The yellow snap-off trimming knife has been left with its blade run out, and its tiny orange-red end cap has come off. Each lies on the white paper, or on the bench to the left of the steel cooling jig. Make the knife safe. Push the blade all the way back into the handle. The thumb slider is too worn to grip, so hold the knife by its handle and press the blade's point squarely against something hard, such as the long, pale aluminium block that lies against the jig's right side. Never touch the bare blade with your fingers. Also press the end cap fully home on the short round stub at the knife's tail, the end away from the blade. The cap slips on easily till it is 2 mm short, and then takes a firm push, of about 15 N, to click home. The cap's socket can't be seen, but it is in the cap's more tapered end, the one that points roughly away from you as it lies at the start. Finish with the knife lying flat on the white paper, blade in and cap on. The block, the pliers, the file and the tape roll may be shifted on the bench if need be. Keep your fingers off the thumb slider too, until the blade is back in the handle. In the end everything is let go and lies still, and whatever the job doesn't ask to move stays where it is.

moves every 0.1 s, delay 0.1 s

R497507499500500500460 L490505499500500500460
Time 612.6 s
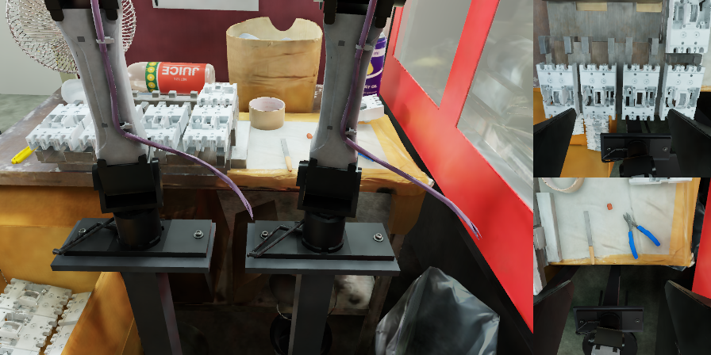C534 R536530429499588548600503496087 L445531426502588547600499500087

R494514497500499500460 L480510497500501500460
R492517496501499500466 L470514496501502500473
R489513494503499499488 L466514495502504500494
R488511493504500499493 L466513495503506500500
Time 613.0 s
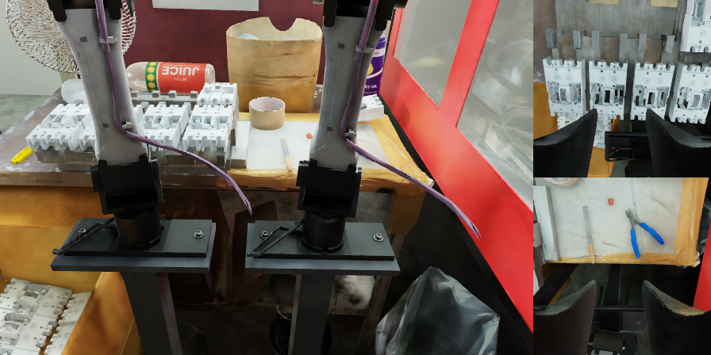C534 R535537429497590544600504498040 L437536425500590544600498503045

R491505494504500500500 L480506497504507500500
R492509495503501500500 L480506498504508501500
R490514496503501499500 L475509499504507500500
R487519494 L467513497504506500500
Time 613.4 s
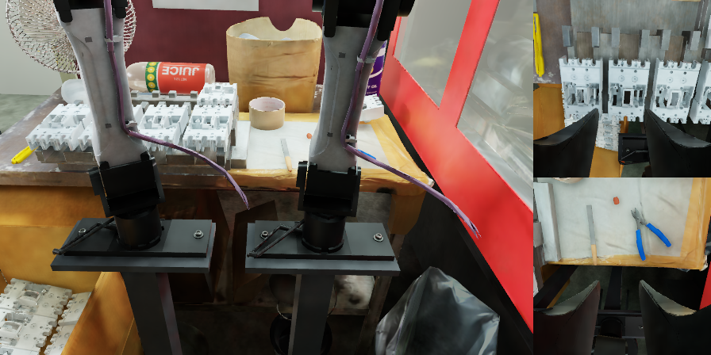C534 R532542427497589546600504499037 L427540423501589545600498502043

R491511494 L478510500503506500500
R493511495503501500500 L478512501502507500500
R492513496504501500500 L473514501503507500500
R488519494503500500500 L464517499503506499500
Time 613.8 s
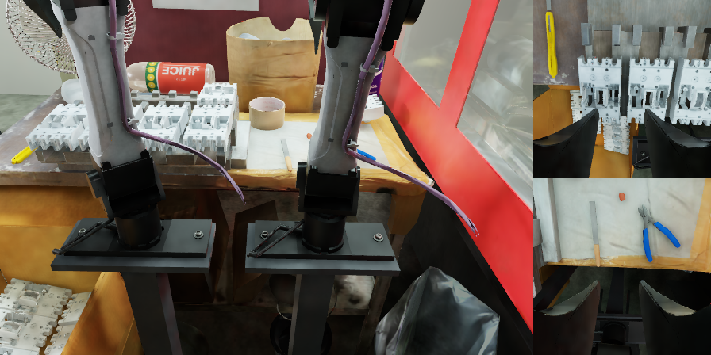C534 R529550426496589545600504500037 L416545421501589546600499501043

R491511495 L476513501502506499500
R492512495503501499500 L477513502503506500500
R491514497504501499500 L474513501504506500500
R489519495503501499500 L465517499503505500500
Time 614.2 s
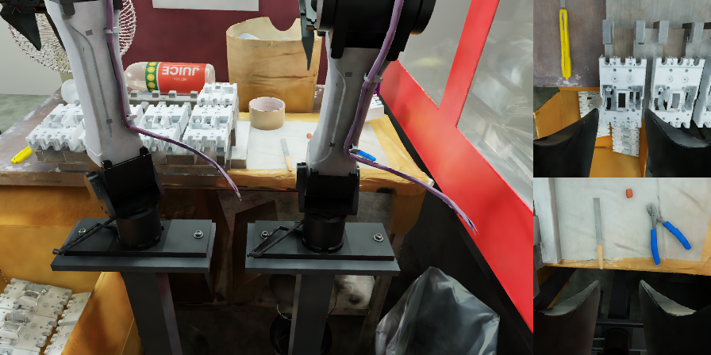C534 R525557424495589546600504502037 L406550420501589546600499499043

R493512496 L476514501502505499500
R493512496502502500500 L476514502503506500500
R492514497503502500500 L472513502504506500500
R489519496503501500500 L465518500504505500500
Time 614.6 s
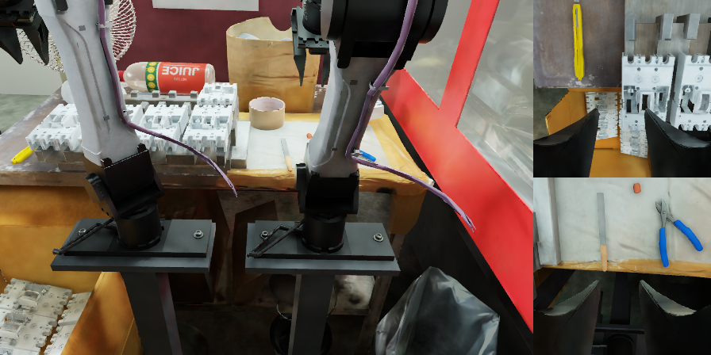C534 R523564422495589545600504503037 L397556418503589545600497498043

R492512497503501499500 L474513502503505500500
R493512497503502499500 L475511504505505502500
R493515498504502499500 L472511504506505503500
R491520497503501500500 L466517502505504502500
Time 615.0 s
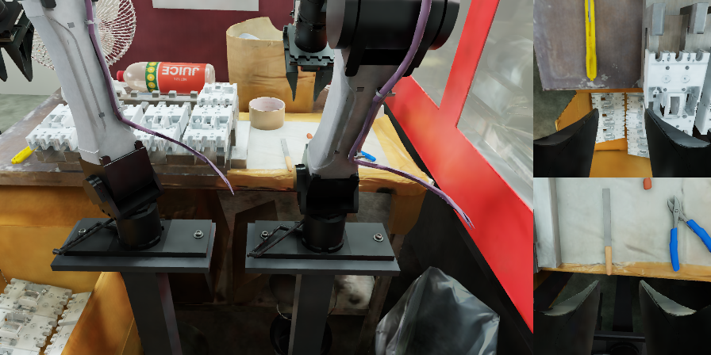C534 R520571421495589546600503504037 L388563417504589544600497496043

R494513497 L476514502504504500500
R495513498 L480518504504504501500
R494516500503502500500 L481521506505504503500
R493521498503501500500 L482530504504503501500
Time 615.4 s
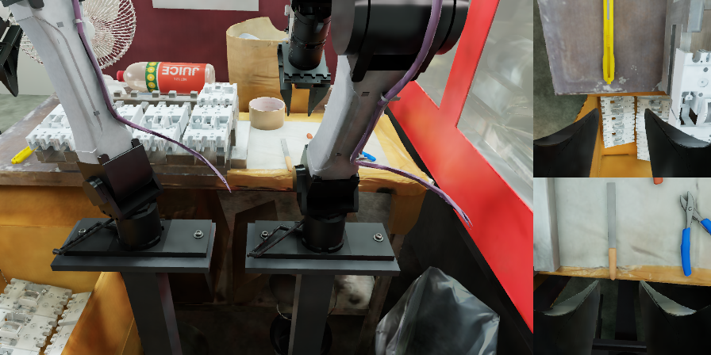C534 R517578420495589546600504504037 L380570417503589546600500495043

R494524498 L491542500502503498500
R495524498 L497545500502502498500
R496521499 L502541501502502498500
R497514500 L502528502503502498500
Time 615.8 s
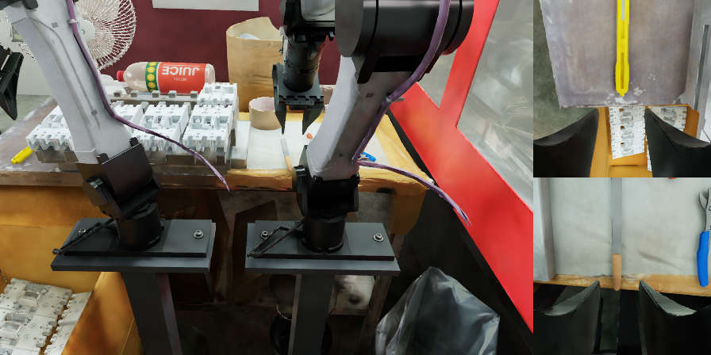C534 R516588419494589546600504505037 L378585417503589545600500494043

R498511501 L502524502503502498500
R499511502 L501521503503502499500
R499512501 L501521502502502498500
R499510501 L501519502502502498500
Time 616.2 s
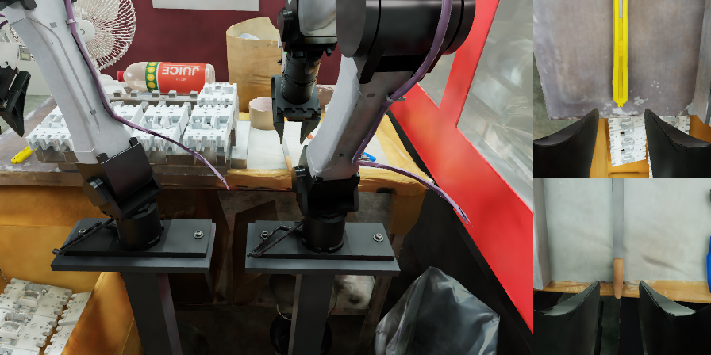C534 R515592419495588547600504505037 L378592417504589545600499494043

R499508501 L500516502503501498500
R499507502 L501513502503501499500
R499506502 L501511502503501499500
R499506502 L501510502503501498500
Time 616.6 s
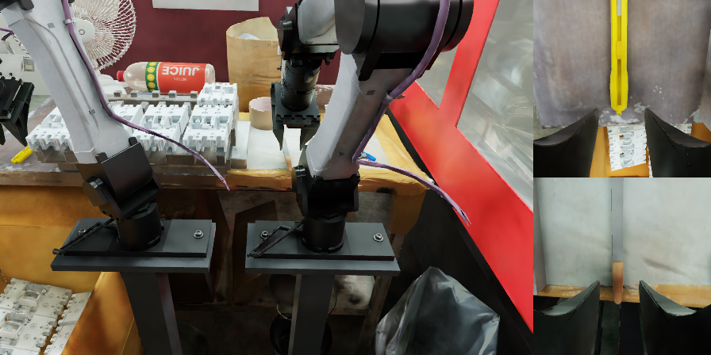C534 R515595419495588547600504504037 L378596417504589545600499493043

R499505502 L500510503502501498500
R499505502 L500511503502501498500
R499503502 L500508502503501498500
R499501502 L501505502503501499500
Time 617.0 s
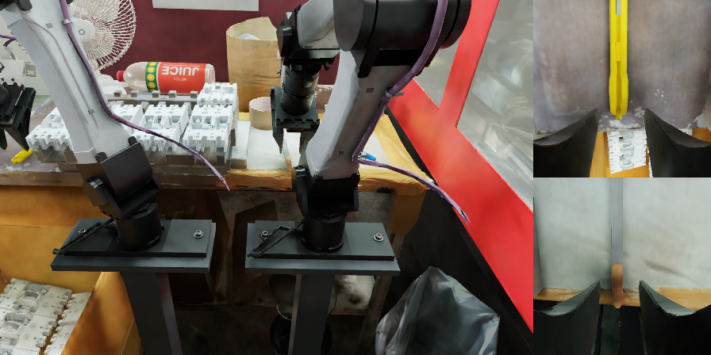C534 R515597419495588547600504504037 L378599416504589545600499493043

L500503503503501499500
R499500502 L500501503503501499500
L500500503503501499500
L500500503503501499500
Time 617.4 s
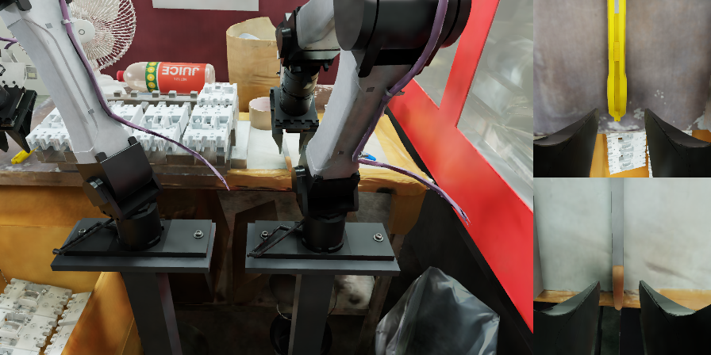C534 R515597419495588547600503504037 L378600416504589545600499493043

L499501502
hold
hold
hold
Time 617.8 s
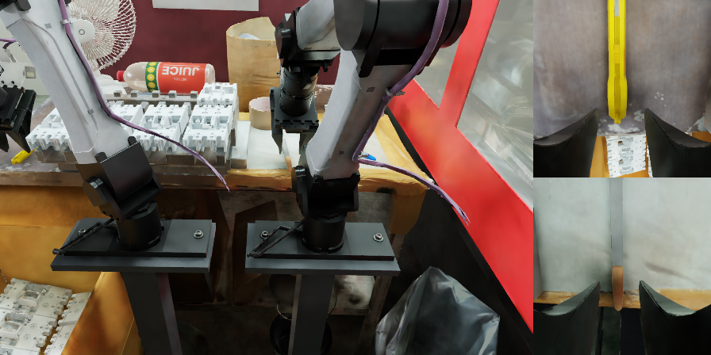C534 R515597419496588548600503503037 L378600417505588547600498493043

hold
hold
hold
R499504500 L498505500
R499509500 L497510499
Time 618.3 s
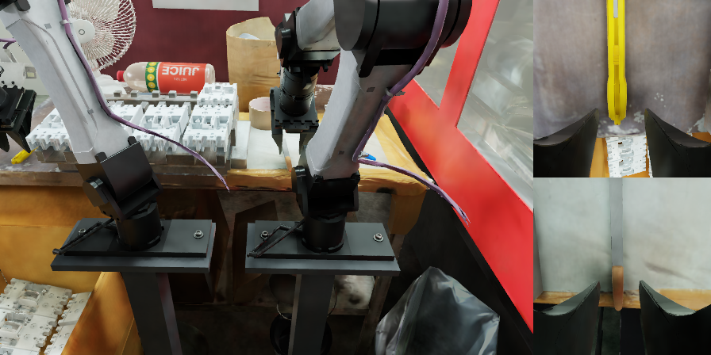C534 R515597419496588548600503503037 L378600417505588548600498492043

R499508498 L498509499
R500509497 L500510498
R500508499 L500510498
R500509499 L501510498
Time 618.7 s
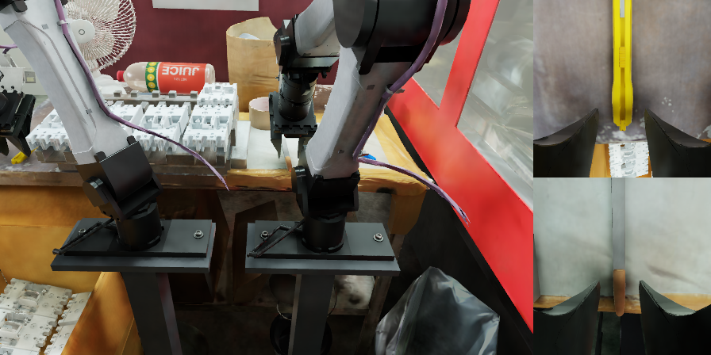C534 R515600419495587548600503504037 L377603417505588548600499493043

R500509499 L502511497
R500508499 L502510498
R500508499 L502510499
R500507499 L502510498
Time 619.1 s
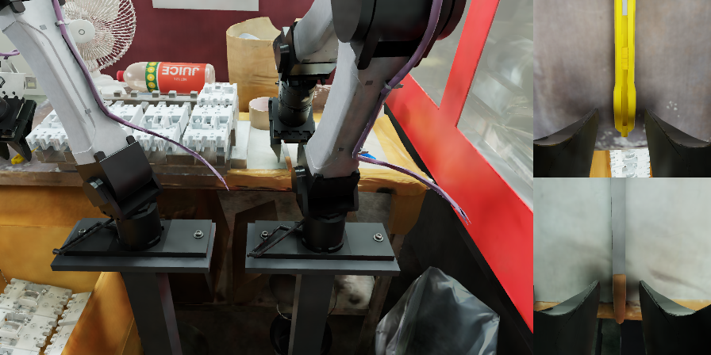C534 R515602419495587548600503504037 L376605417504587548600499493043

R501506498 L503510497
R501506496 L504510496497500498500
R501506495497500499500 L505510496497500498500
R501506495497500499500 L504510496497500498500
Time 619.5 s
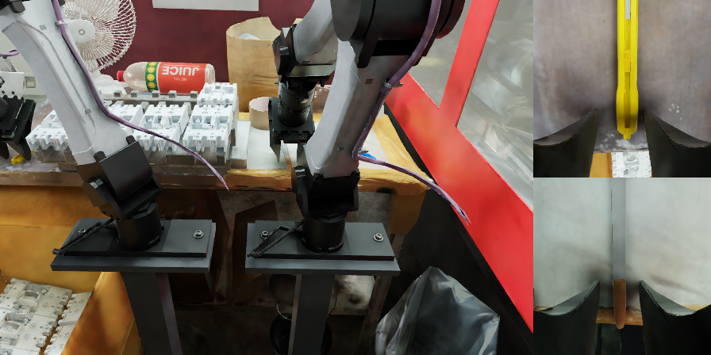C534 R515602420495586550600503504037 L376605418504587549600500492043

R501506495497500499500 L504510496497500498500
R501506495497500499500 L504510496497500498500
R501506495497500500500 L504510496497500498500
R501506495497500500500 L504510496497500498500
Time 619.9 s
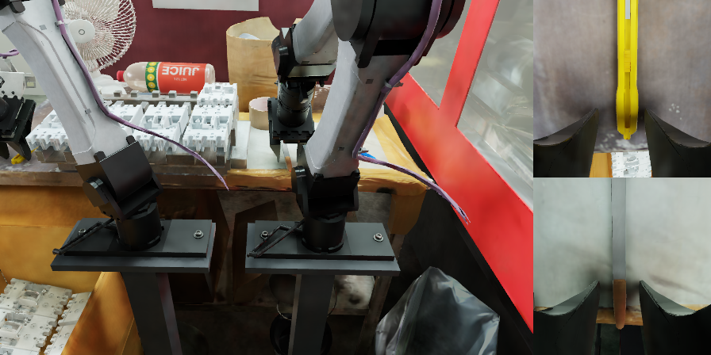C534 R515602420496586550600502504037 L376605418504587549600500492043

R501506495497500500500 L504510496497500498500
R501502496497500500463 L504504498497500498460
R501499497497500500463 L505498499497500498460
R500499497497500500483 L503499499497500499479
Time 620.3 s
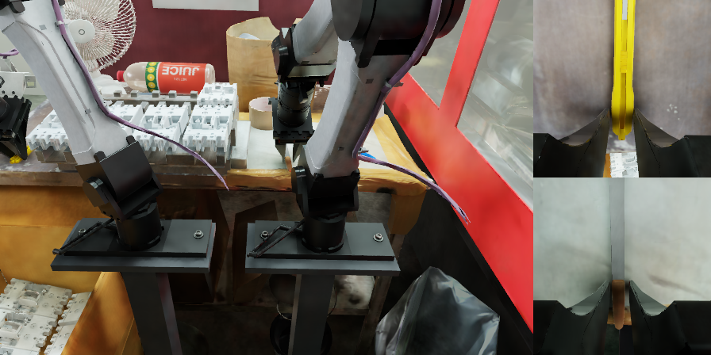C534 R515603420497586550600502504012 L376605418505587550600499492019

R499499497497500501489 L501499499497500500483
R499498498497500501489 L500498499497500500483
R499498498498500501489 L500499499497500500483
R499496499 L500496499498500500490
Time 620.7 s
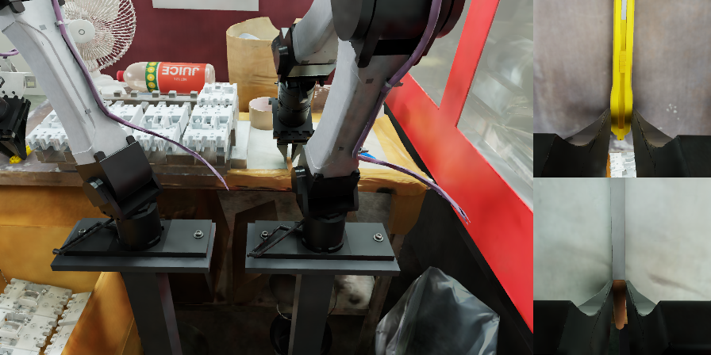C534 R515603420497587550600502503012 L376605418505587550600499492019

R499494498500500501490 L499493499499499500490
R498484500 L498482499
R498474501500500501490 L498470501
R508469508 L494456503501500503490
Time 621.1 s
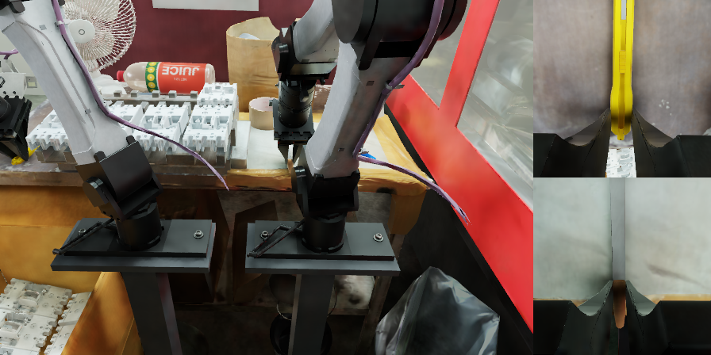C534 R516602417498589545600501503012 L379605416509588547600494492019

R517467517505500502490 L488443507503500507490
R525468519506499502490 L485433510505500509490
R518474515506497502490 L485441510506500510490
R520479515506495502490 L486439510506500511490
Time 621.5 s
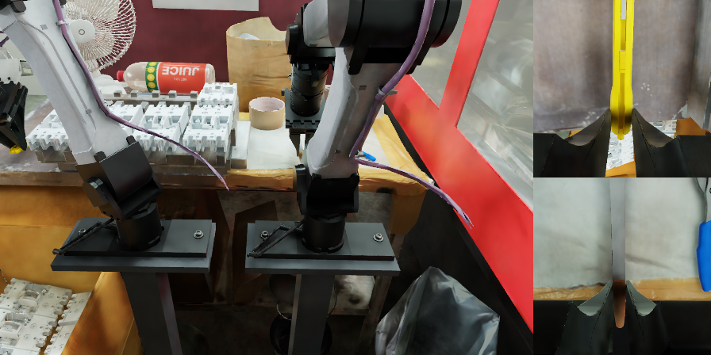C534 R523596418500590543600501498012 L379594416512589545599490493019

R526483515506496502490 L491437508505500509490
R533484516505496501490 L492431507505500509490
R523486514505495501490 L489439508506500510490
R524488514504494500490 L502445507506498510490
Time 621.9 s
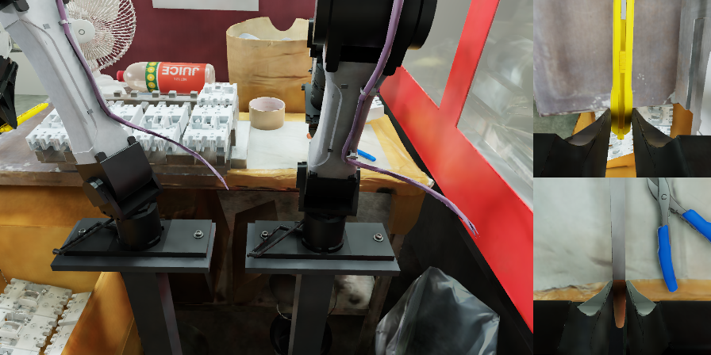C534 R532595419500590544600502496012 L379583416512589545599490493019

R528488515504494501490 L517450506505497509490
R536488516504495500490 L529448503504496507490
R524488514505494500490 L526459504503497505490
R524488514505494500490 L531471503502495503490
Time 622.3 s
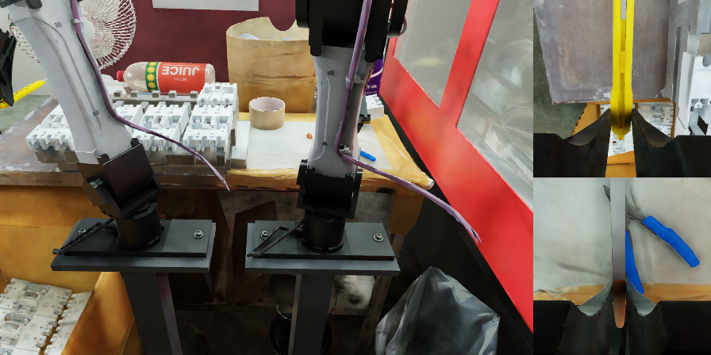C534 R542595420500590543600502496012 L384571417506588548600496494019

R529488515506495500490 L537481500501494502490
R537488517505496500490 L545481500501493502490
R527488515505495500490 L533477502503494504490
R528488516506495500490 L532479501503493504490
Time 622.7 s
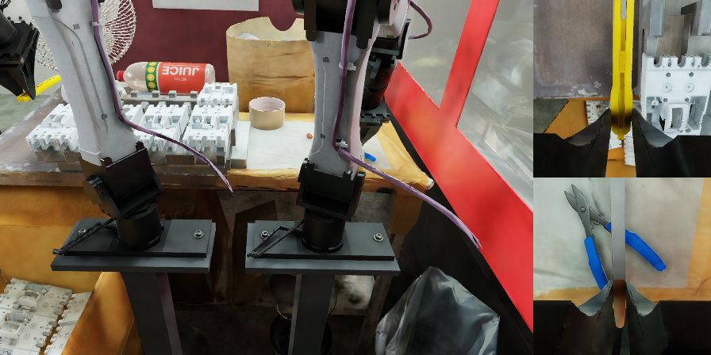C534 R551595422499590543600503495012 L396569417505588547600495497019

R531489515506496500490 L536484500502493503490
R538490515505497499490 L545487500501493502490
R529490514505496499490 L532485501502493503490
R524497513505495499490 L531486500503492503490
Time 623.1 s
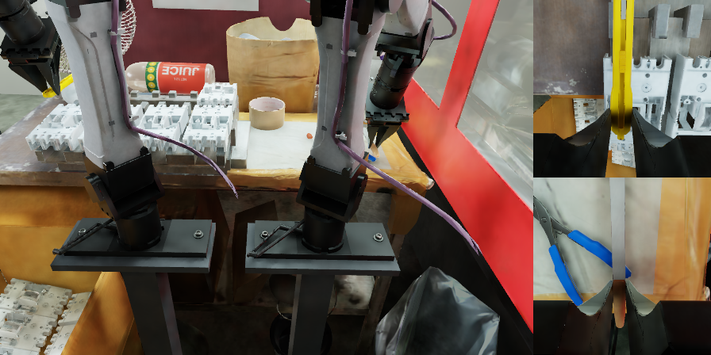C534 R560595424499590544600503494012 L406568417504589546600496500019

R522504512505495499490 L535489499502491503490
R525511512505497499490 L544490498502492502490
R520505512505497499490 L531488499503492503490
R512501510505497500490 L529489498503491503490
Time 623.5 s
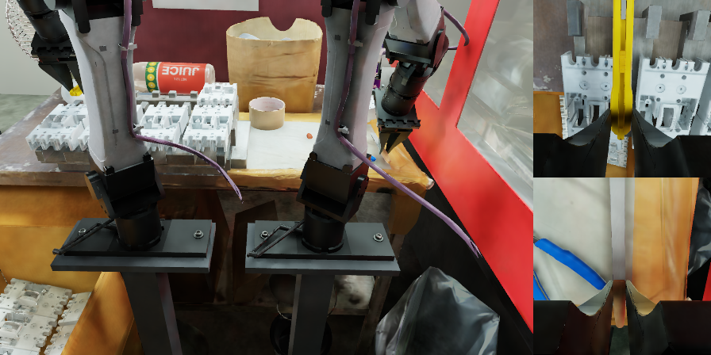C534 R566600424499590543600503495012 L419567417501589546600497504019

R507497510505497500490 L533491499502490503490
R507498510506497499490 L542492498502491502490
R506498508505497499490 L529490498504491502490
R504498505504498500490 L527490498504489502490
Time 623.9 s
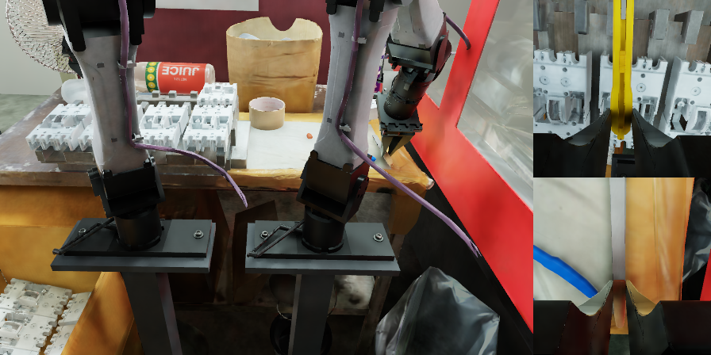C534 R567601426500589545600502497012 L432567417499589545600497508019

R502500503503498501490 L531492498503489503490
R502502503503498501490 L540492498503489502490
R502502503503498501490 L526492498504489502490
R501502501502498501490 L525492497504488502490
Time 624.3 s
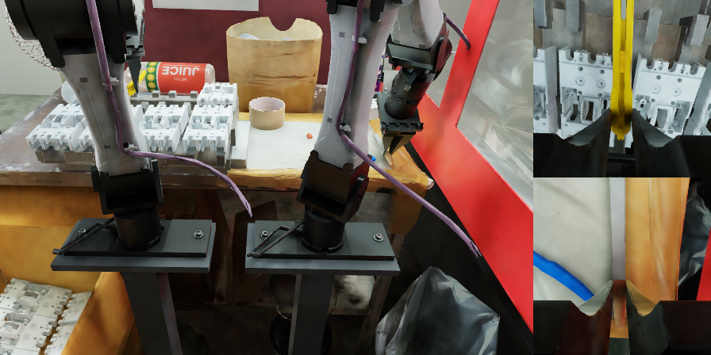C534 R568601427500589546600502497012 L443566417497589545599498510019

R501502500502498502490 L529493496503488503490
R501503500502498502490 L537493497503488502490
R501502501502498502490 L524492497504488502490
R500501501502498501490 L522492498505486502490
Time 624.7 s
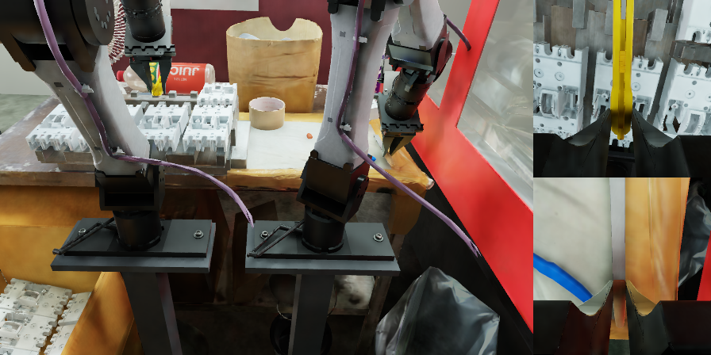C534 R568602427499589546600502497012 L456567417495590543599499514019

R500500501503498501490 L527492498505487502490
R501500501503498501490 L535492499505487501490
L523491502505488501490
L523488506507487501490
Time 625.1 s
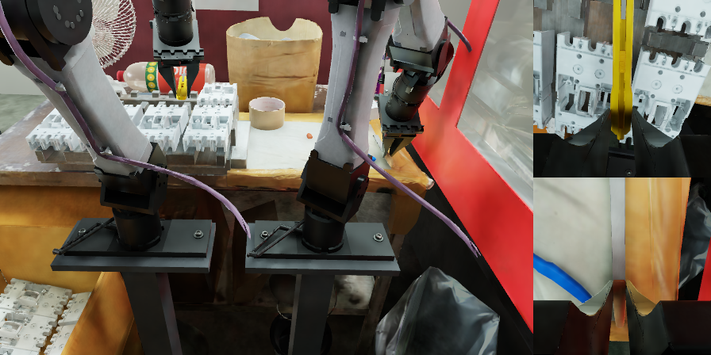C534 R568602427498588547600503498012 L467569414492591540598501519019

L529484508508487501490
L538483509509488500490
L526483509510488500490
L526483509510487499490
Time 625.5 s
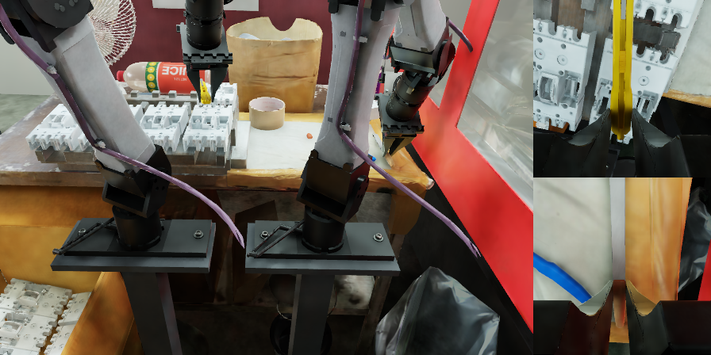C534 R568602427498588548600503499012 L477569414488591539597503523019

L531482509510487499490
L540483510510488499490
L529484510509490499490
L529485511510489498490
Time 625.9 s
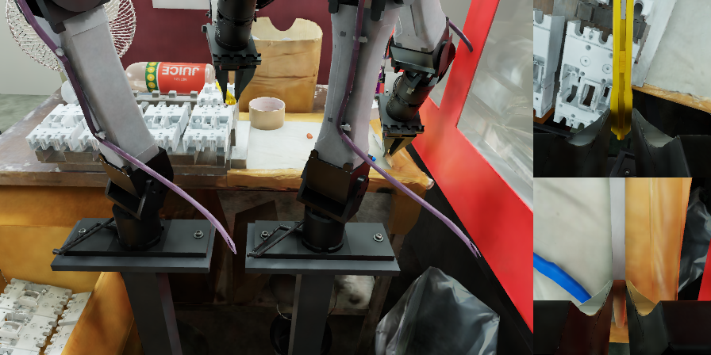C534 R568602427498588548600503499012 L488569413484591538596505529019

L533485510510489498490
L542486510510490498490
L531487509509491497490
L531489510510491497490
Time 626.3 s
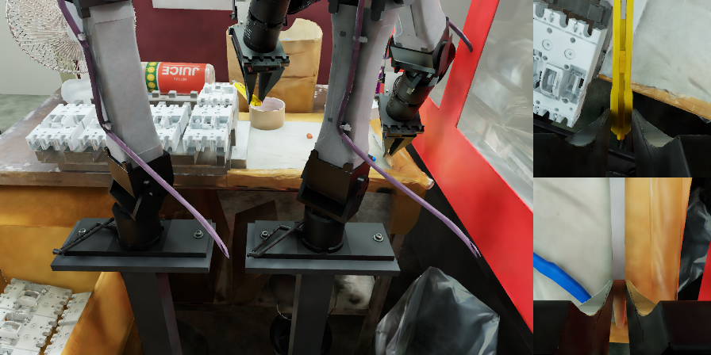C534 R568602427498588548600503499012 L501570413480591537594506535019

L534491509509491497490
L542494508509491498490
L531494508508492497490
L524502509509493497490
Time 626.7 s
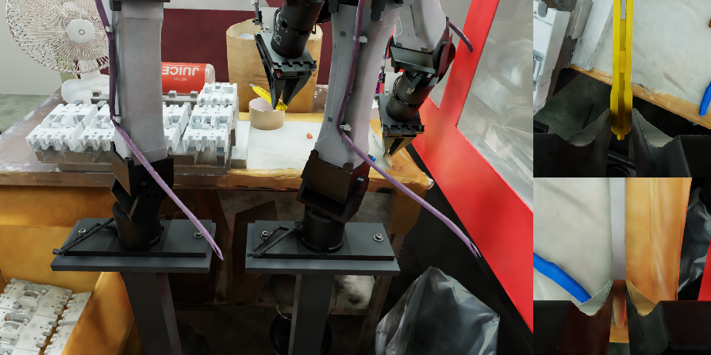C534 R568602427498588548600503499012 L512573413478590537591506540019

L521510509509494497490
L523518508508495498490
L515528505507496499490
L504534504506497500490
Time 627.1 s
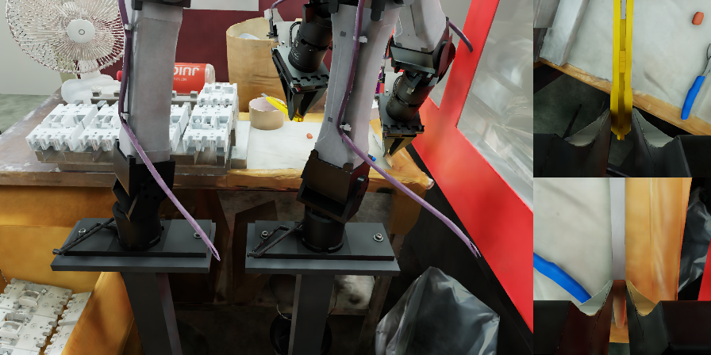C534 R568602427498588548600503499012 L518579415479590538590503543019

L497534502505497501490
L496523502505498502490
L496519502505498502490
L498516503505499501490
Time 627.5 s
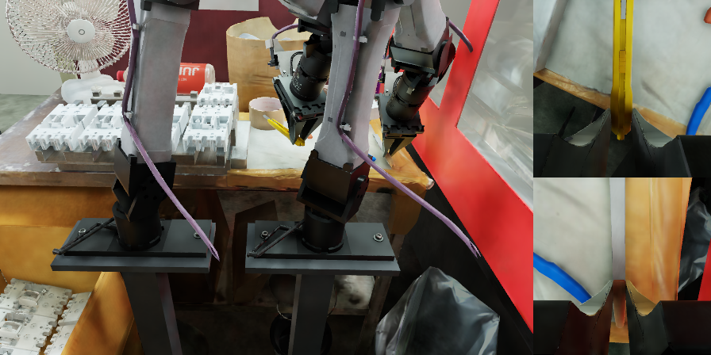C534 R568602427498588548600503499012 L519591415479590538589502545019

L497516503505499502490
L497513502505499502490
L497509503505499502490
L498506503505499501490
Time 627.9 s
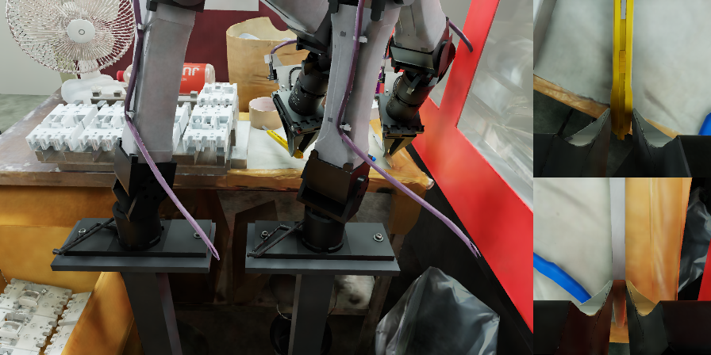C534 R568602427498588548600503499012 L519597414479590538589502546019

L499502503505500501490
L498502503505500501490
L499502504505500501490
L498504503505499502490
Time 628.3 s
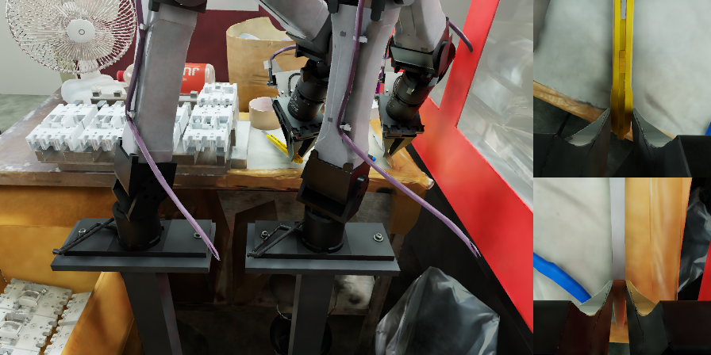C534 R568602427498588548600503499012 L519600415479590539589501546019

L498505503505499502490
L498502503505499502490
L498499503505499501490
L499498503504499501490
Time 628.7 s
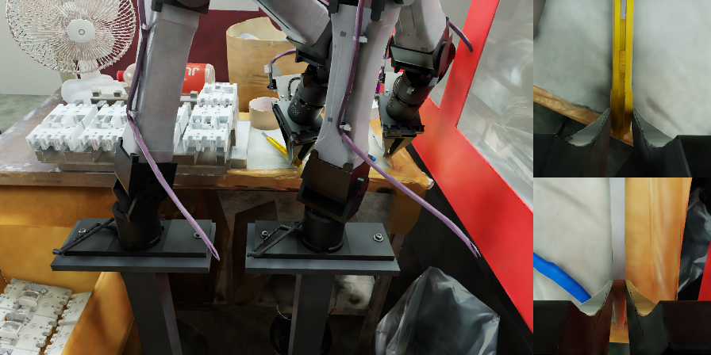C534 R568602427498588548600503499012 L519602414478589539589502545019

L498498503504500501490
L499498503504500501490
L498498503504499501490
L498497503504499501490
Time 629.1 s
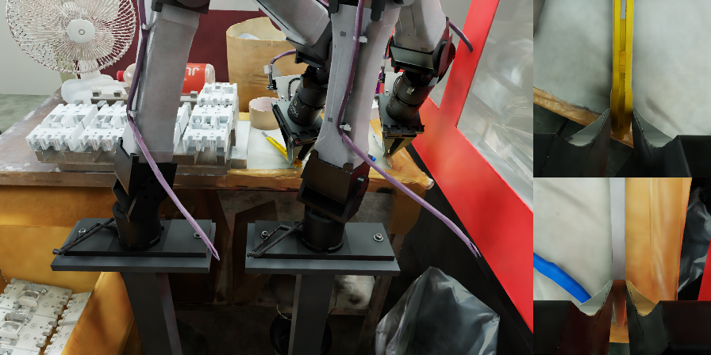C534 R568602427498588548600503499012 L518602415478589540589502546019

L500497502503500501490
L501497502
L501498501
L501498501
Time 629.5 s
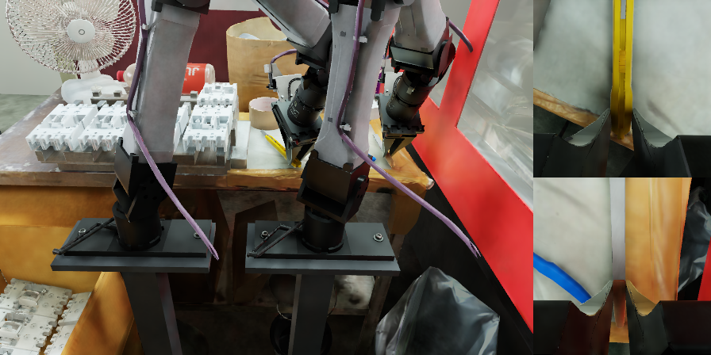C534 R568602427498588548600503499012 L518602415477588542589502546019

L501498501
L501498500
L501498500
L501498500
L501498501
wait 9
R499500500500500500528 L501499500500500499525
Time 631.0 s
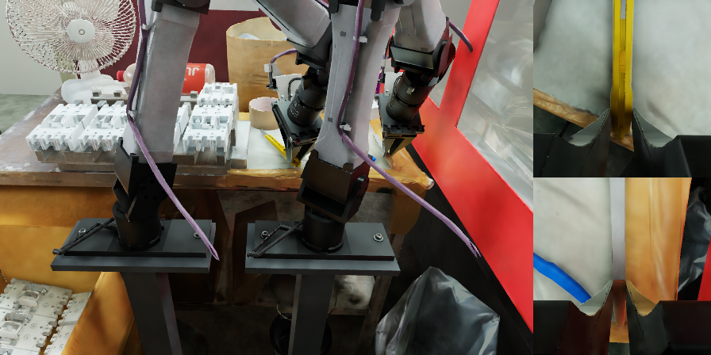C534 R568602427498588548600503499012 L518602415477588542589502546019

R500500500500500500528 L501499500500500499525
R500500500500500500522 L501499500500500499520
hold
hold
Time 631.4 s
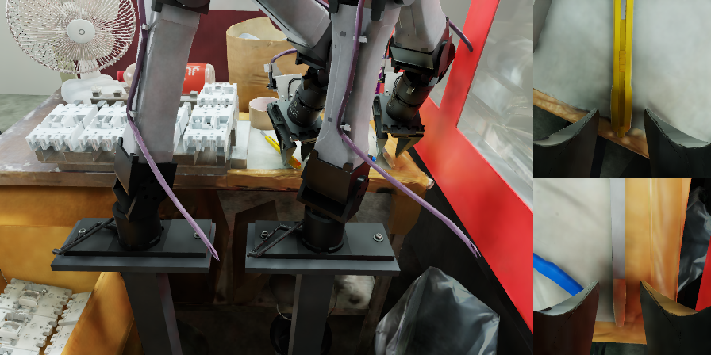C534 R568602427498588548600503499038 L518602415477588542589501546042

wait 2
R500499500 L500498500
R500498500 L500497500
R499495500 L500494500
R500491500 L500492499
R500486501 L501488500
R502480503 L502484501
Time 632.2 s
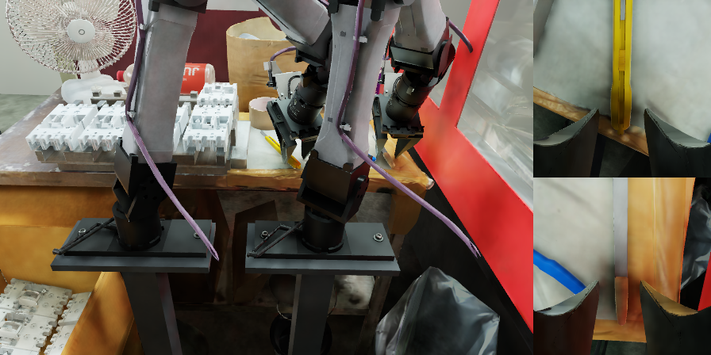C534 R567602425496589546600505499038 L518600415477588542589501546042

R500475505502499498500 L501472502
R498472508504498497500 L498462502
R496472508504497496500 L498457503501501498500
R492474508504496497500 L495456503501503498500
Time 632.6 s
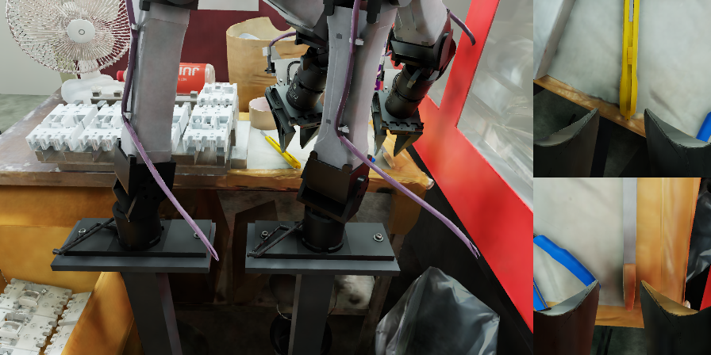C534 R565598424496589545600506499038 L517590414477588542589501546042

R488475508503495497500 L488458503501504499500
R487476508503494497500 L484460504500504500500
R484480507504494497500 L481461504500504500500
R482483506504493498500 L480462504500505500500
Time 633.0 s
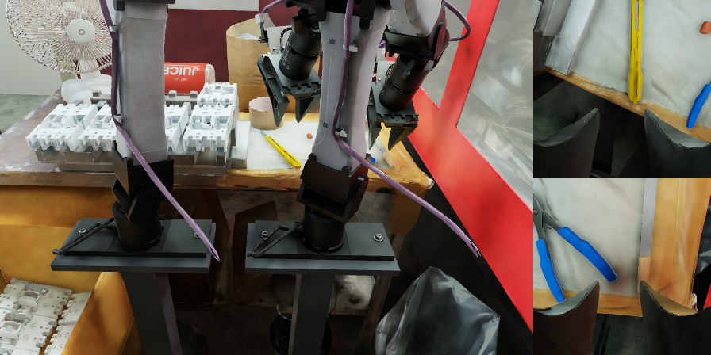C534 R561594424494589546600504504038 L512576415479587544590500543042

R479488503503493499500 L478464503499506500500
R475494499501493500500 L473467503499506500500
R471498496500493501500 L469471504499507500500
R471498495499493501500 L466475503499507501500
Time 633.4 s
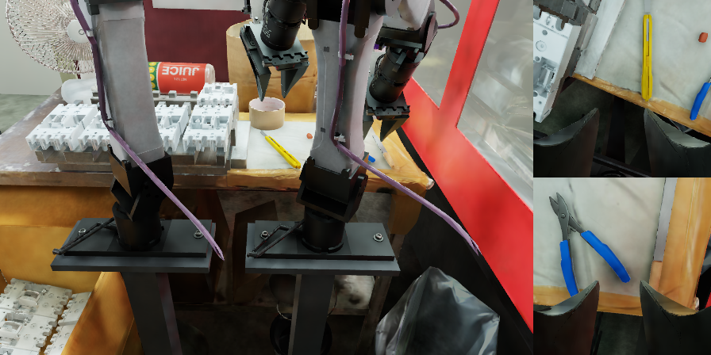C534 R555592424493588548599502511038 L503565415482587545592498540042

R470498494499493501500 L463480502498508502500
R468498494500493501500 L460485501497509503500
R467499493500493501500 L459489499496509504500
R467498493499493501500 L457495498495510504500
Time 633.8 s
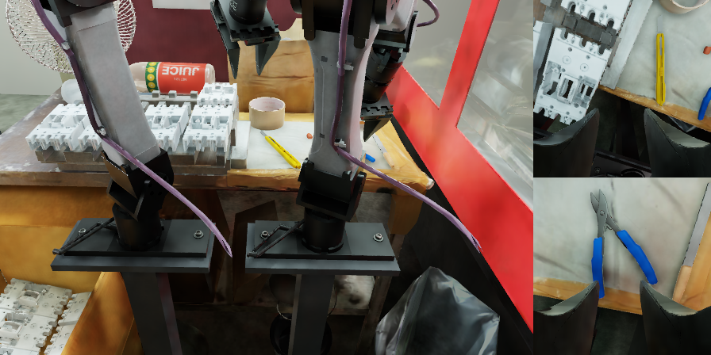C534 R547591423489587547598502519038 L492557417486586548593495537042

R467499492499493501500 L456500497494511504500
R467499492499493501500 L457503497494511504500
R467499492499493501500 L459503497494512504500
R467499492499493501500 L460504498494512504500
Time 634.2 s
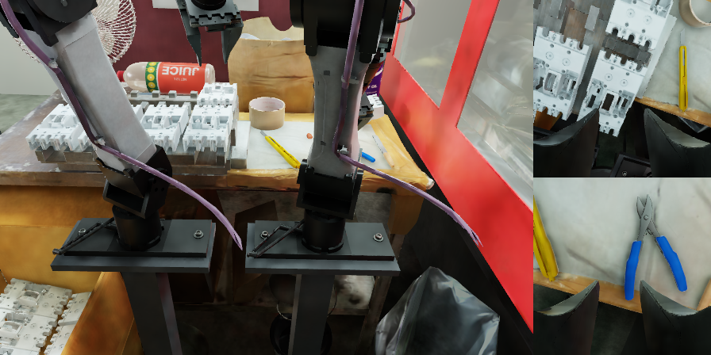C534 R535591421484587546595502530038 L475552418487586549595496532042

R468500491498494501500 L461504499494512503500
R470503491498495500500 L461504499494513502500
R472505492498495500500 L462504499495513502500
R475506492499496500500 L466504499495513501500
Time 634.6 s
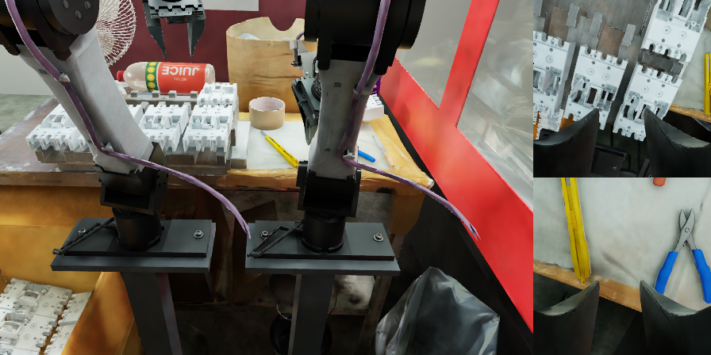C534 R525592419479588543592502539038 L460550419487586549596498528042

R483503496 L479506499495512500500
R487502497500499501500 L484506500495512500500
R489502498 L486505501496510499500
R489503498500499500500 L485503502497508499500
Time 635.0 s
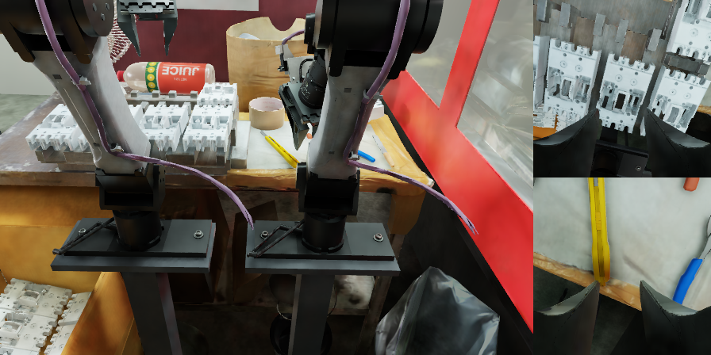C534 R521593418478588542591503542038 L452550418489587548597500523042

R490503498 L487502503497508499500
R492502498500499500500 L490502505498507499500
R494501498 L492501506498506499500
R494501499 L493500506498505498500
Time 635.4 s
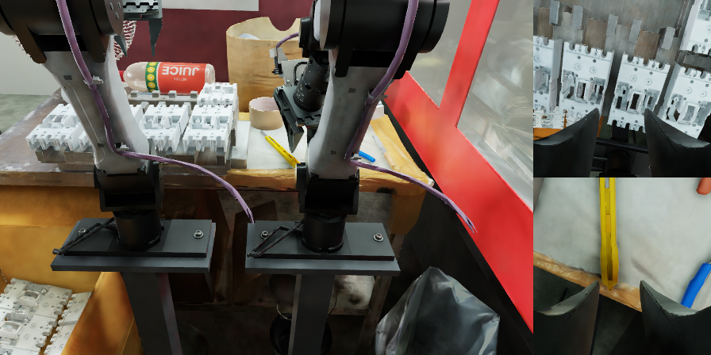C534 R519594417478588542590503543038 L447550418490588547598501518042

R493501499 L493500507499505498500
R493501499500499501500 L493500506499504498500
R493500498 L494500506499504498500
R494500499 L496500506499504498500
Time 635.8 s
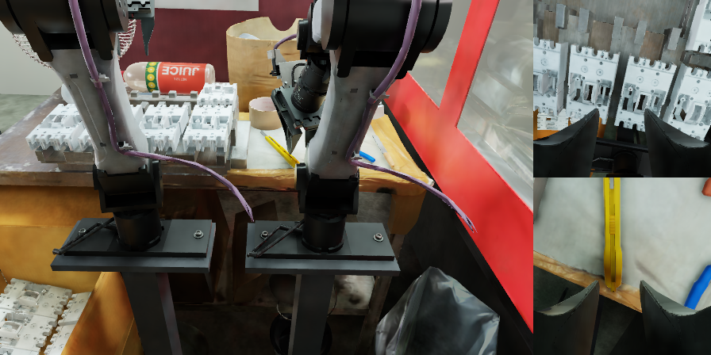C534 R518595417477588542590503543038 L444550418491588548599501517042

R495500499 L499501506498503498500
R496499499 L500501506498503498500
R496499499 L500502506
R496499499 L500502505
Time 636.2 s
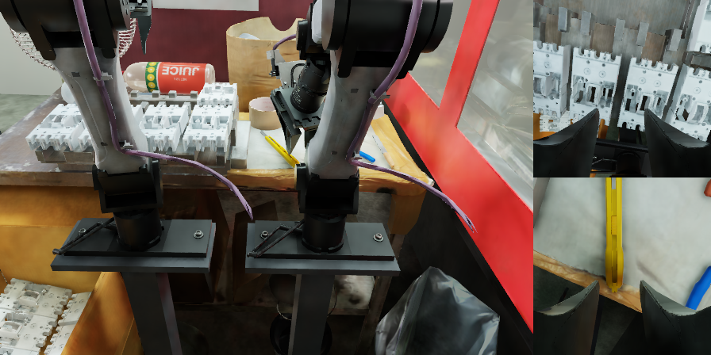C534 R518595417477588541590503544038 L444549418492587548599501515042

R497499500 L500502505
R498500500 L501502503
L501501502
hold
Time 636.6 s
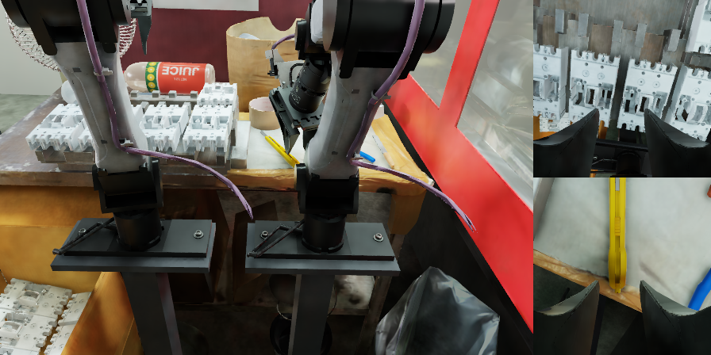C534 R517595417477588541590503544038 L444550419494588547599499514042

hold
hold
hold
R499504500
R498510500500501499500
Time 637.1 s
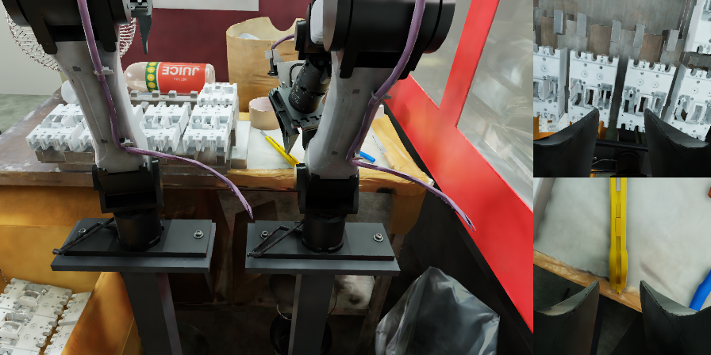C534 R517595417476588542590503544038 L444550420495588547599499513042

R498513499
R500513498
R501513498
R501513498
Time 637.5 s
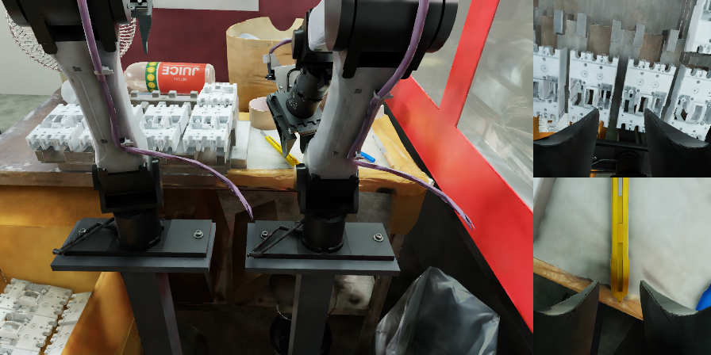C534 R516598418477587544590502544038 L444550420495588547599499513042

R501513498
R501513497
R501511497
R501508497
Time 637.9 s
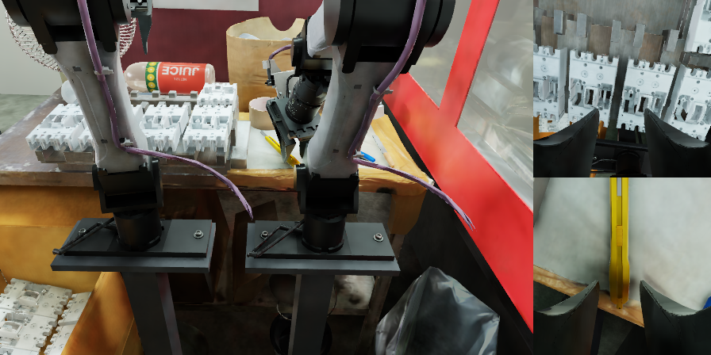C534 R516601417477587543590502543038 L444550420495588547599499513042

R502506498
R502505499
R501505498
R502505498
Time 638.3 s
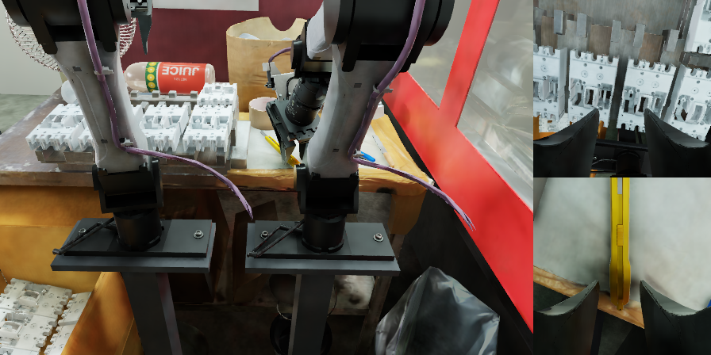C534 R516601417477587543590502543038 L444550420495588547599499513042

R502504498
R501503499
R501502500
hold
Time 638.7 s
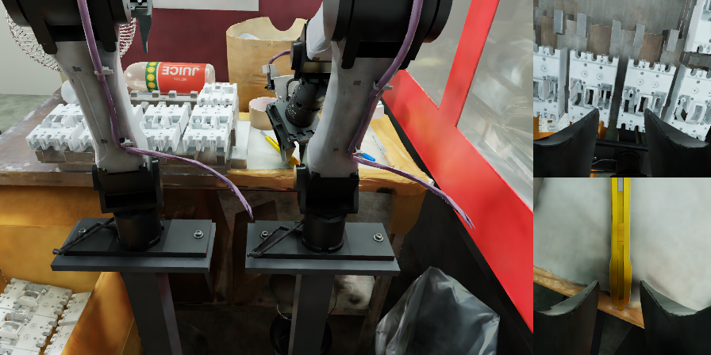C534 R516602417478588542590503543038 L444550420495588547599499513042

hold
hold
hold
R500499500501501500462
R500499500501501500462
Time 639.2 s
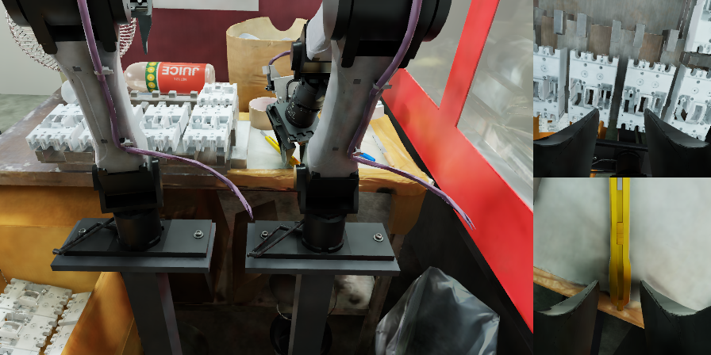C534 R516602417478588542590502543029 L444550420495588547599499513042

R500500500500500501482
R500499499500500501482
R500499500500500501482
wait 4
R499497500501500501490
R499494500502500502490
R502485500502496501490
R506477499501492501490
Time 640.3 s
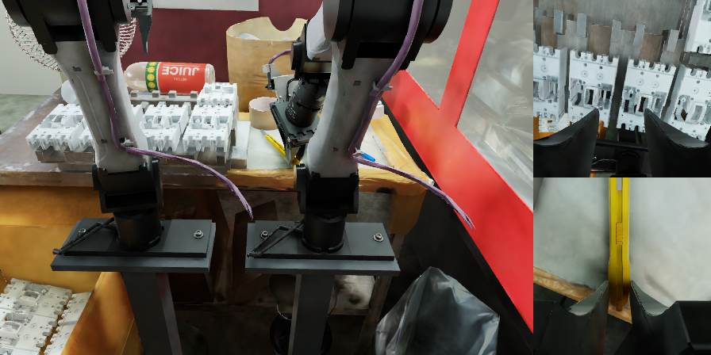C534 R516602416477588542590503543019 L444550420495588547599499513042

R512472506503485500490
R515466518507478501490
R515471521508473501490
R514480520507470500490
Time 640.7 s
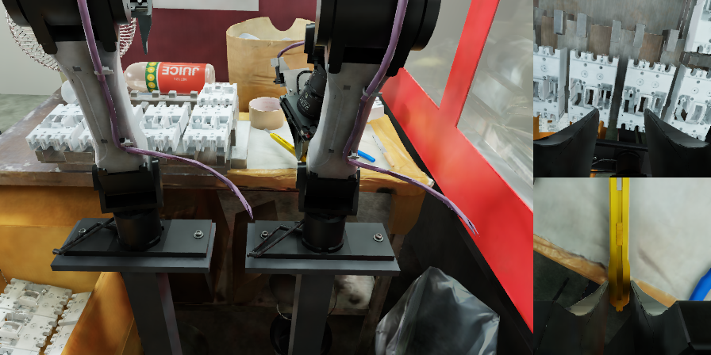C534 R522596414471589535585506553019 L444550420495588547599499513042

R514487518507469500490
R515488518507468500490
R515489519508468500490
R514490520508468500490
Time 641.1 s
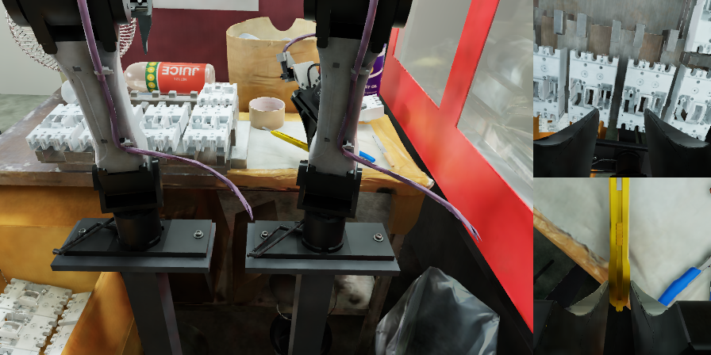C534 R527594415462589525568509573019 L444550420495588547599499513042

R513492519508469500490
R513494519508469500490
R513496518508470500490
R513498518507470500490
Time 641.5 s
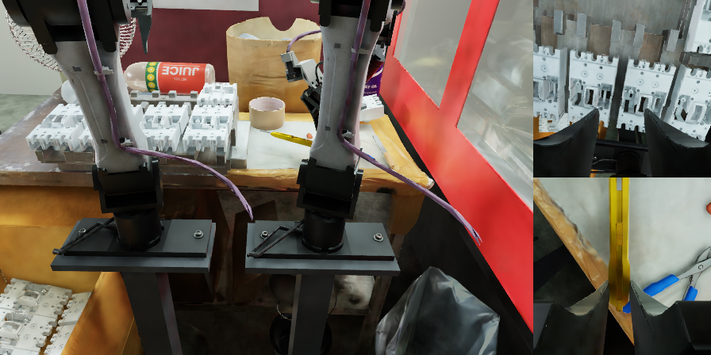C534 R532594417456589514546509588019 L444550420495588547599499513042

R512500517507470500490
R511502517507471499490
R507509514507471498490
R503515512506472497490
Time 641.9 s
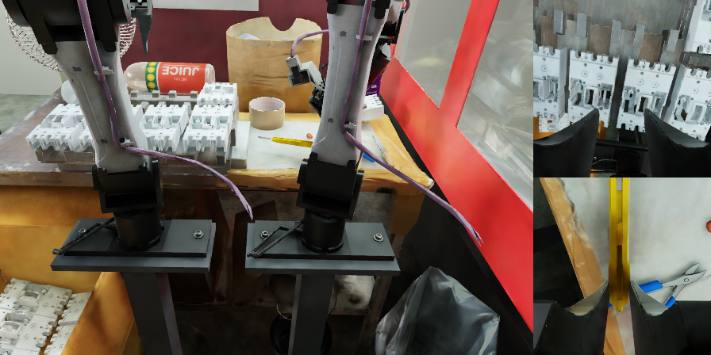C534 R534596419453588505524507597019 L444550420495588547599499513042

R499513509504479497490
R496509509503486497490
R492505508503492497490
R491505506502495498490
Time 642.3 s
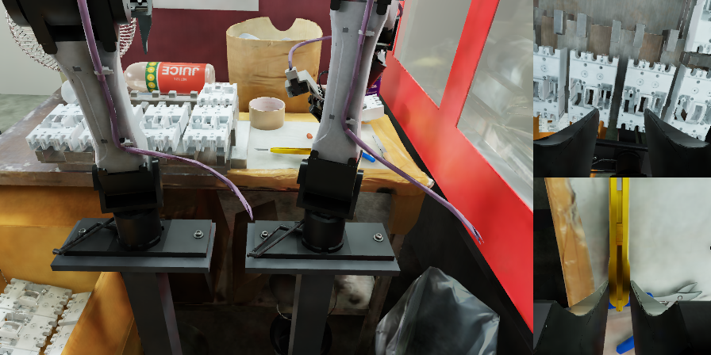C534 R533599420454589500506503600019 L444550420495588547599499513042

R489505501500497499490
R489505498
R492503499
R492501499
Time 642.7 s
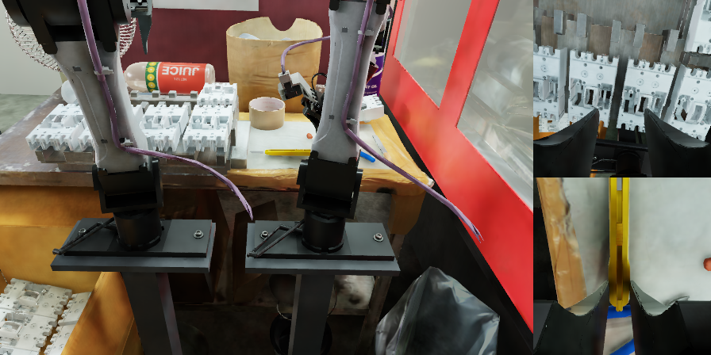C534 R531601421454589499503503600019 L444550420495588547599499513042

R491501500499499501490
R491500500
R488500500
R485500500
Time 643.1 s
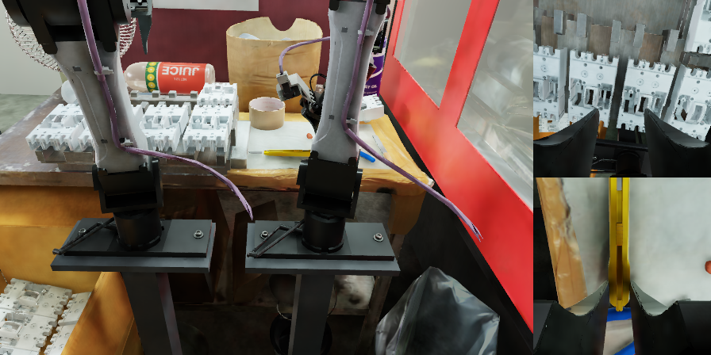C534 R531601421455589499504503600019 L444550420495588547599499513042

R485499500
R486499499500499503490
R488498499500500504490
R489498499501499504490
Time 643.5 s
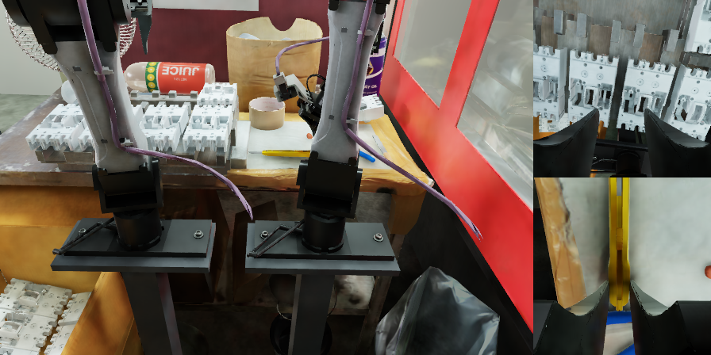C534 R530601421456590498504504600019 L444550420495588547599499513042

R489498500501499503490
R489498500501499503490
R489498500500499504490
R491498500500499504490
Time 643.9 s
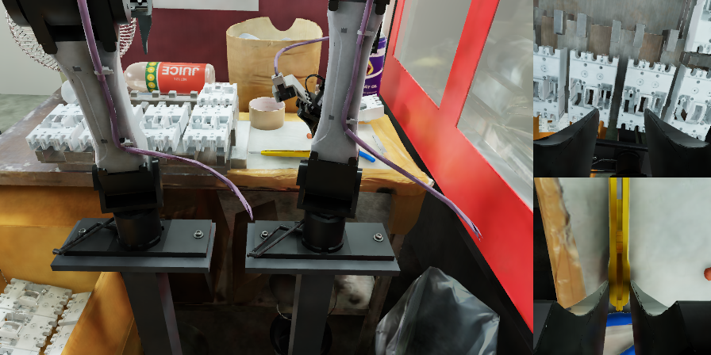C534 R529601421456590498503503600019 L444550420495588547599499513042

R493498501501500503490
R493498501501500503490
R494498501501500503490
R496498501
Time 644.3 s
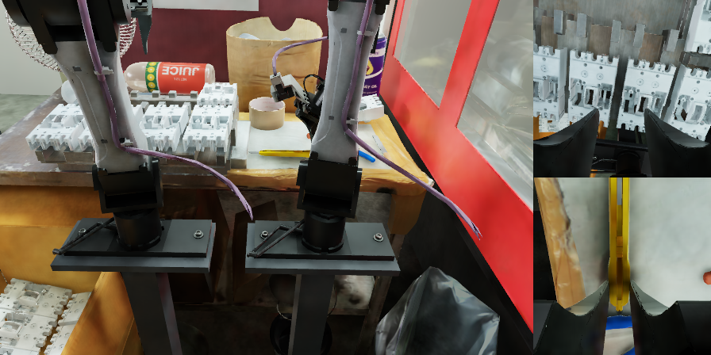C534 R528601421455589498503503600019 L444550420495588547599499513042

R497498501
R498498501
hold
hold
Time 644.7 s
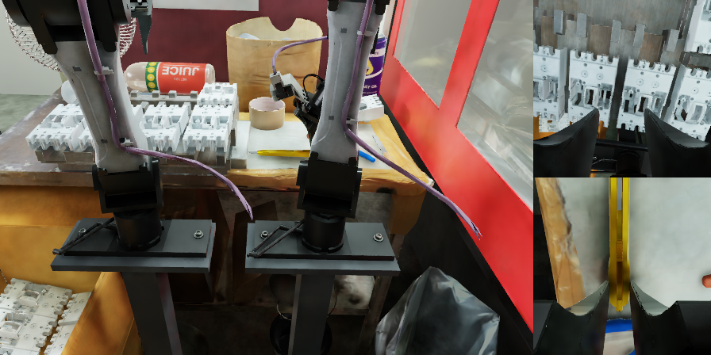C534 R527601421454589499503503600019 L444550420495588547599499513042

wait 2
R497500501
R493500501500499501490
R491500501
R490500500
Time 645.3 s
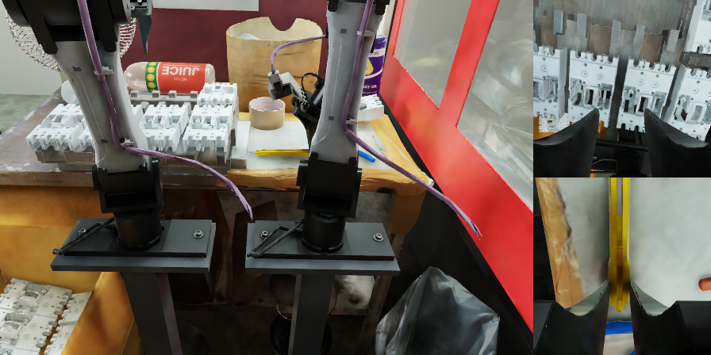C534 R525601421453588499502502600019 L444550420495588547599499513042

R489500500499500502490
R490501499
R489501500
R488501500499501502490
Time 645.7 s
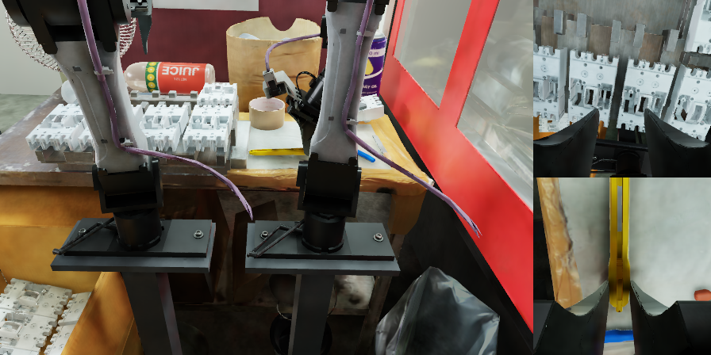C534 R522600422452588498501502600019 L444550420495588547599499513042

R489501499
R486501499499501504490
R483501499499500506490
R479500499499500509490
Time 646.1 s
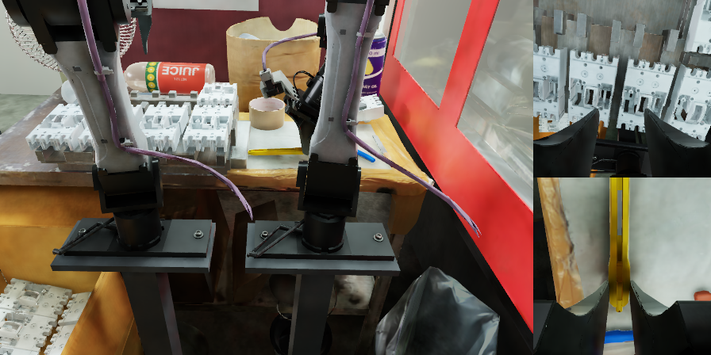C534 R522600421454589499502502600019 L444550420495588547599499513042

R476499499499500511490
R476499499499500511490
R477499499499499510490
R480501499499499509490
R484502499499500508490
R486502499499500507490
R490503499499500506490
R493504499499500505490
R495505499499500504490
R498506499499500503490
R501507499498500502490
R504508499498500501490
R504508500
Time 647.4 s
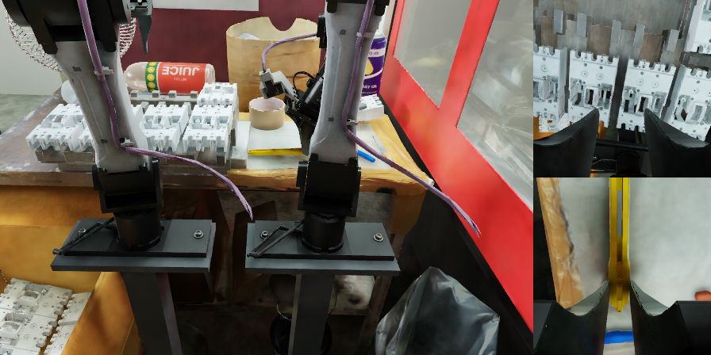C534 R522600421454589499502502600019 L444550420495588547599499513042

R504508500
R504508500
R504508500
R504508500
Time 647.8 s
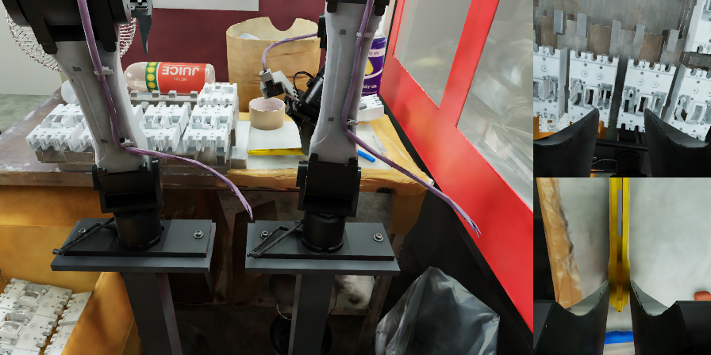C534 R522600421453588499501502600019 L444550420495588547599499513042

R504508500
R504507499
R504505499
R504503500
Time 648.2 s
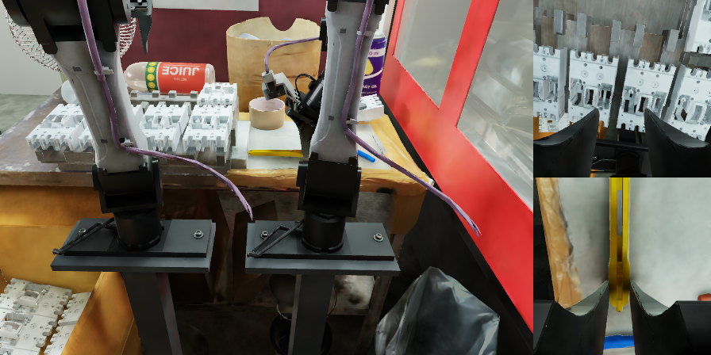C534 R522602421451587498502503600019 L444550420495588547599499513042

R504502500
R504501500
R504501500
R503501500
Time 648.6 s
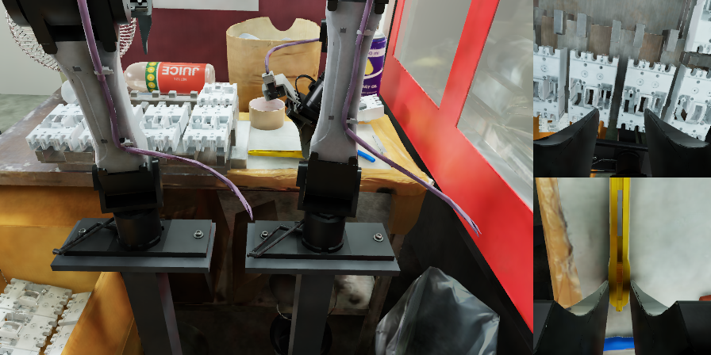C534 R522602421451587498502504600019 L444550420495588547599499513042

R503501500
R503500500
R503500500
R503500500
R503500500
R503500500
R503500500
R503500500
R503500500
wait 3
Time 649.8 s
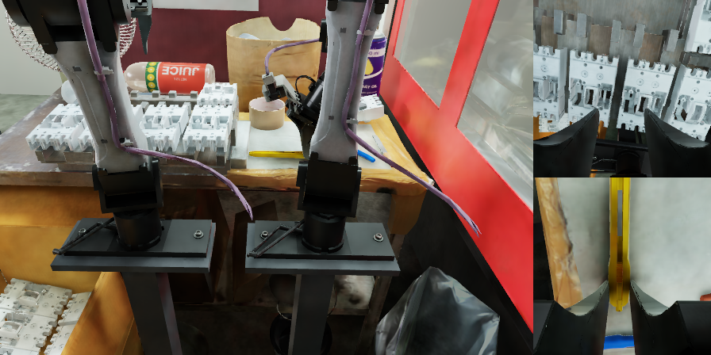C534 R523602421452588497502504600019 L444550420495588547599499513042

hold
hold
R500499501501500500530
R500499501501500500530
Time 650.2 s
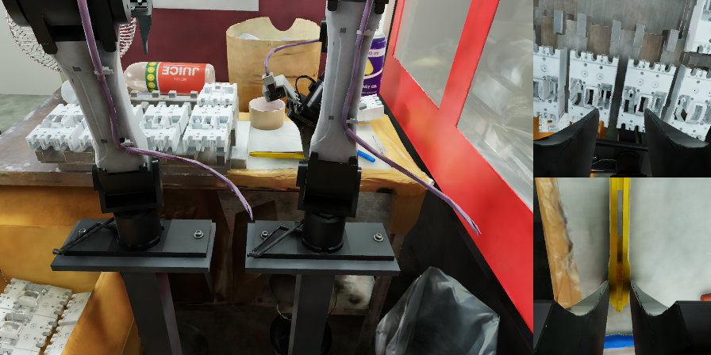C534 R523602421453588497502504600021 L444550420495588547599499513042

R500498500500500500525
R500497500
R500493501
R500490501
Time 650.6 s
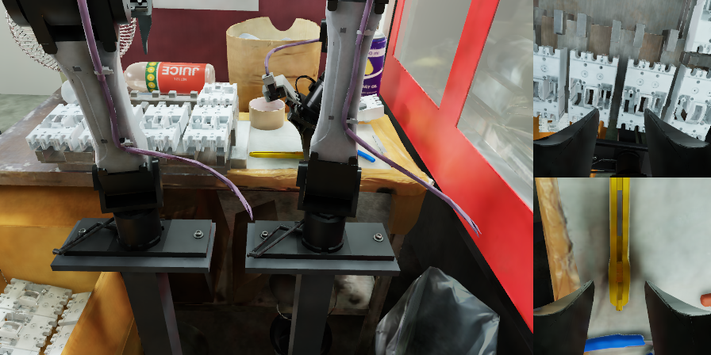C534 R523602421452588497502504600048 L444550420495588547599499513042

R500485502
R501481506503500499500
R502471511504505499500
R502464513504511500500
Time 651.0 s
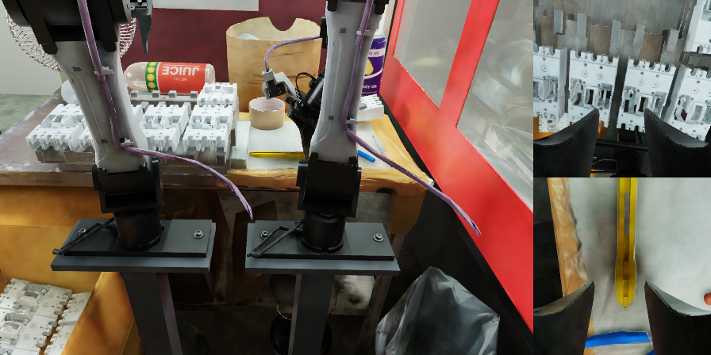C534 R523600420452588495502506600048 L444550420495588547599499513042

R503470516504518500500
R502480516502523501500
R501488514500526503500
R501491515500528504500
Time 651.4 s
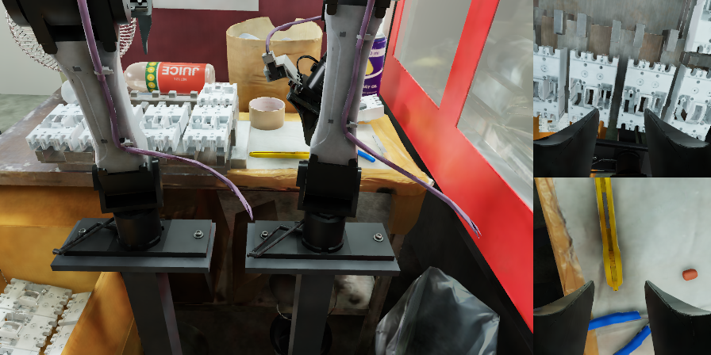C534 R524593425454588506518503598048 L444550420495588547599499513042

R501491514500529504500
R500493511499530505500
R500496507498530506500
R500498504497530506500
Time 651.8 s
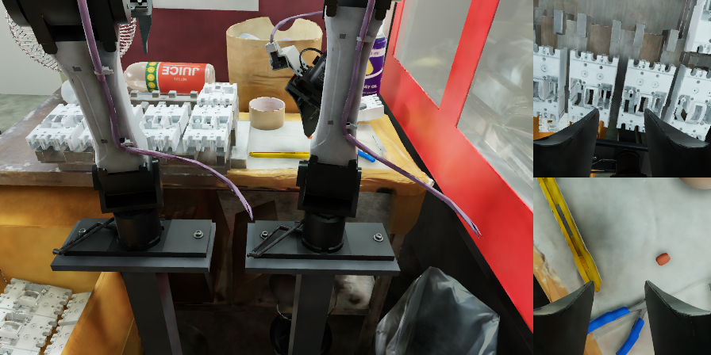C534 R525592431456587520539499592048 L444550420495588547599499513042

R500498504496530505500
R501498504496530504500
R502499504497530503500
R502500504497531503500
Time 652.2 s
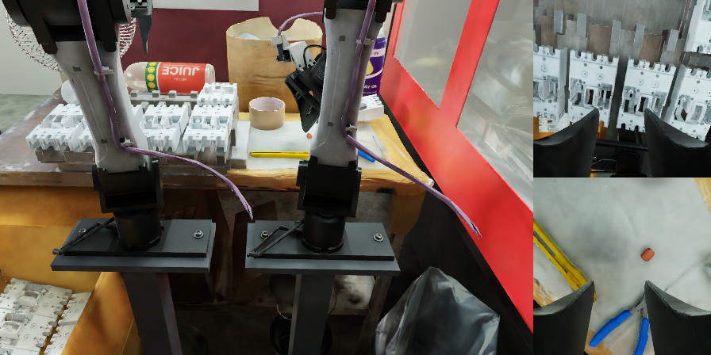C534 R526591436461586534565500576048 L444550420495588547599499513042

R501500504496530503500
R501501505496530502500
R501501506497529502500
R502501505497530501500
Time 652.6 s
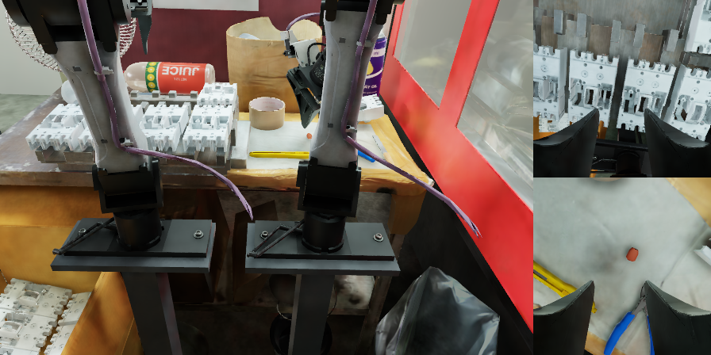C534 R527591440469585542581501558048 L444550420495588547599499513042

R502502505497530501500
R503503506497530501500
R502507504498525501500
R502512501498519501500
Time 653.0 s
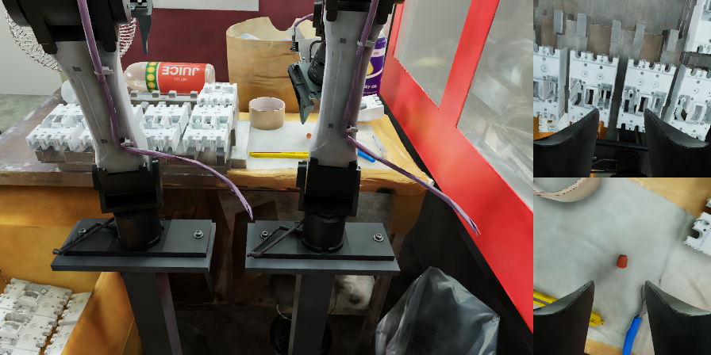C534 R528591444480585549593501536048 L444550420495588547599499513042

R501515497497513501500
R500516496496510501500
R499517497496508501500
R499517498497508500500
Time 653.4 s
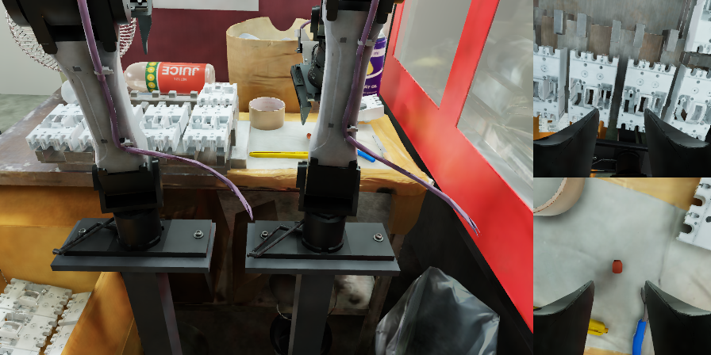C534 R529593445486585551597502523048 L444550420495588547599499513042

R499516497497507500500
R499513496497506500500
R498510495497504500500
R498508496498503500500
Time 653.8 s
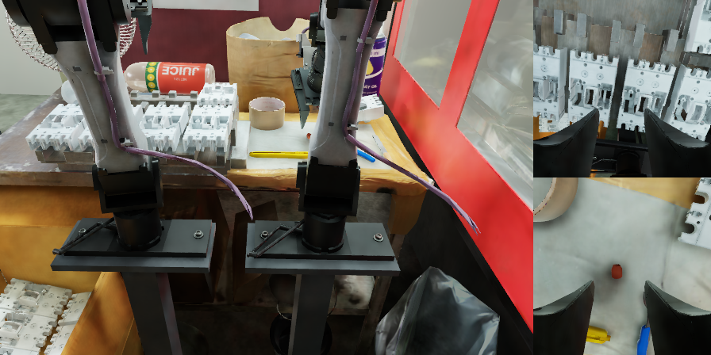C534 R529595445488585551598503519048 L444550420495588547599499513042

R498508496498502500500
R498508496498502500500
R498507496498502500500
R498506496
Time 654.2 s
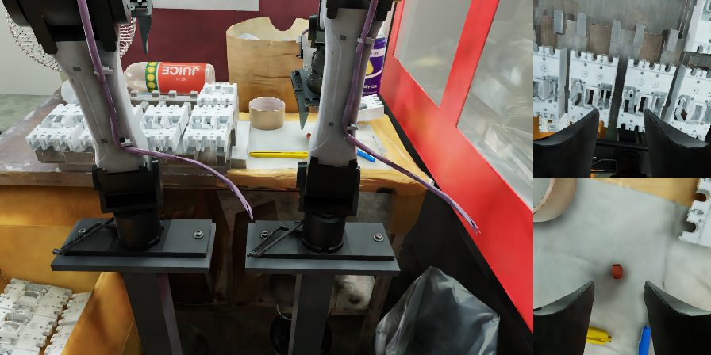C534 R529596445488586550598503519048 L444550420495588547599499513042

R499503498
hold
hold
hold
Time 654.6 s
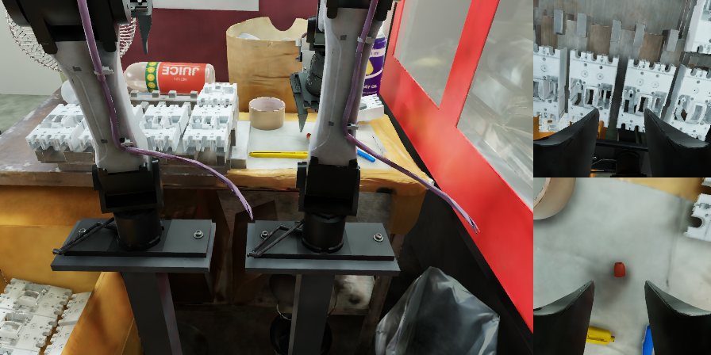C534 R528597444489586550598503517048 L444550420495588547599499513042

R500504501500497500486
R499507501500495500486
R499509501499493500491
R500509500499494500500
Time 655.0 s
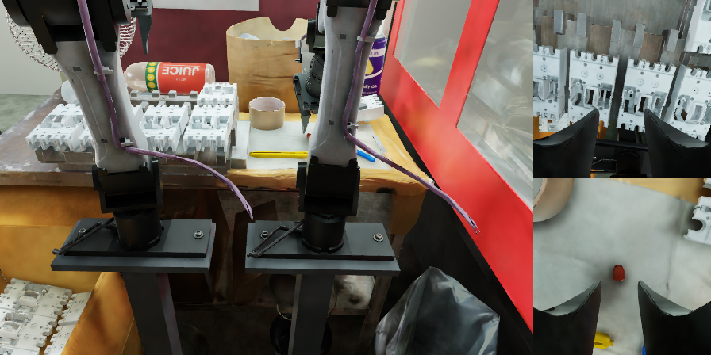C534 R529599445489586549598503518035 L444550420495588547599499513042

R500508501500495500500
R499507500501496501500
R499505499501497501500
R499503499500497501500
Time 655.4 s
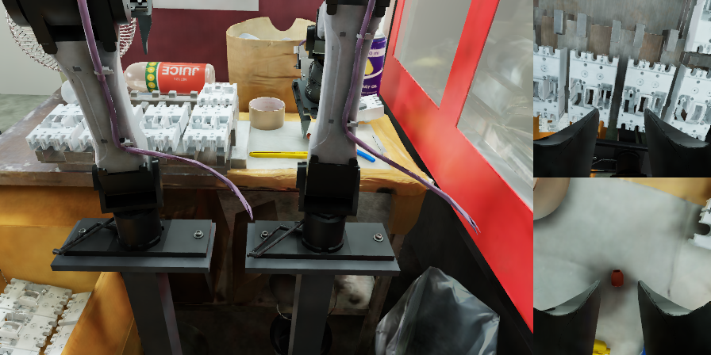C534 R529602445489586549598502520035 L444550420495588547599499513042

R499501500500497501500
R499500501500497501500
R500499501501497501500
R499498501501497501500
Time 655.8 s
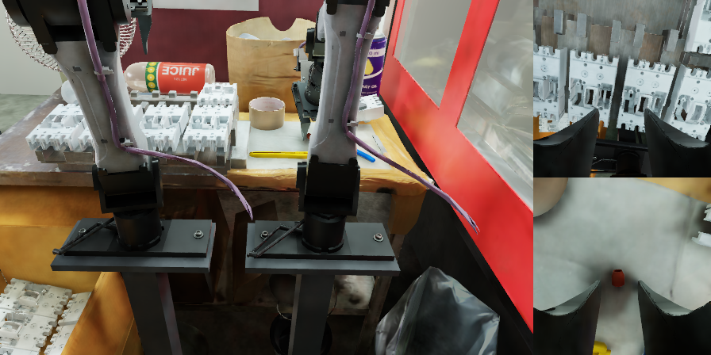C534 R528602445488587548598502520035 L444550420495588547599499513042

R500498501
R500498501
hold
R501498501
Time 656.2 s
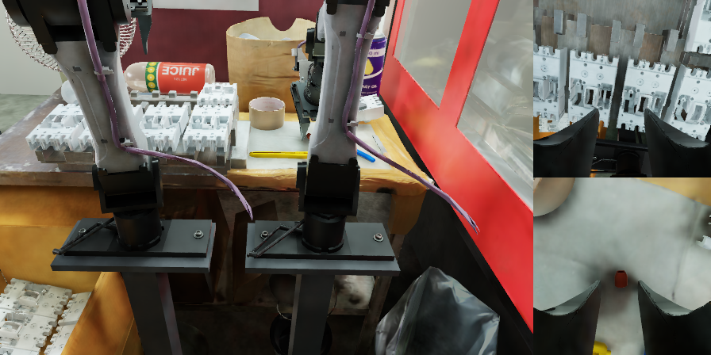C534 R528602445486586548597503523035 L444550420495588547599499513042

R501498501
R501498501
R502498501
R502499501
R501499501
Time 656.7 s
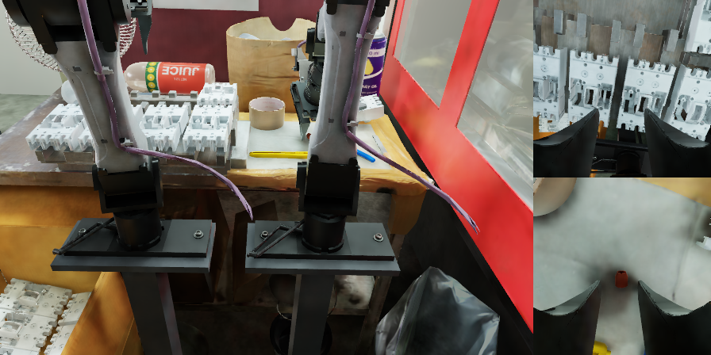C534 R528602445486586548597503523035 L444550420495588547599499513042

hold
hold
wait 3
R500499501500500500466
R500499501500500500466
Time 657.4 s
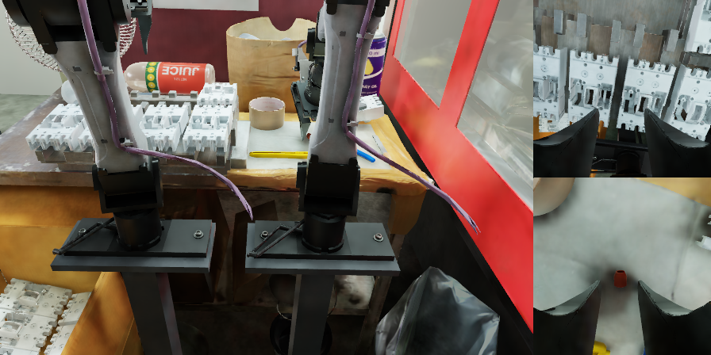C534 R528602445486586548597503523026 L444550420495588547599499513042

R500499501500500500484
R500499501500500500490
R500499501500500500490
R500499501500500500490
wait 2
R500498501
R500499501
R500488501
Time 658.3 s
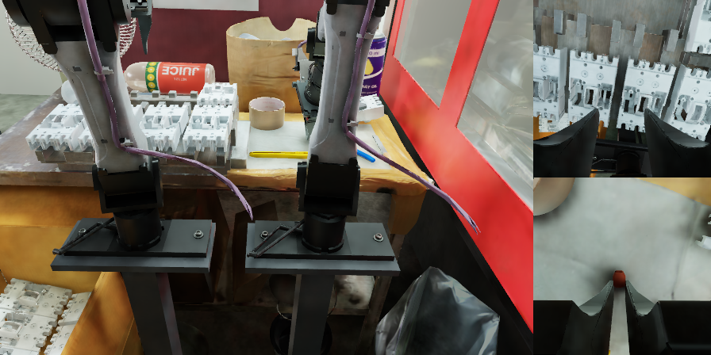C534 R528602445486587548597503523011 L444550420495588547599499513042

R500478500501499500490
R502475498502491500490
R504474496505484500490
R504481494505477500490
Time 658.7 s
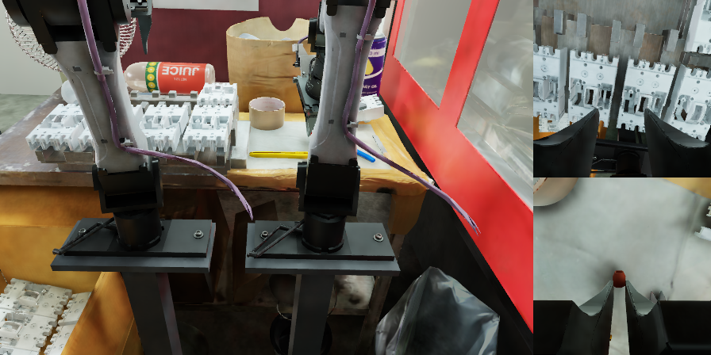C534 R529598442483588544596504527011 L444550420495588547599499513042

R502487492505474500490
R501490492505472500490
R501491492506471501490
R501491493506470501490
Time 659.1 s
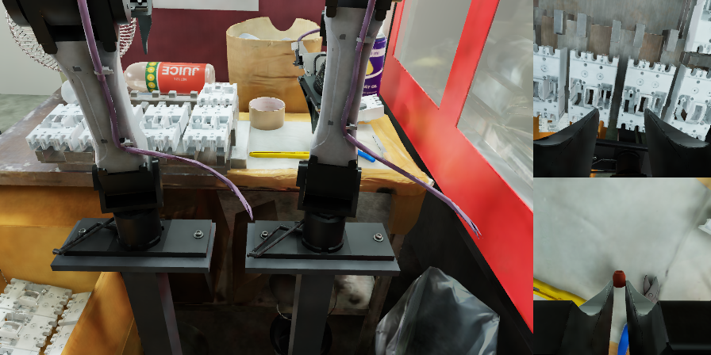C534 R530597438474588539589506546011 L444550420495588547599499513042

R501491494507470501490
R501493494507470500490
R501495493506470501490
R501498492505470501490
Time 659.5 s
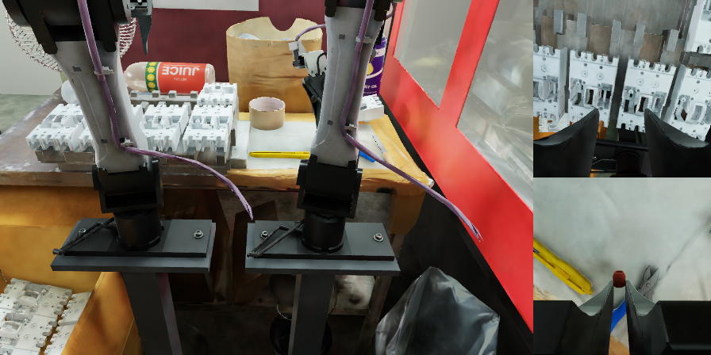C534 R532594433462588530571506570011 L444550420495588547599499513042

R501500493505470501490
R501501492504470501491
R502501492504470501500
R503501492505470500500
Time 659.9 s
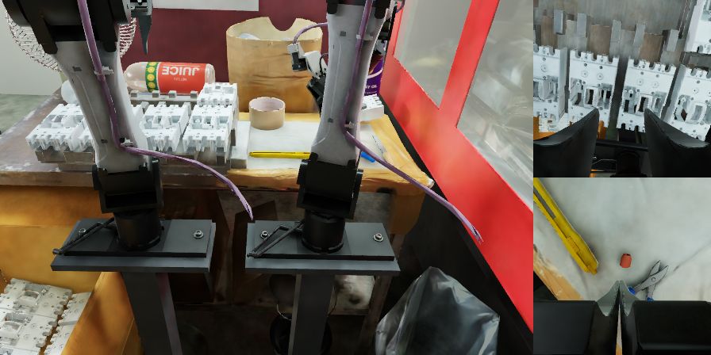C534 R533594428454587518549507587000 L444550420495588547599499513042

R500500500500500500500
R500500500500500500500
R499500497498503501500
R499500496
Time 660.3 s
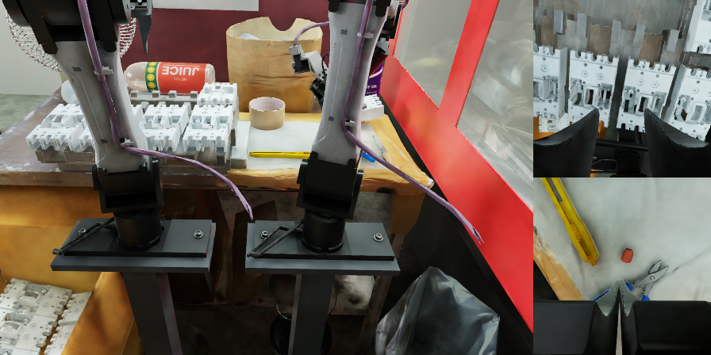C534 R534593427454587516543507590000 L444550420495588547599499513042

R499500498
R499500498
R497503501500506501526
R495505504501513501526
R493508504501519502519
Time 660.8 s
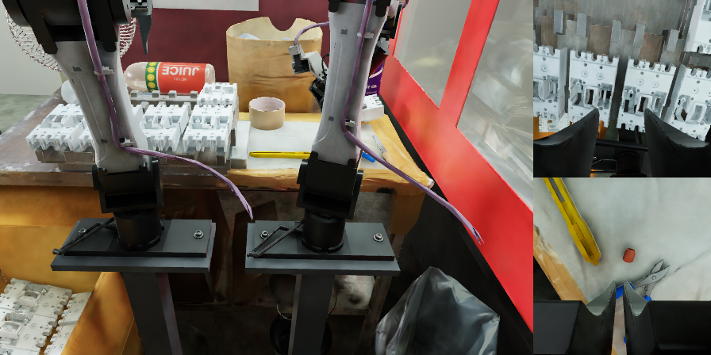C534 R535594430455587520546503589025 L444550420495588547599499513042

R490511498499522503500
R488513495497518504500
R488514492496514504500
R490514491496511503500
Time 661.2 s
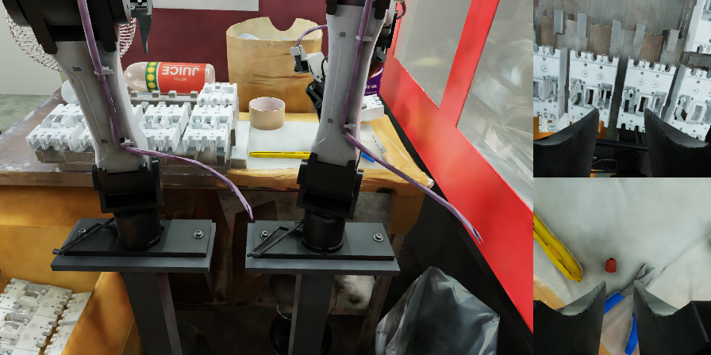C534 R534596432458586530560502580026 L444550420495588547599499513042

R492511491497507502500
R493509492497504501500
R494510493
R495512493
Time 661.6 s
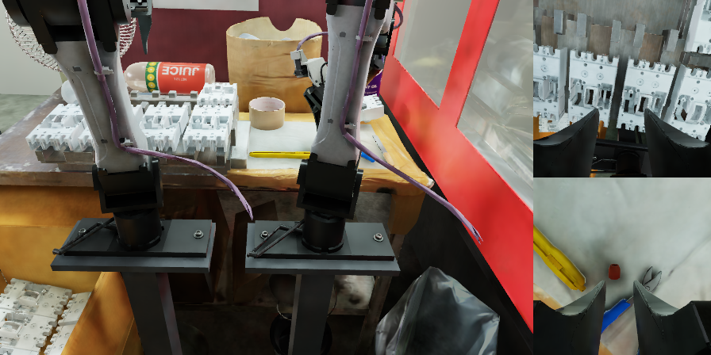C534 R533598433459585532565503576026 L444550420495588547599499513042

R495514491498501500500
R495513491
R495511490
R495509491
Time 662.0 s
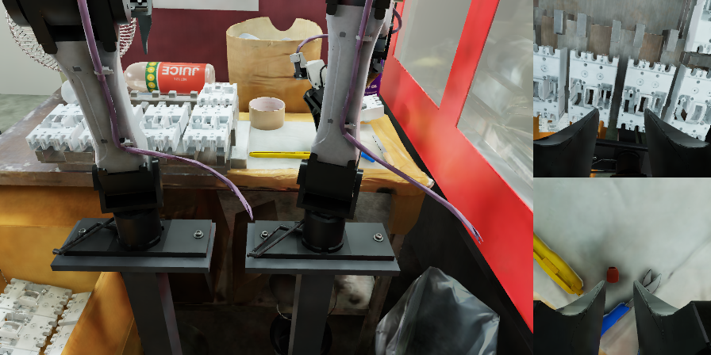C534 R533600433459585533566502575026 L444550420495588547599499513042

R495509491
R495509491
R495509491
R496506493
R498503497
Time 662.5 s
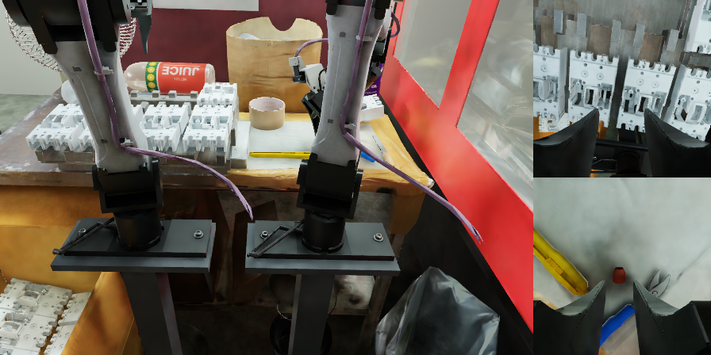C534 R532602431459586531566505575026 L444550420495588547599499513042

hold
hold
hold
hold
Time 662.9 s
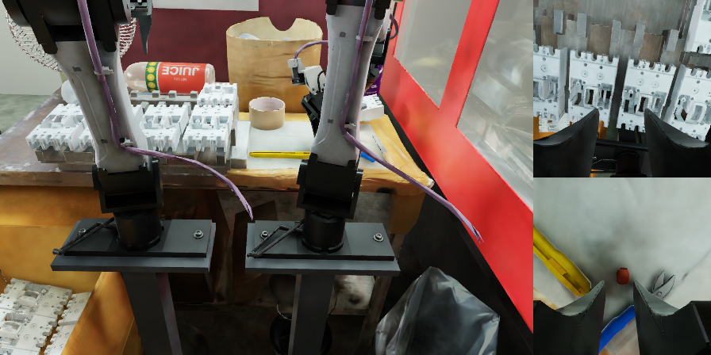C534 R532602430459586531566505575026 L444550420495588547599499513042

hold
R499500502501501500500
R498500503501503499500
R499500502
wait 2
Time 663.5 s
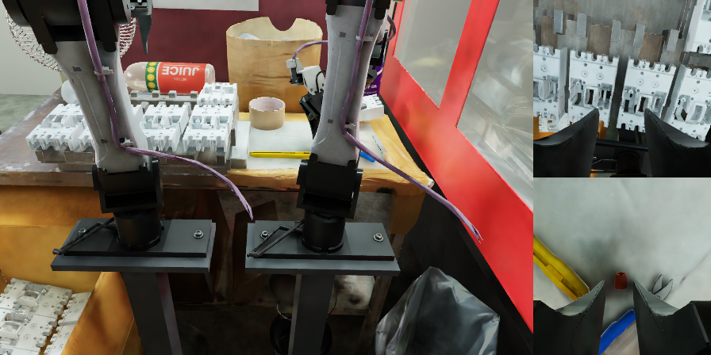C534 R531602431460586532567504574026 L444550420495588547599499513042

hold
R500499499500501500474
R500499498500500500474
R499499499500500500489
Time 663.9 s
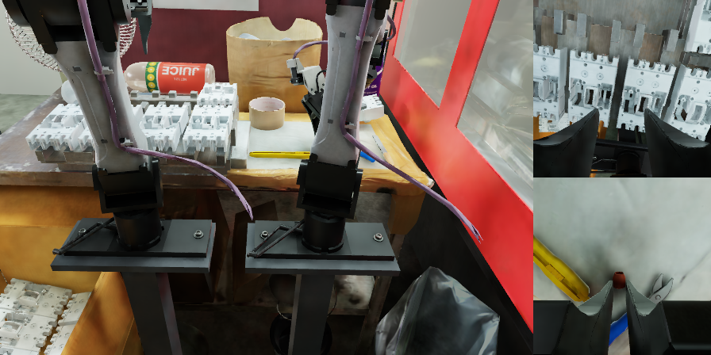C534 R531602431460586533568504573011 L444550420495588547599499513042

R499499499500500500490
R499499500500500500490
R500499500500500500490
R500491499500498500490
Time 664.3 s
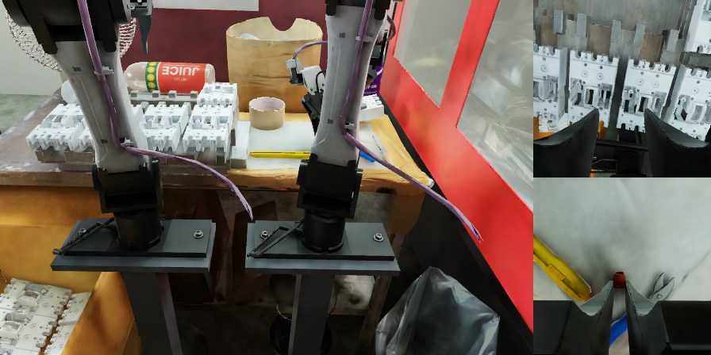C534 R531602431460586532568504573011 L444550420495588547599499513042

R500482498500496500490
R503481498502488500490
R507481505506480499490
R508485506508474500490
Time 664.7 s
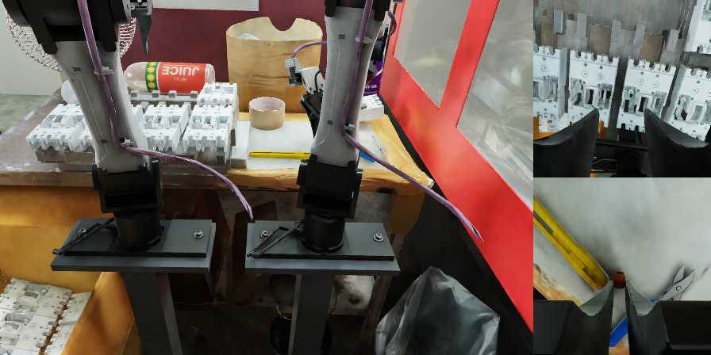C534 R530600426458587524563509577011 L444550420495588547599499513042

R509490506508472501490
R508495505507471501490
R508497504507470501490
R508497503507470501490
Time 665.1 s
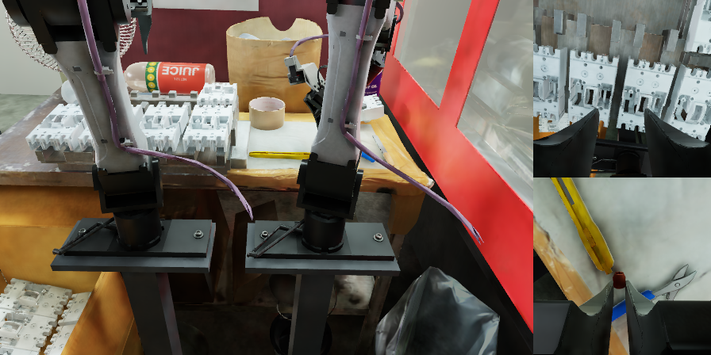C534 R532598423453587514543509590011 L444550420495588547599499513042

R508497504507470501490
R507502504507474501490
R507506505506478500490
R506508503504482500490
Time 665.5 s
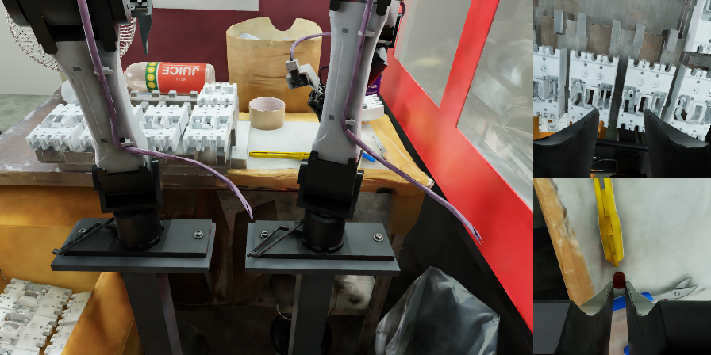C534 R533598421450587503518506598011 L444550420495588547599499513042

R505507503503486500490
R505506505503491500490
R503507505502494500490
R503508505501496500490
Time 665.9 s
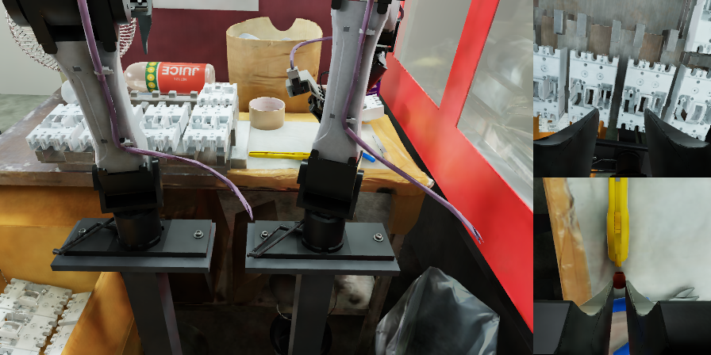C534 R533600420450587499505504600011 L444550420495588547599499513042

R503507503
R502506502
R502505502
R502505502
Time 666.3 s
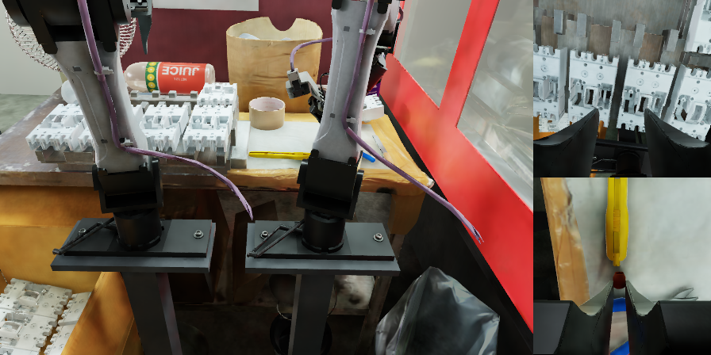C534 R533600420451587499505504600011 L444550420495588547599499513042

R502505502
R502505502
R502503502
R502501503
R502499503
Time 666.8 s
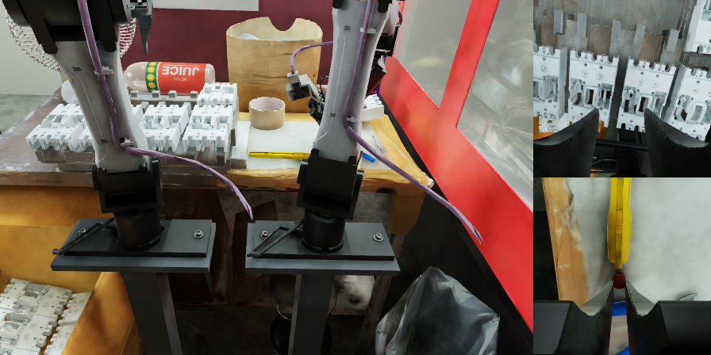C534 R533602420450587497503505600011 L444550420495588547599499513042

R501499503
R501498503
R501498503
R501498503
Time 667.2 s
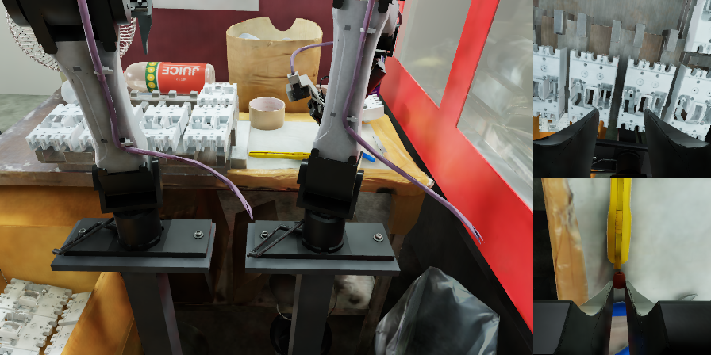C534 R533602420450587497502504600011 L444550420495588547599499513042

R501499502
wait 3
R499500497500503501490
R499500495500506501490
R498500494500505501490
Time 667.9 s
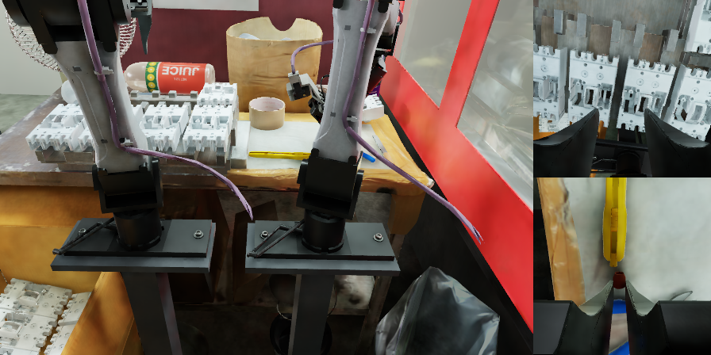C534 R534602421451587499503503600011 L444550420495588547599499513042

R496499492499504501490
R495499491499503502490
R495498492499503502490
R495498492499502502490
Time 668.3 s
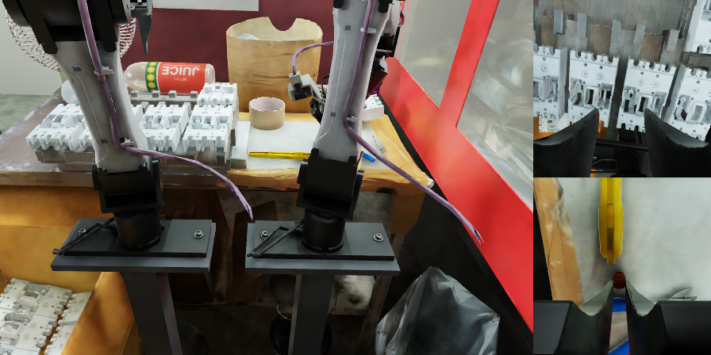C534 R535602421451587500505503600011 L444550420495588547599499513042

R495498493
R496498495
R497499497
R498499498
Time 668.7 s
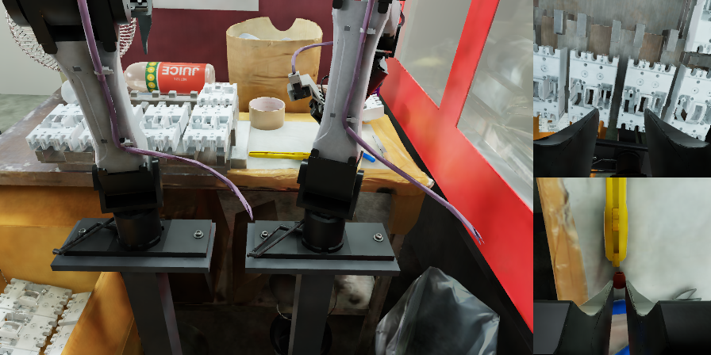C534 R534602420450587500506503600011 L444550420495588547599499513042

hold
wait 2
R499500499
R498500498
R497500499
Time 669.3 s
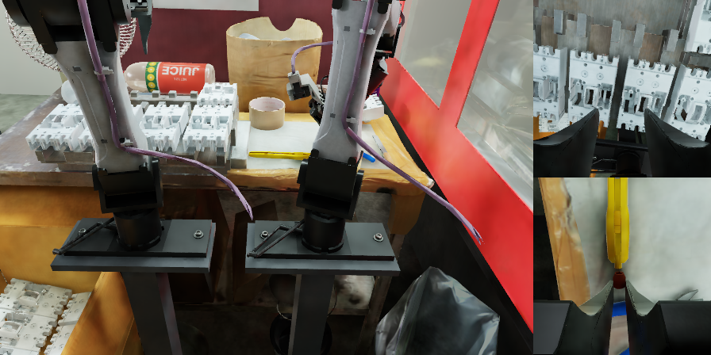C534 R533602420449586500507504600011 L444550420495588547599499513042

R496500500
R496499500500500498490
R495497500500500497490
R494497501
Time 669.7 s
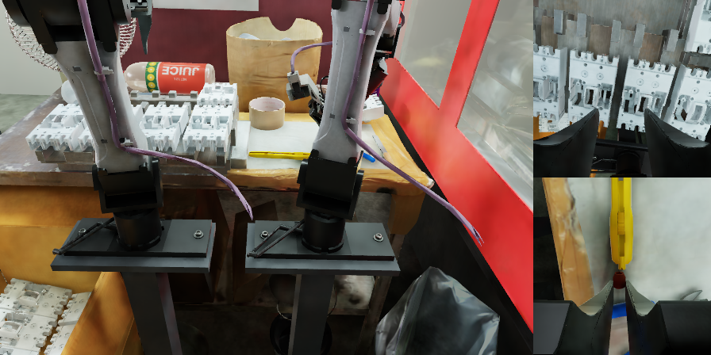C534 R533601419449586501508504600011 L444550420495588547599499513042

R493499501
R493501500
R491502500
R489501500
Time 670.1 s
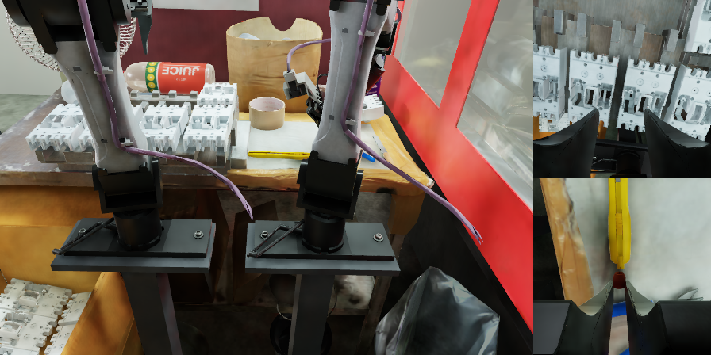C534 R532601419452588502509503600011 L444550420495588547599499513042

R488501500
R485500500500498503490
R482499500500498505490
R482499500500498506490
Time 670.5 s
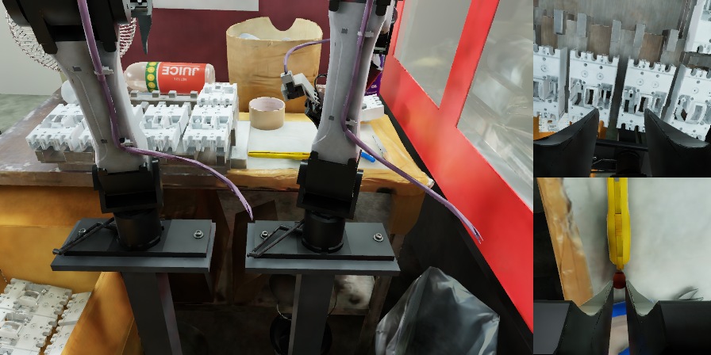C534 R531601419453588501509503600011 L444550420495588547599499513042

R483498502501498506490
R484498502501499506490
R485498502501499506490
R486498502501499505490
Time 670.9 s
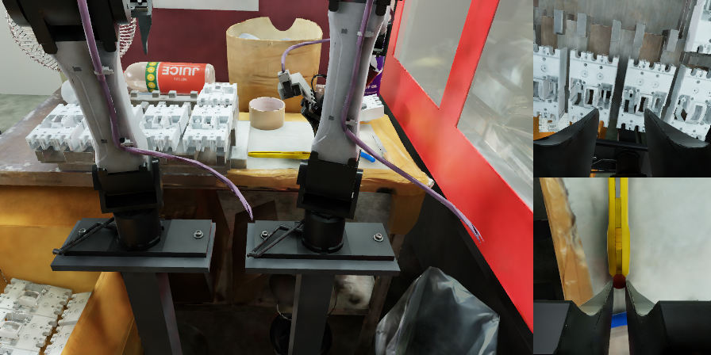C534 R529601419451587501509504600011 L444550420495588547599499513042

R487497502501498505490
R488497503501498504490
R488497503501498504490
R489497504502498504490
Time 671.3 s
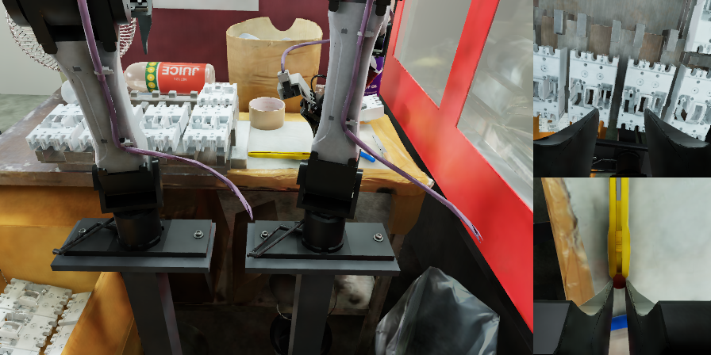C534 R529601419450587501509504599011 L444550420495588547599499513042

R490497504502499504490
R490497503501499504490
R490497502501499504490
R490497502501499504490
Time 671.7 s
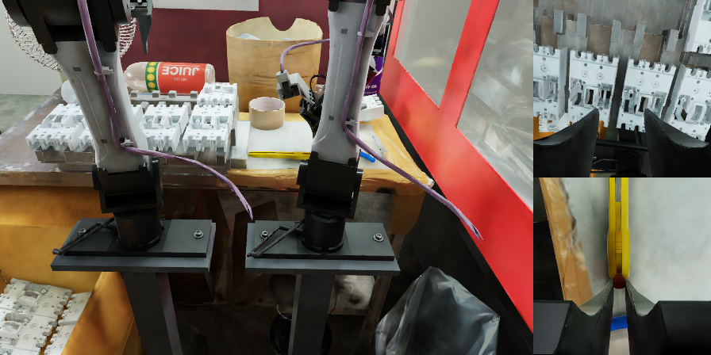C534 R529601419451587501509504600011 L444550420495588547599499513042

R491497502501499504490
R492497502501500504490
R492497502501500504490
R482495501501500508490
R473493500501500513490
R464490500501500518490
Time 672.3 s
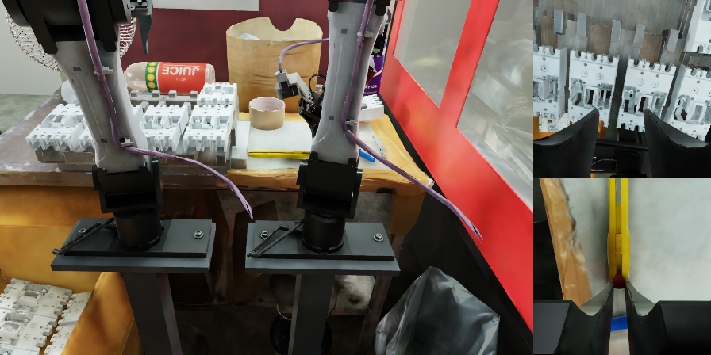C534 R528601420451587501508503600011 L444550420495588547599499513042

R456488500502500523490
R449486501502500526490
R443483501502500530490
R440482500501500532490
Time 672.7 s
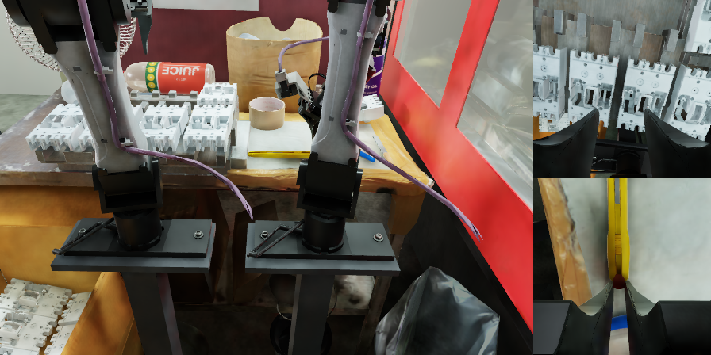C534 R528600420451587503509502600011 L444550420495588547599499513042

R438481499501500534490
R438481499501499534490
R438481499501499533490
R439481499501499533490
R439481499501499533490
R448485499501499528490
R458490499500499523490
R469494498500499516490
R478497498500500512490
R480497498499499511490
R486499497499500507490
R492500497499500504490
R496502497498500502490
R500502497498500500490
R502503497498500499490
R502503497
R505504497
R508504496
R510505496498500501490
R512505496
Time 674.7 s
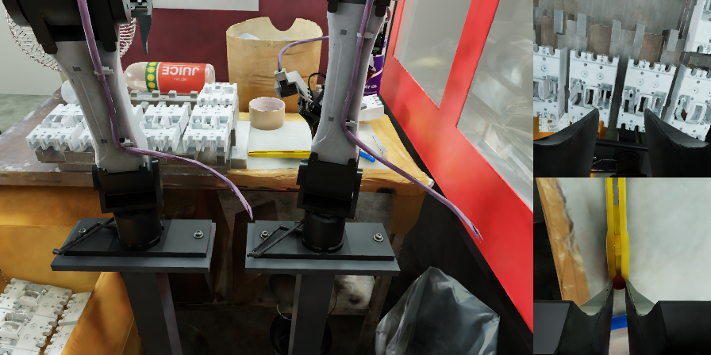C534 R528600420451587503509502600011 L444550420495588547599499513042

R511505497
R511506497
R511506497498499498490
R511506497498499498490
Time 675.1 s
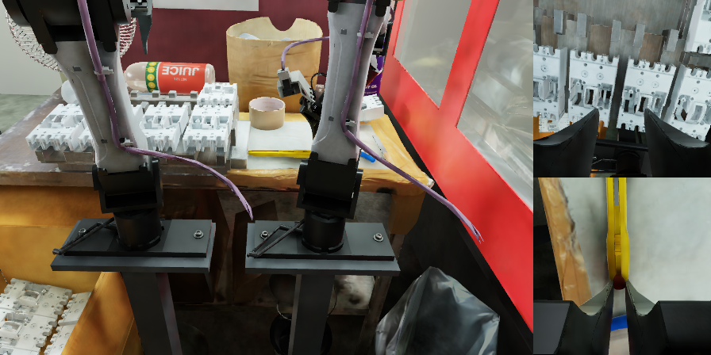C534 R528600420449586504509501600011 L444550420495588547599499513042

R511506497497499498490
R511506497497500497490
R510505499498500497490
R509502501499500496490
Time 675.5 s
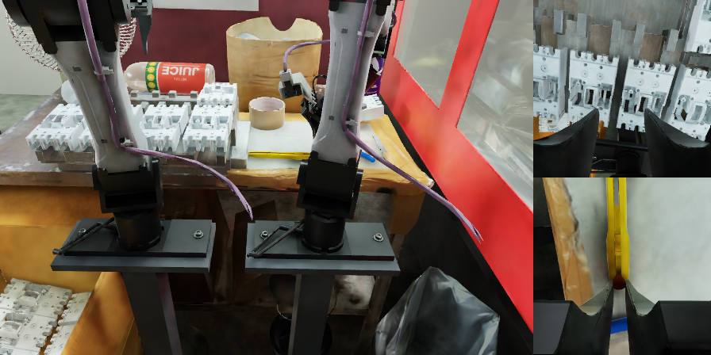C534 R529601419447585502509503600011 L444550420495588547599499513042

R508502501500499496490
R507501501500499496490
R506500501500500497490
R505500501
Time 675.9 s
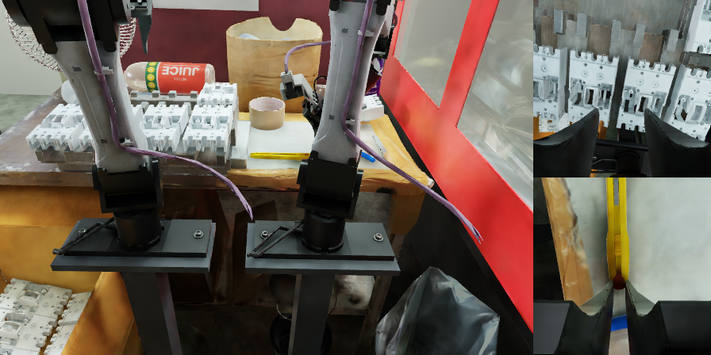C534 R530601419449586502508503600011 L444550420495588547599499513042

R504501500
R503501499
R502501499
R502501499
hold
R501501499500500499530
R500500500500500500530
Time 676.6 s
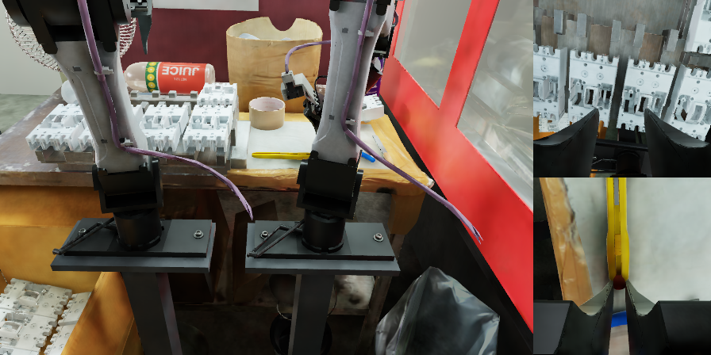C534 R531601419450587502508503600014 L444550420495588547599499513042

R499500500500500501524
R496499501
R496499501
R496499501
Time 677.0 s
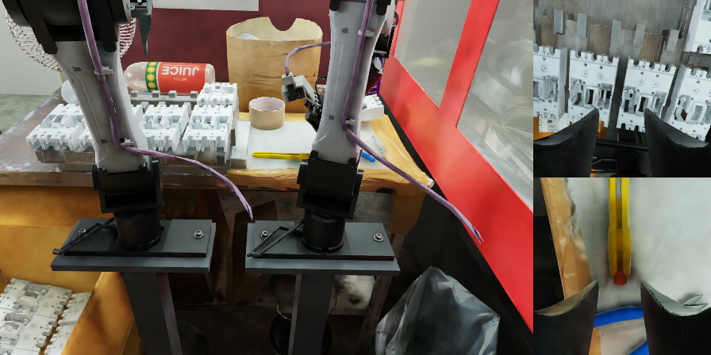C534 R531602419451587501508503600040 L444550420495588547599499513042

R496499501
R496498501
R497497501
R498494501
R499491501
R499488501
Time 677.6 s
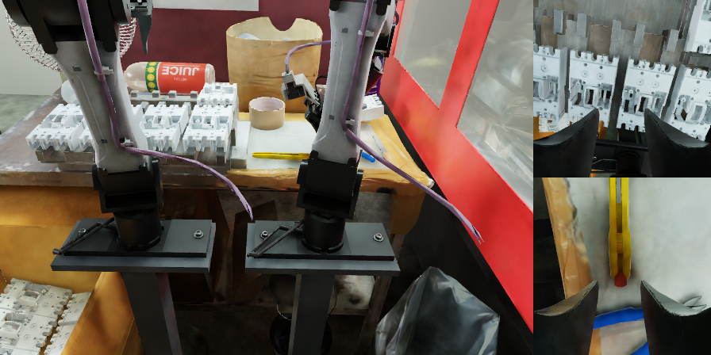C534 R531601419450587501509504600040 L444550420495588547599499513042

R500485501
R503476502
R507468503503500499500
R510462505505500498500
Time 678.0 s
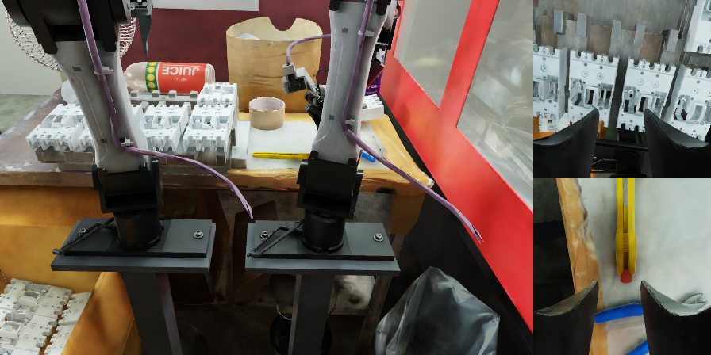C534 R531595418448586497509509599040 L444550420495588547599499513042

R511461506506499498500
R508472505505499498500
R505485504505499498500
R503493501503499498500
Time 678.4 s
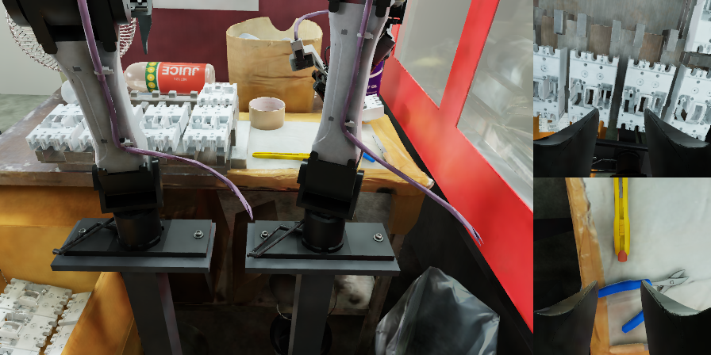C534 R533587419449586499509506599040 L444550420495588547599499513042

R502494500503499498500
R502494500503499498500
R502494500503499498500
R502495500
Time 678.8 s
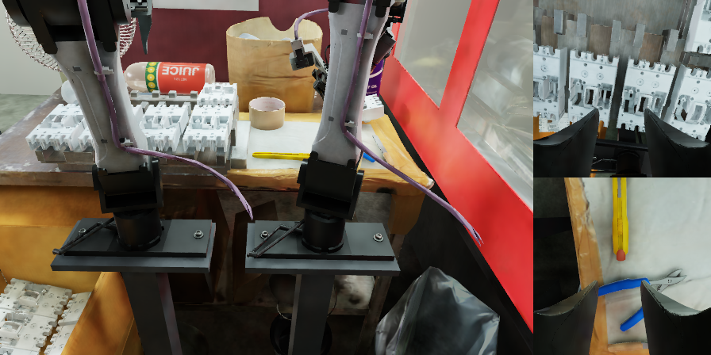C534 R533587419449586500509505599040 L444550420495588547599499513042

R502497499
R501499499
hold
hold
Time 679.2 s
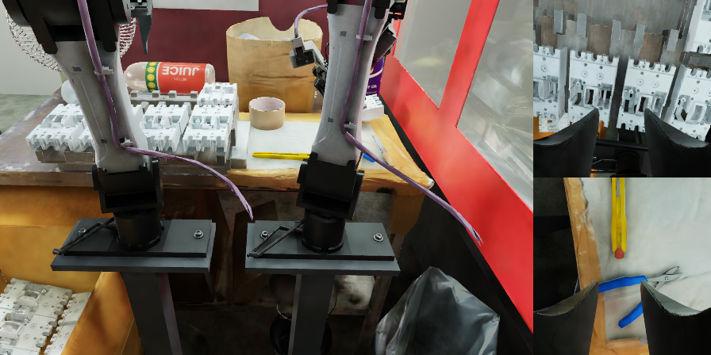C534 R533586419450586502509503600040 L444550420495588547599499513042

hold
hold
hold
hold
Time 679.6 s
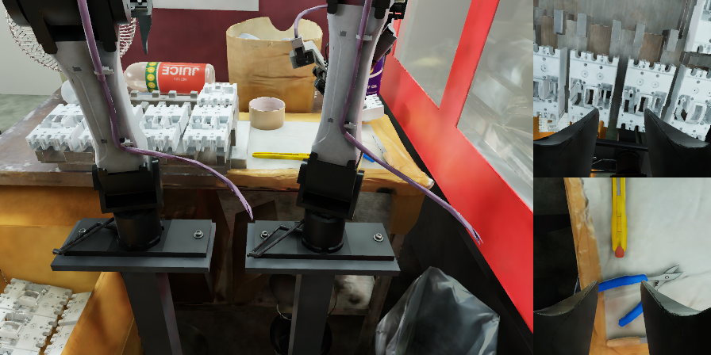C534 R534586419450587502508503600040 L444550420495588547599499513042

hold
hold
hold
hold
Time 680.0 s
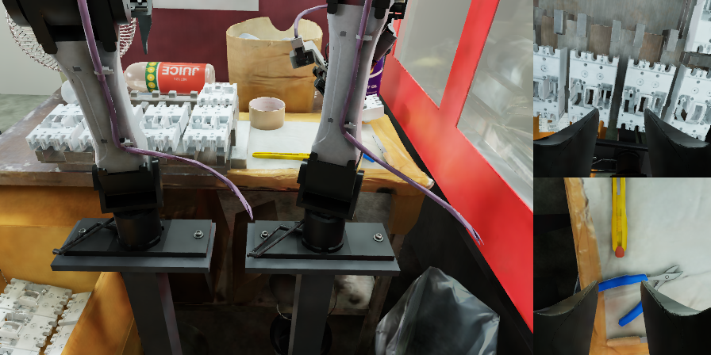C534 R534586419450587502508503600040 L444550420495588547599499513042

hold
hold
hold
hold
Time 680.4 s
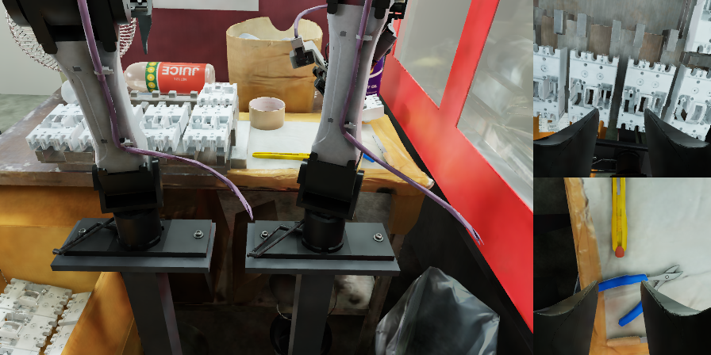C534 R534586419450587502508503600040 L444550420495588547599499513042

hold
hold
hold
hold
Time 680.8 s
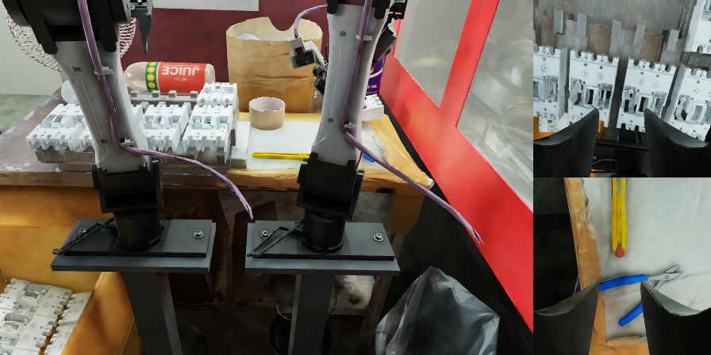C534 R534586419450587502508503600040 L444550420495588547599499513042

done
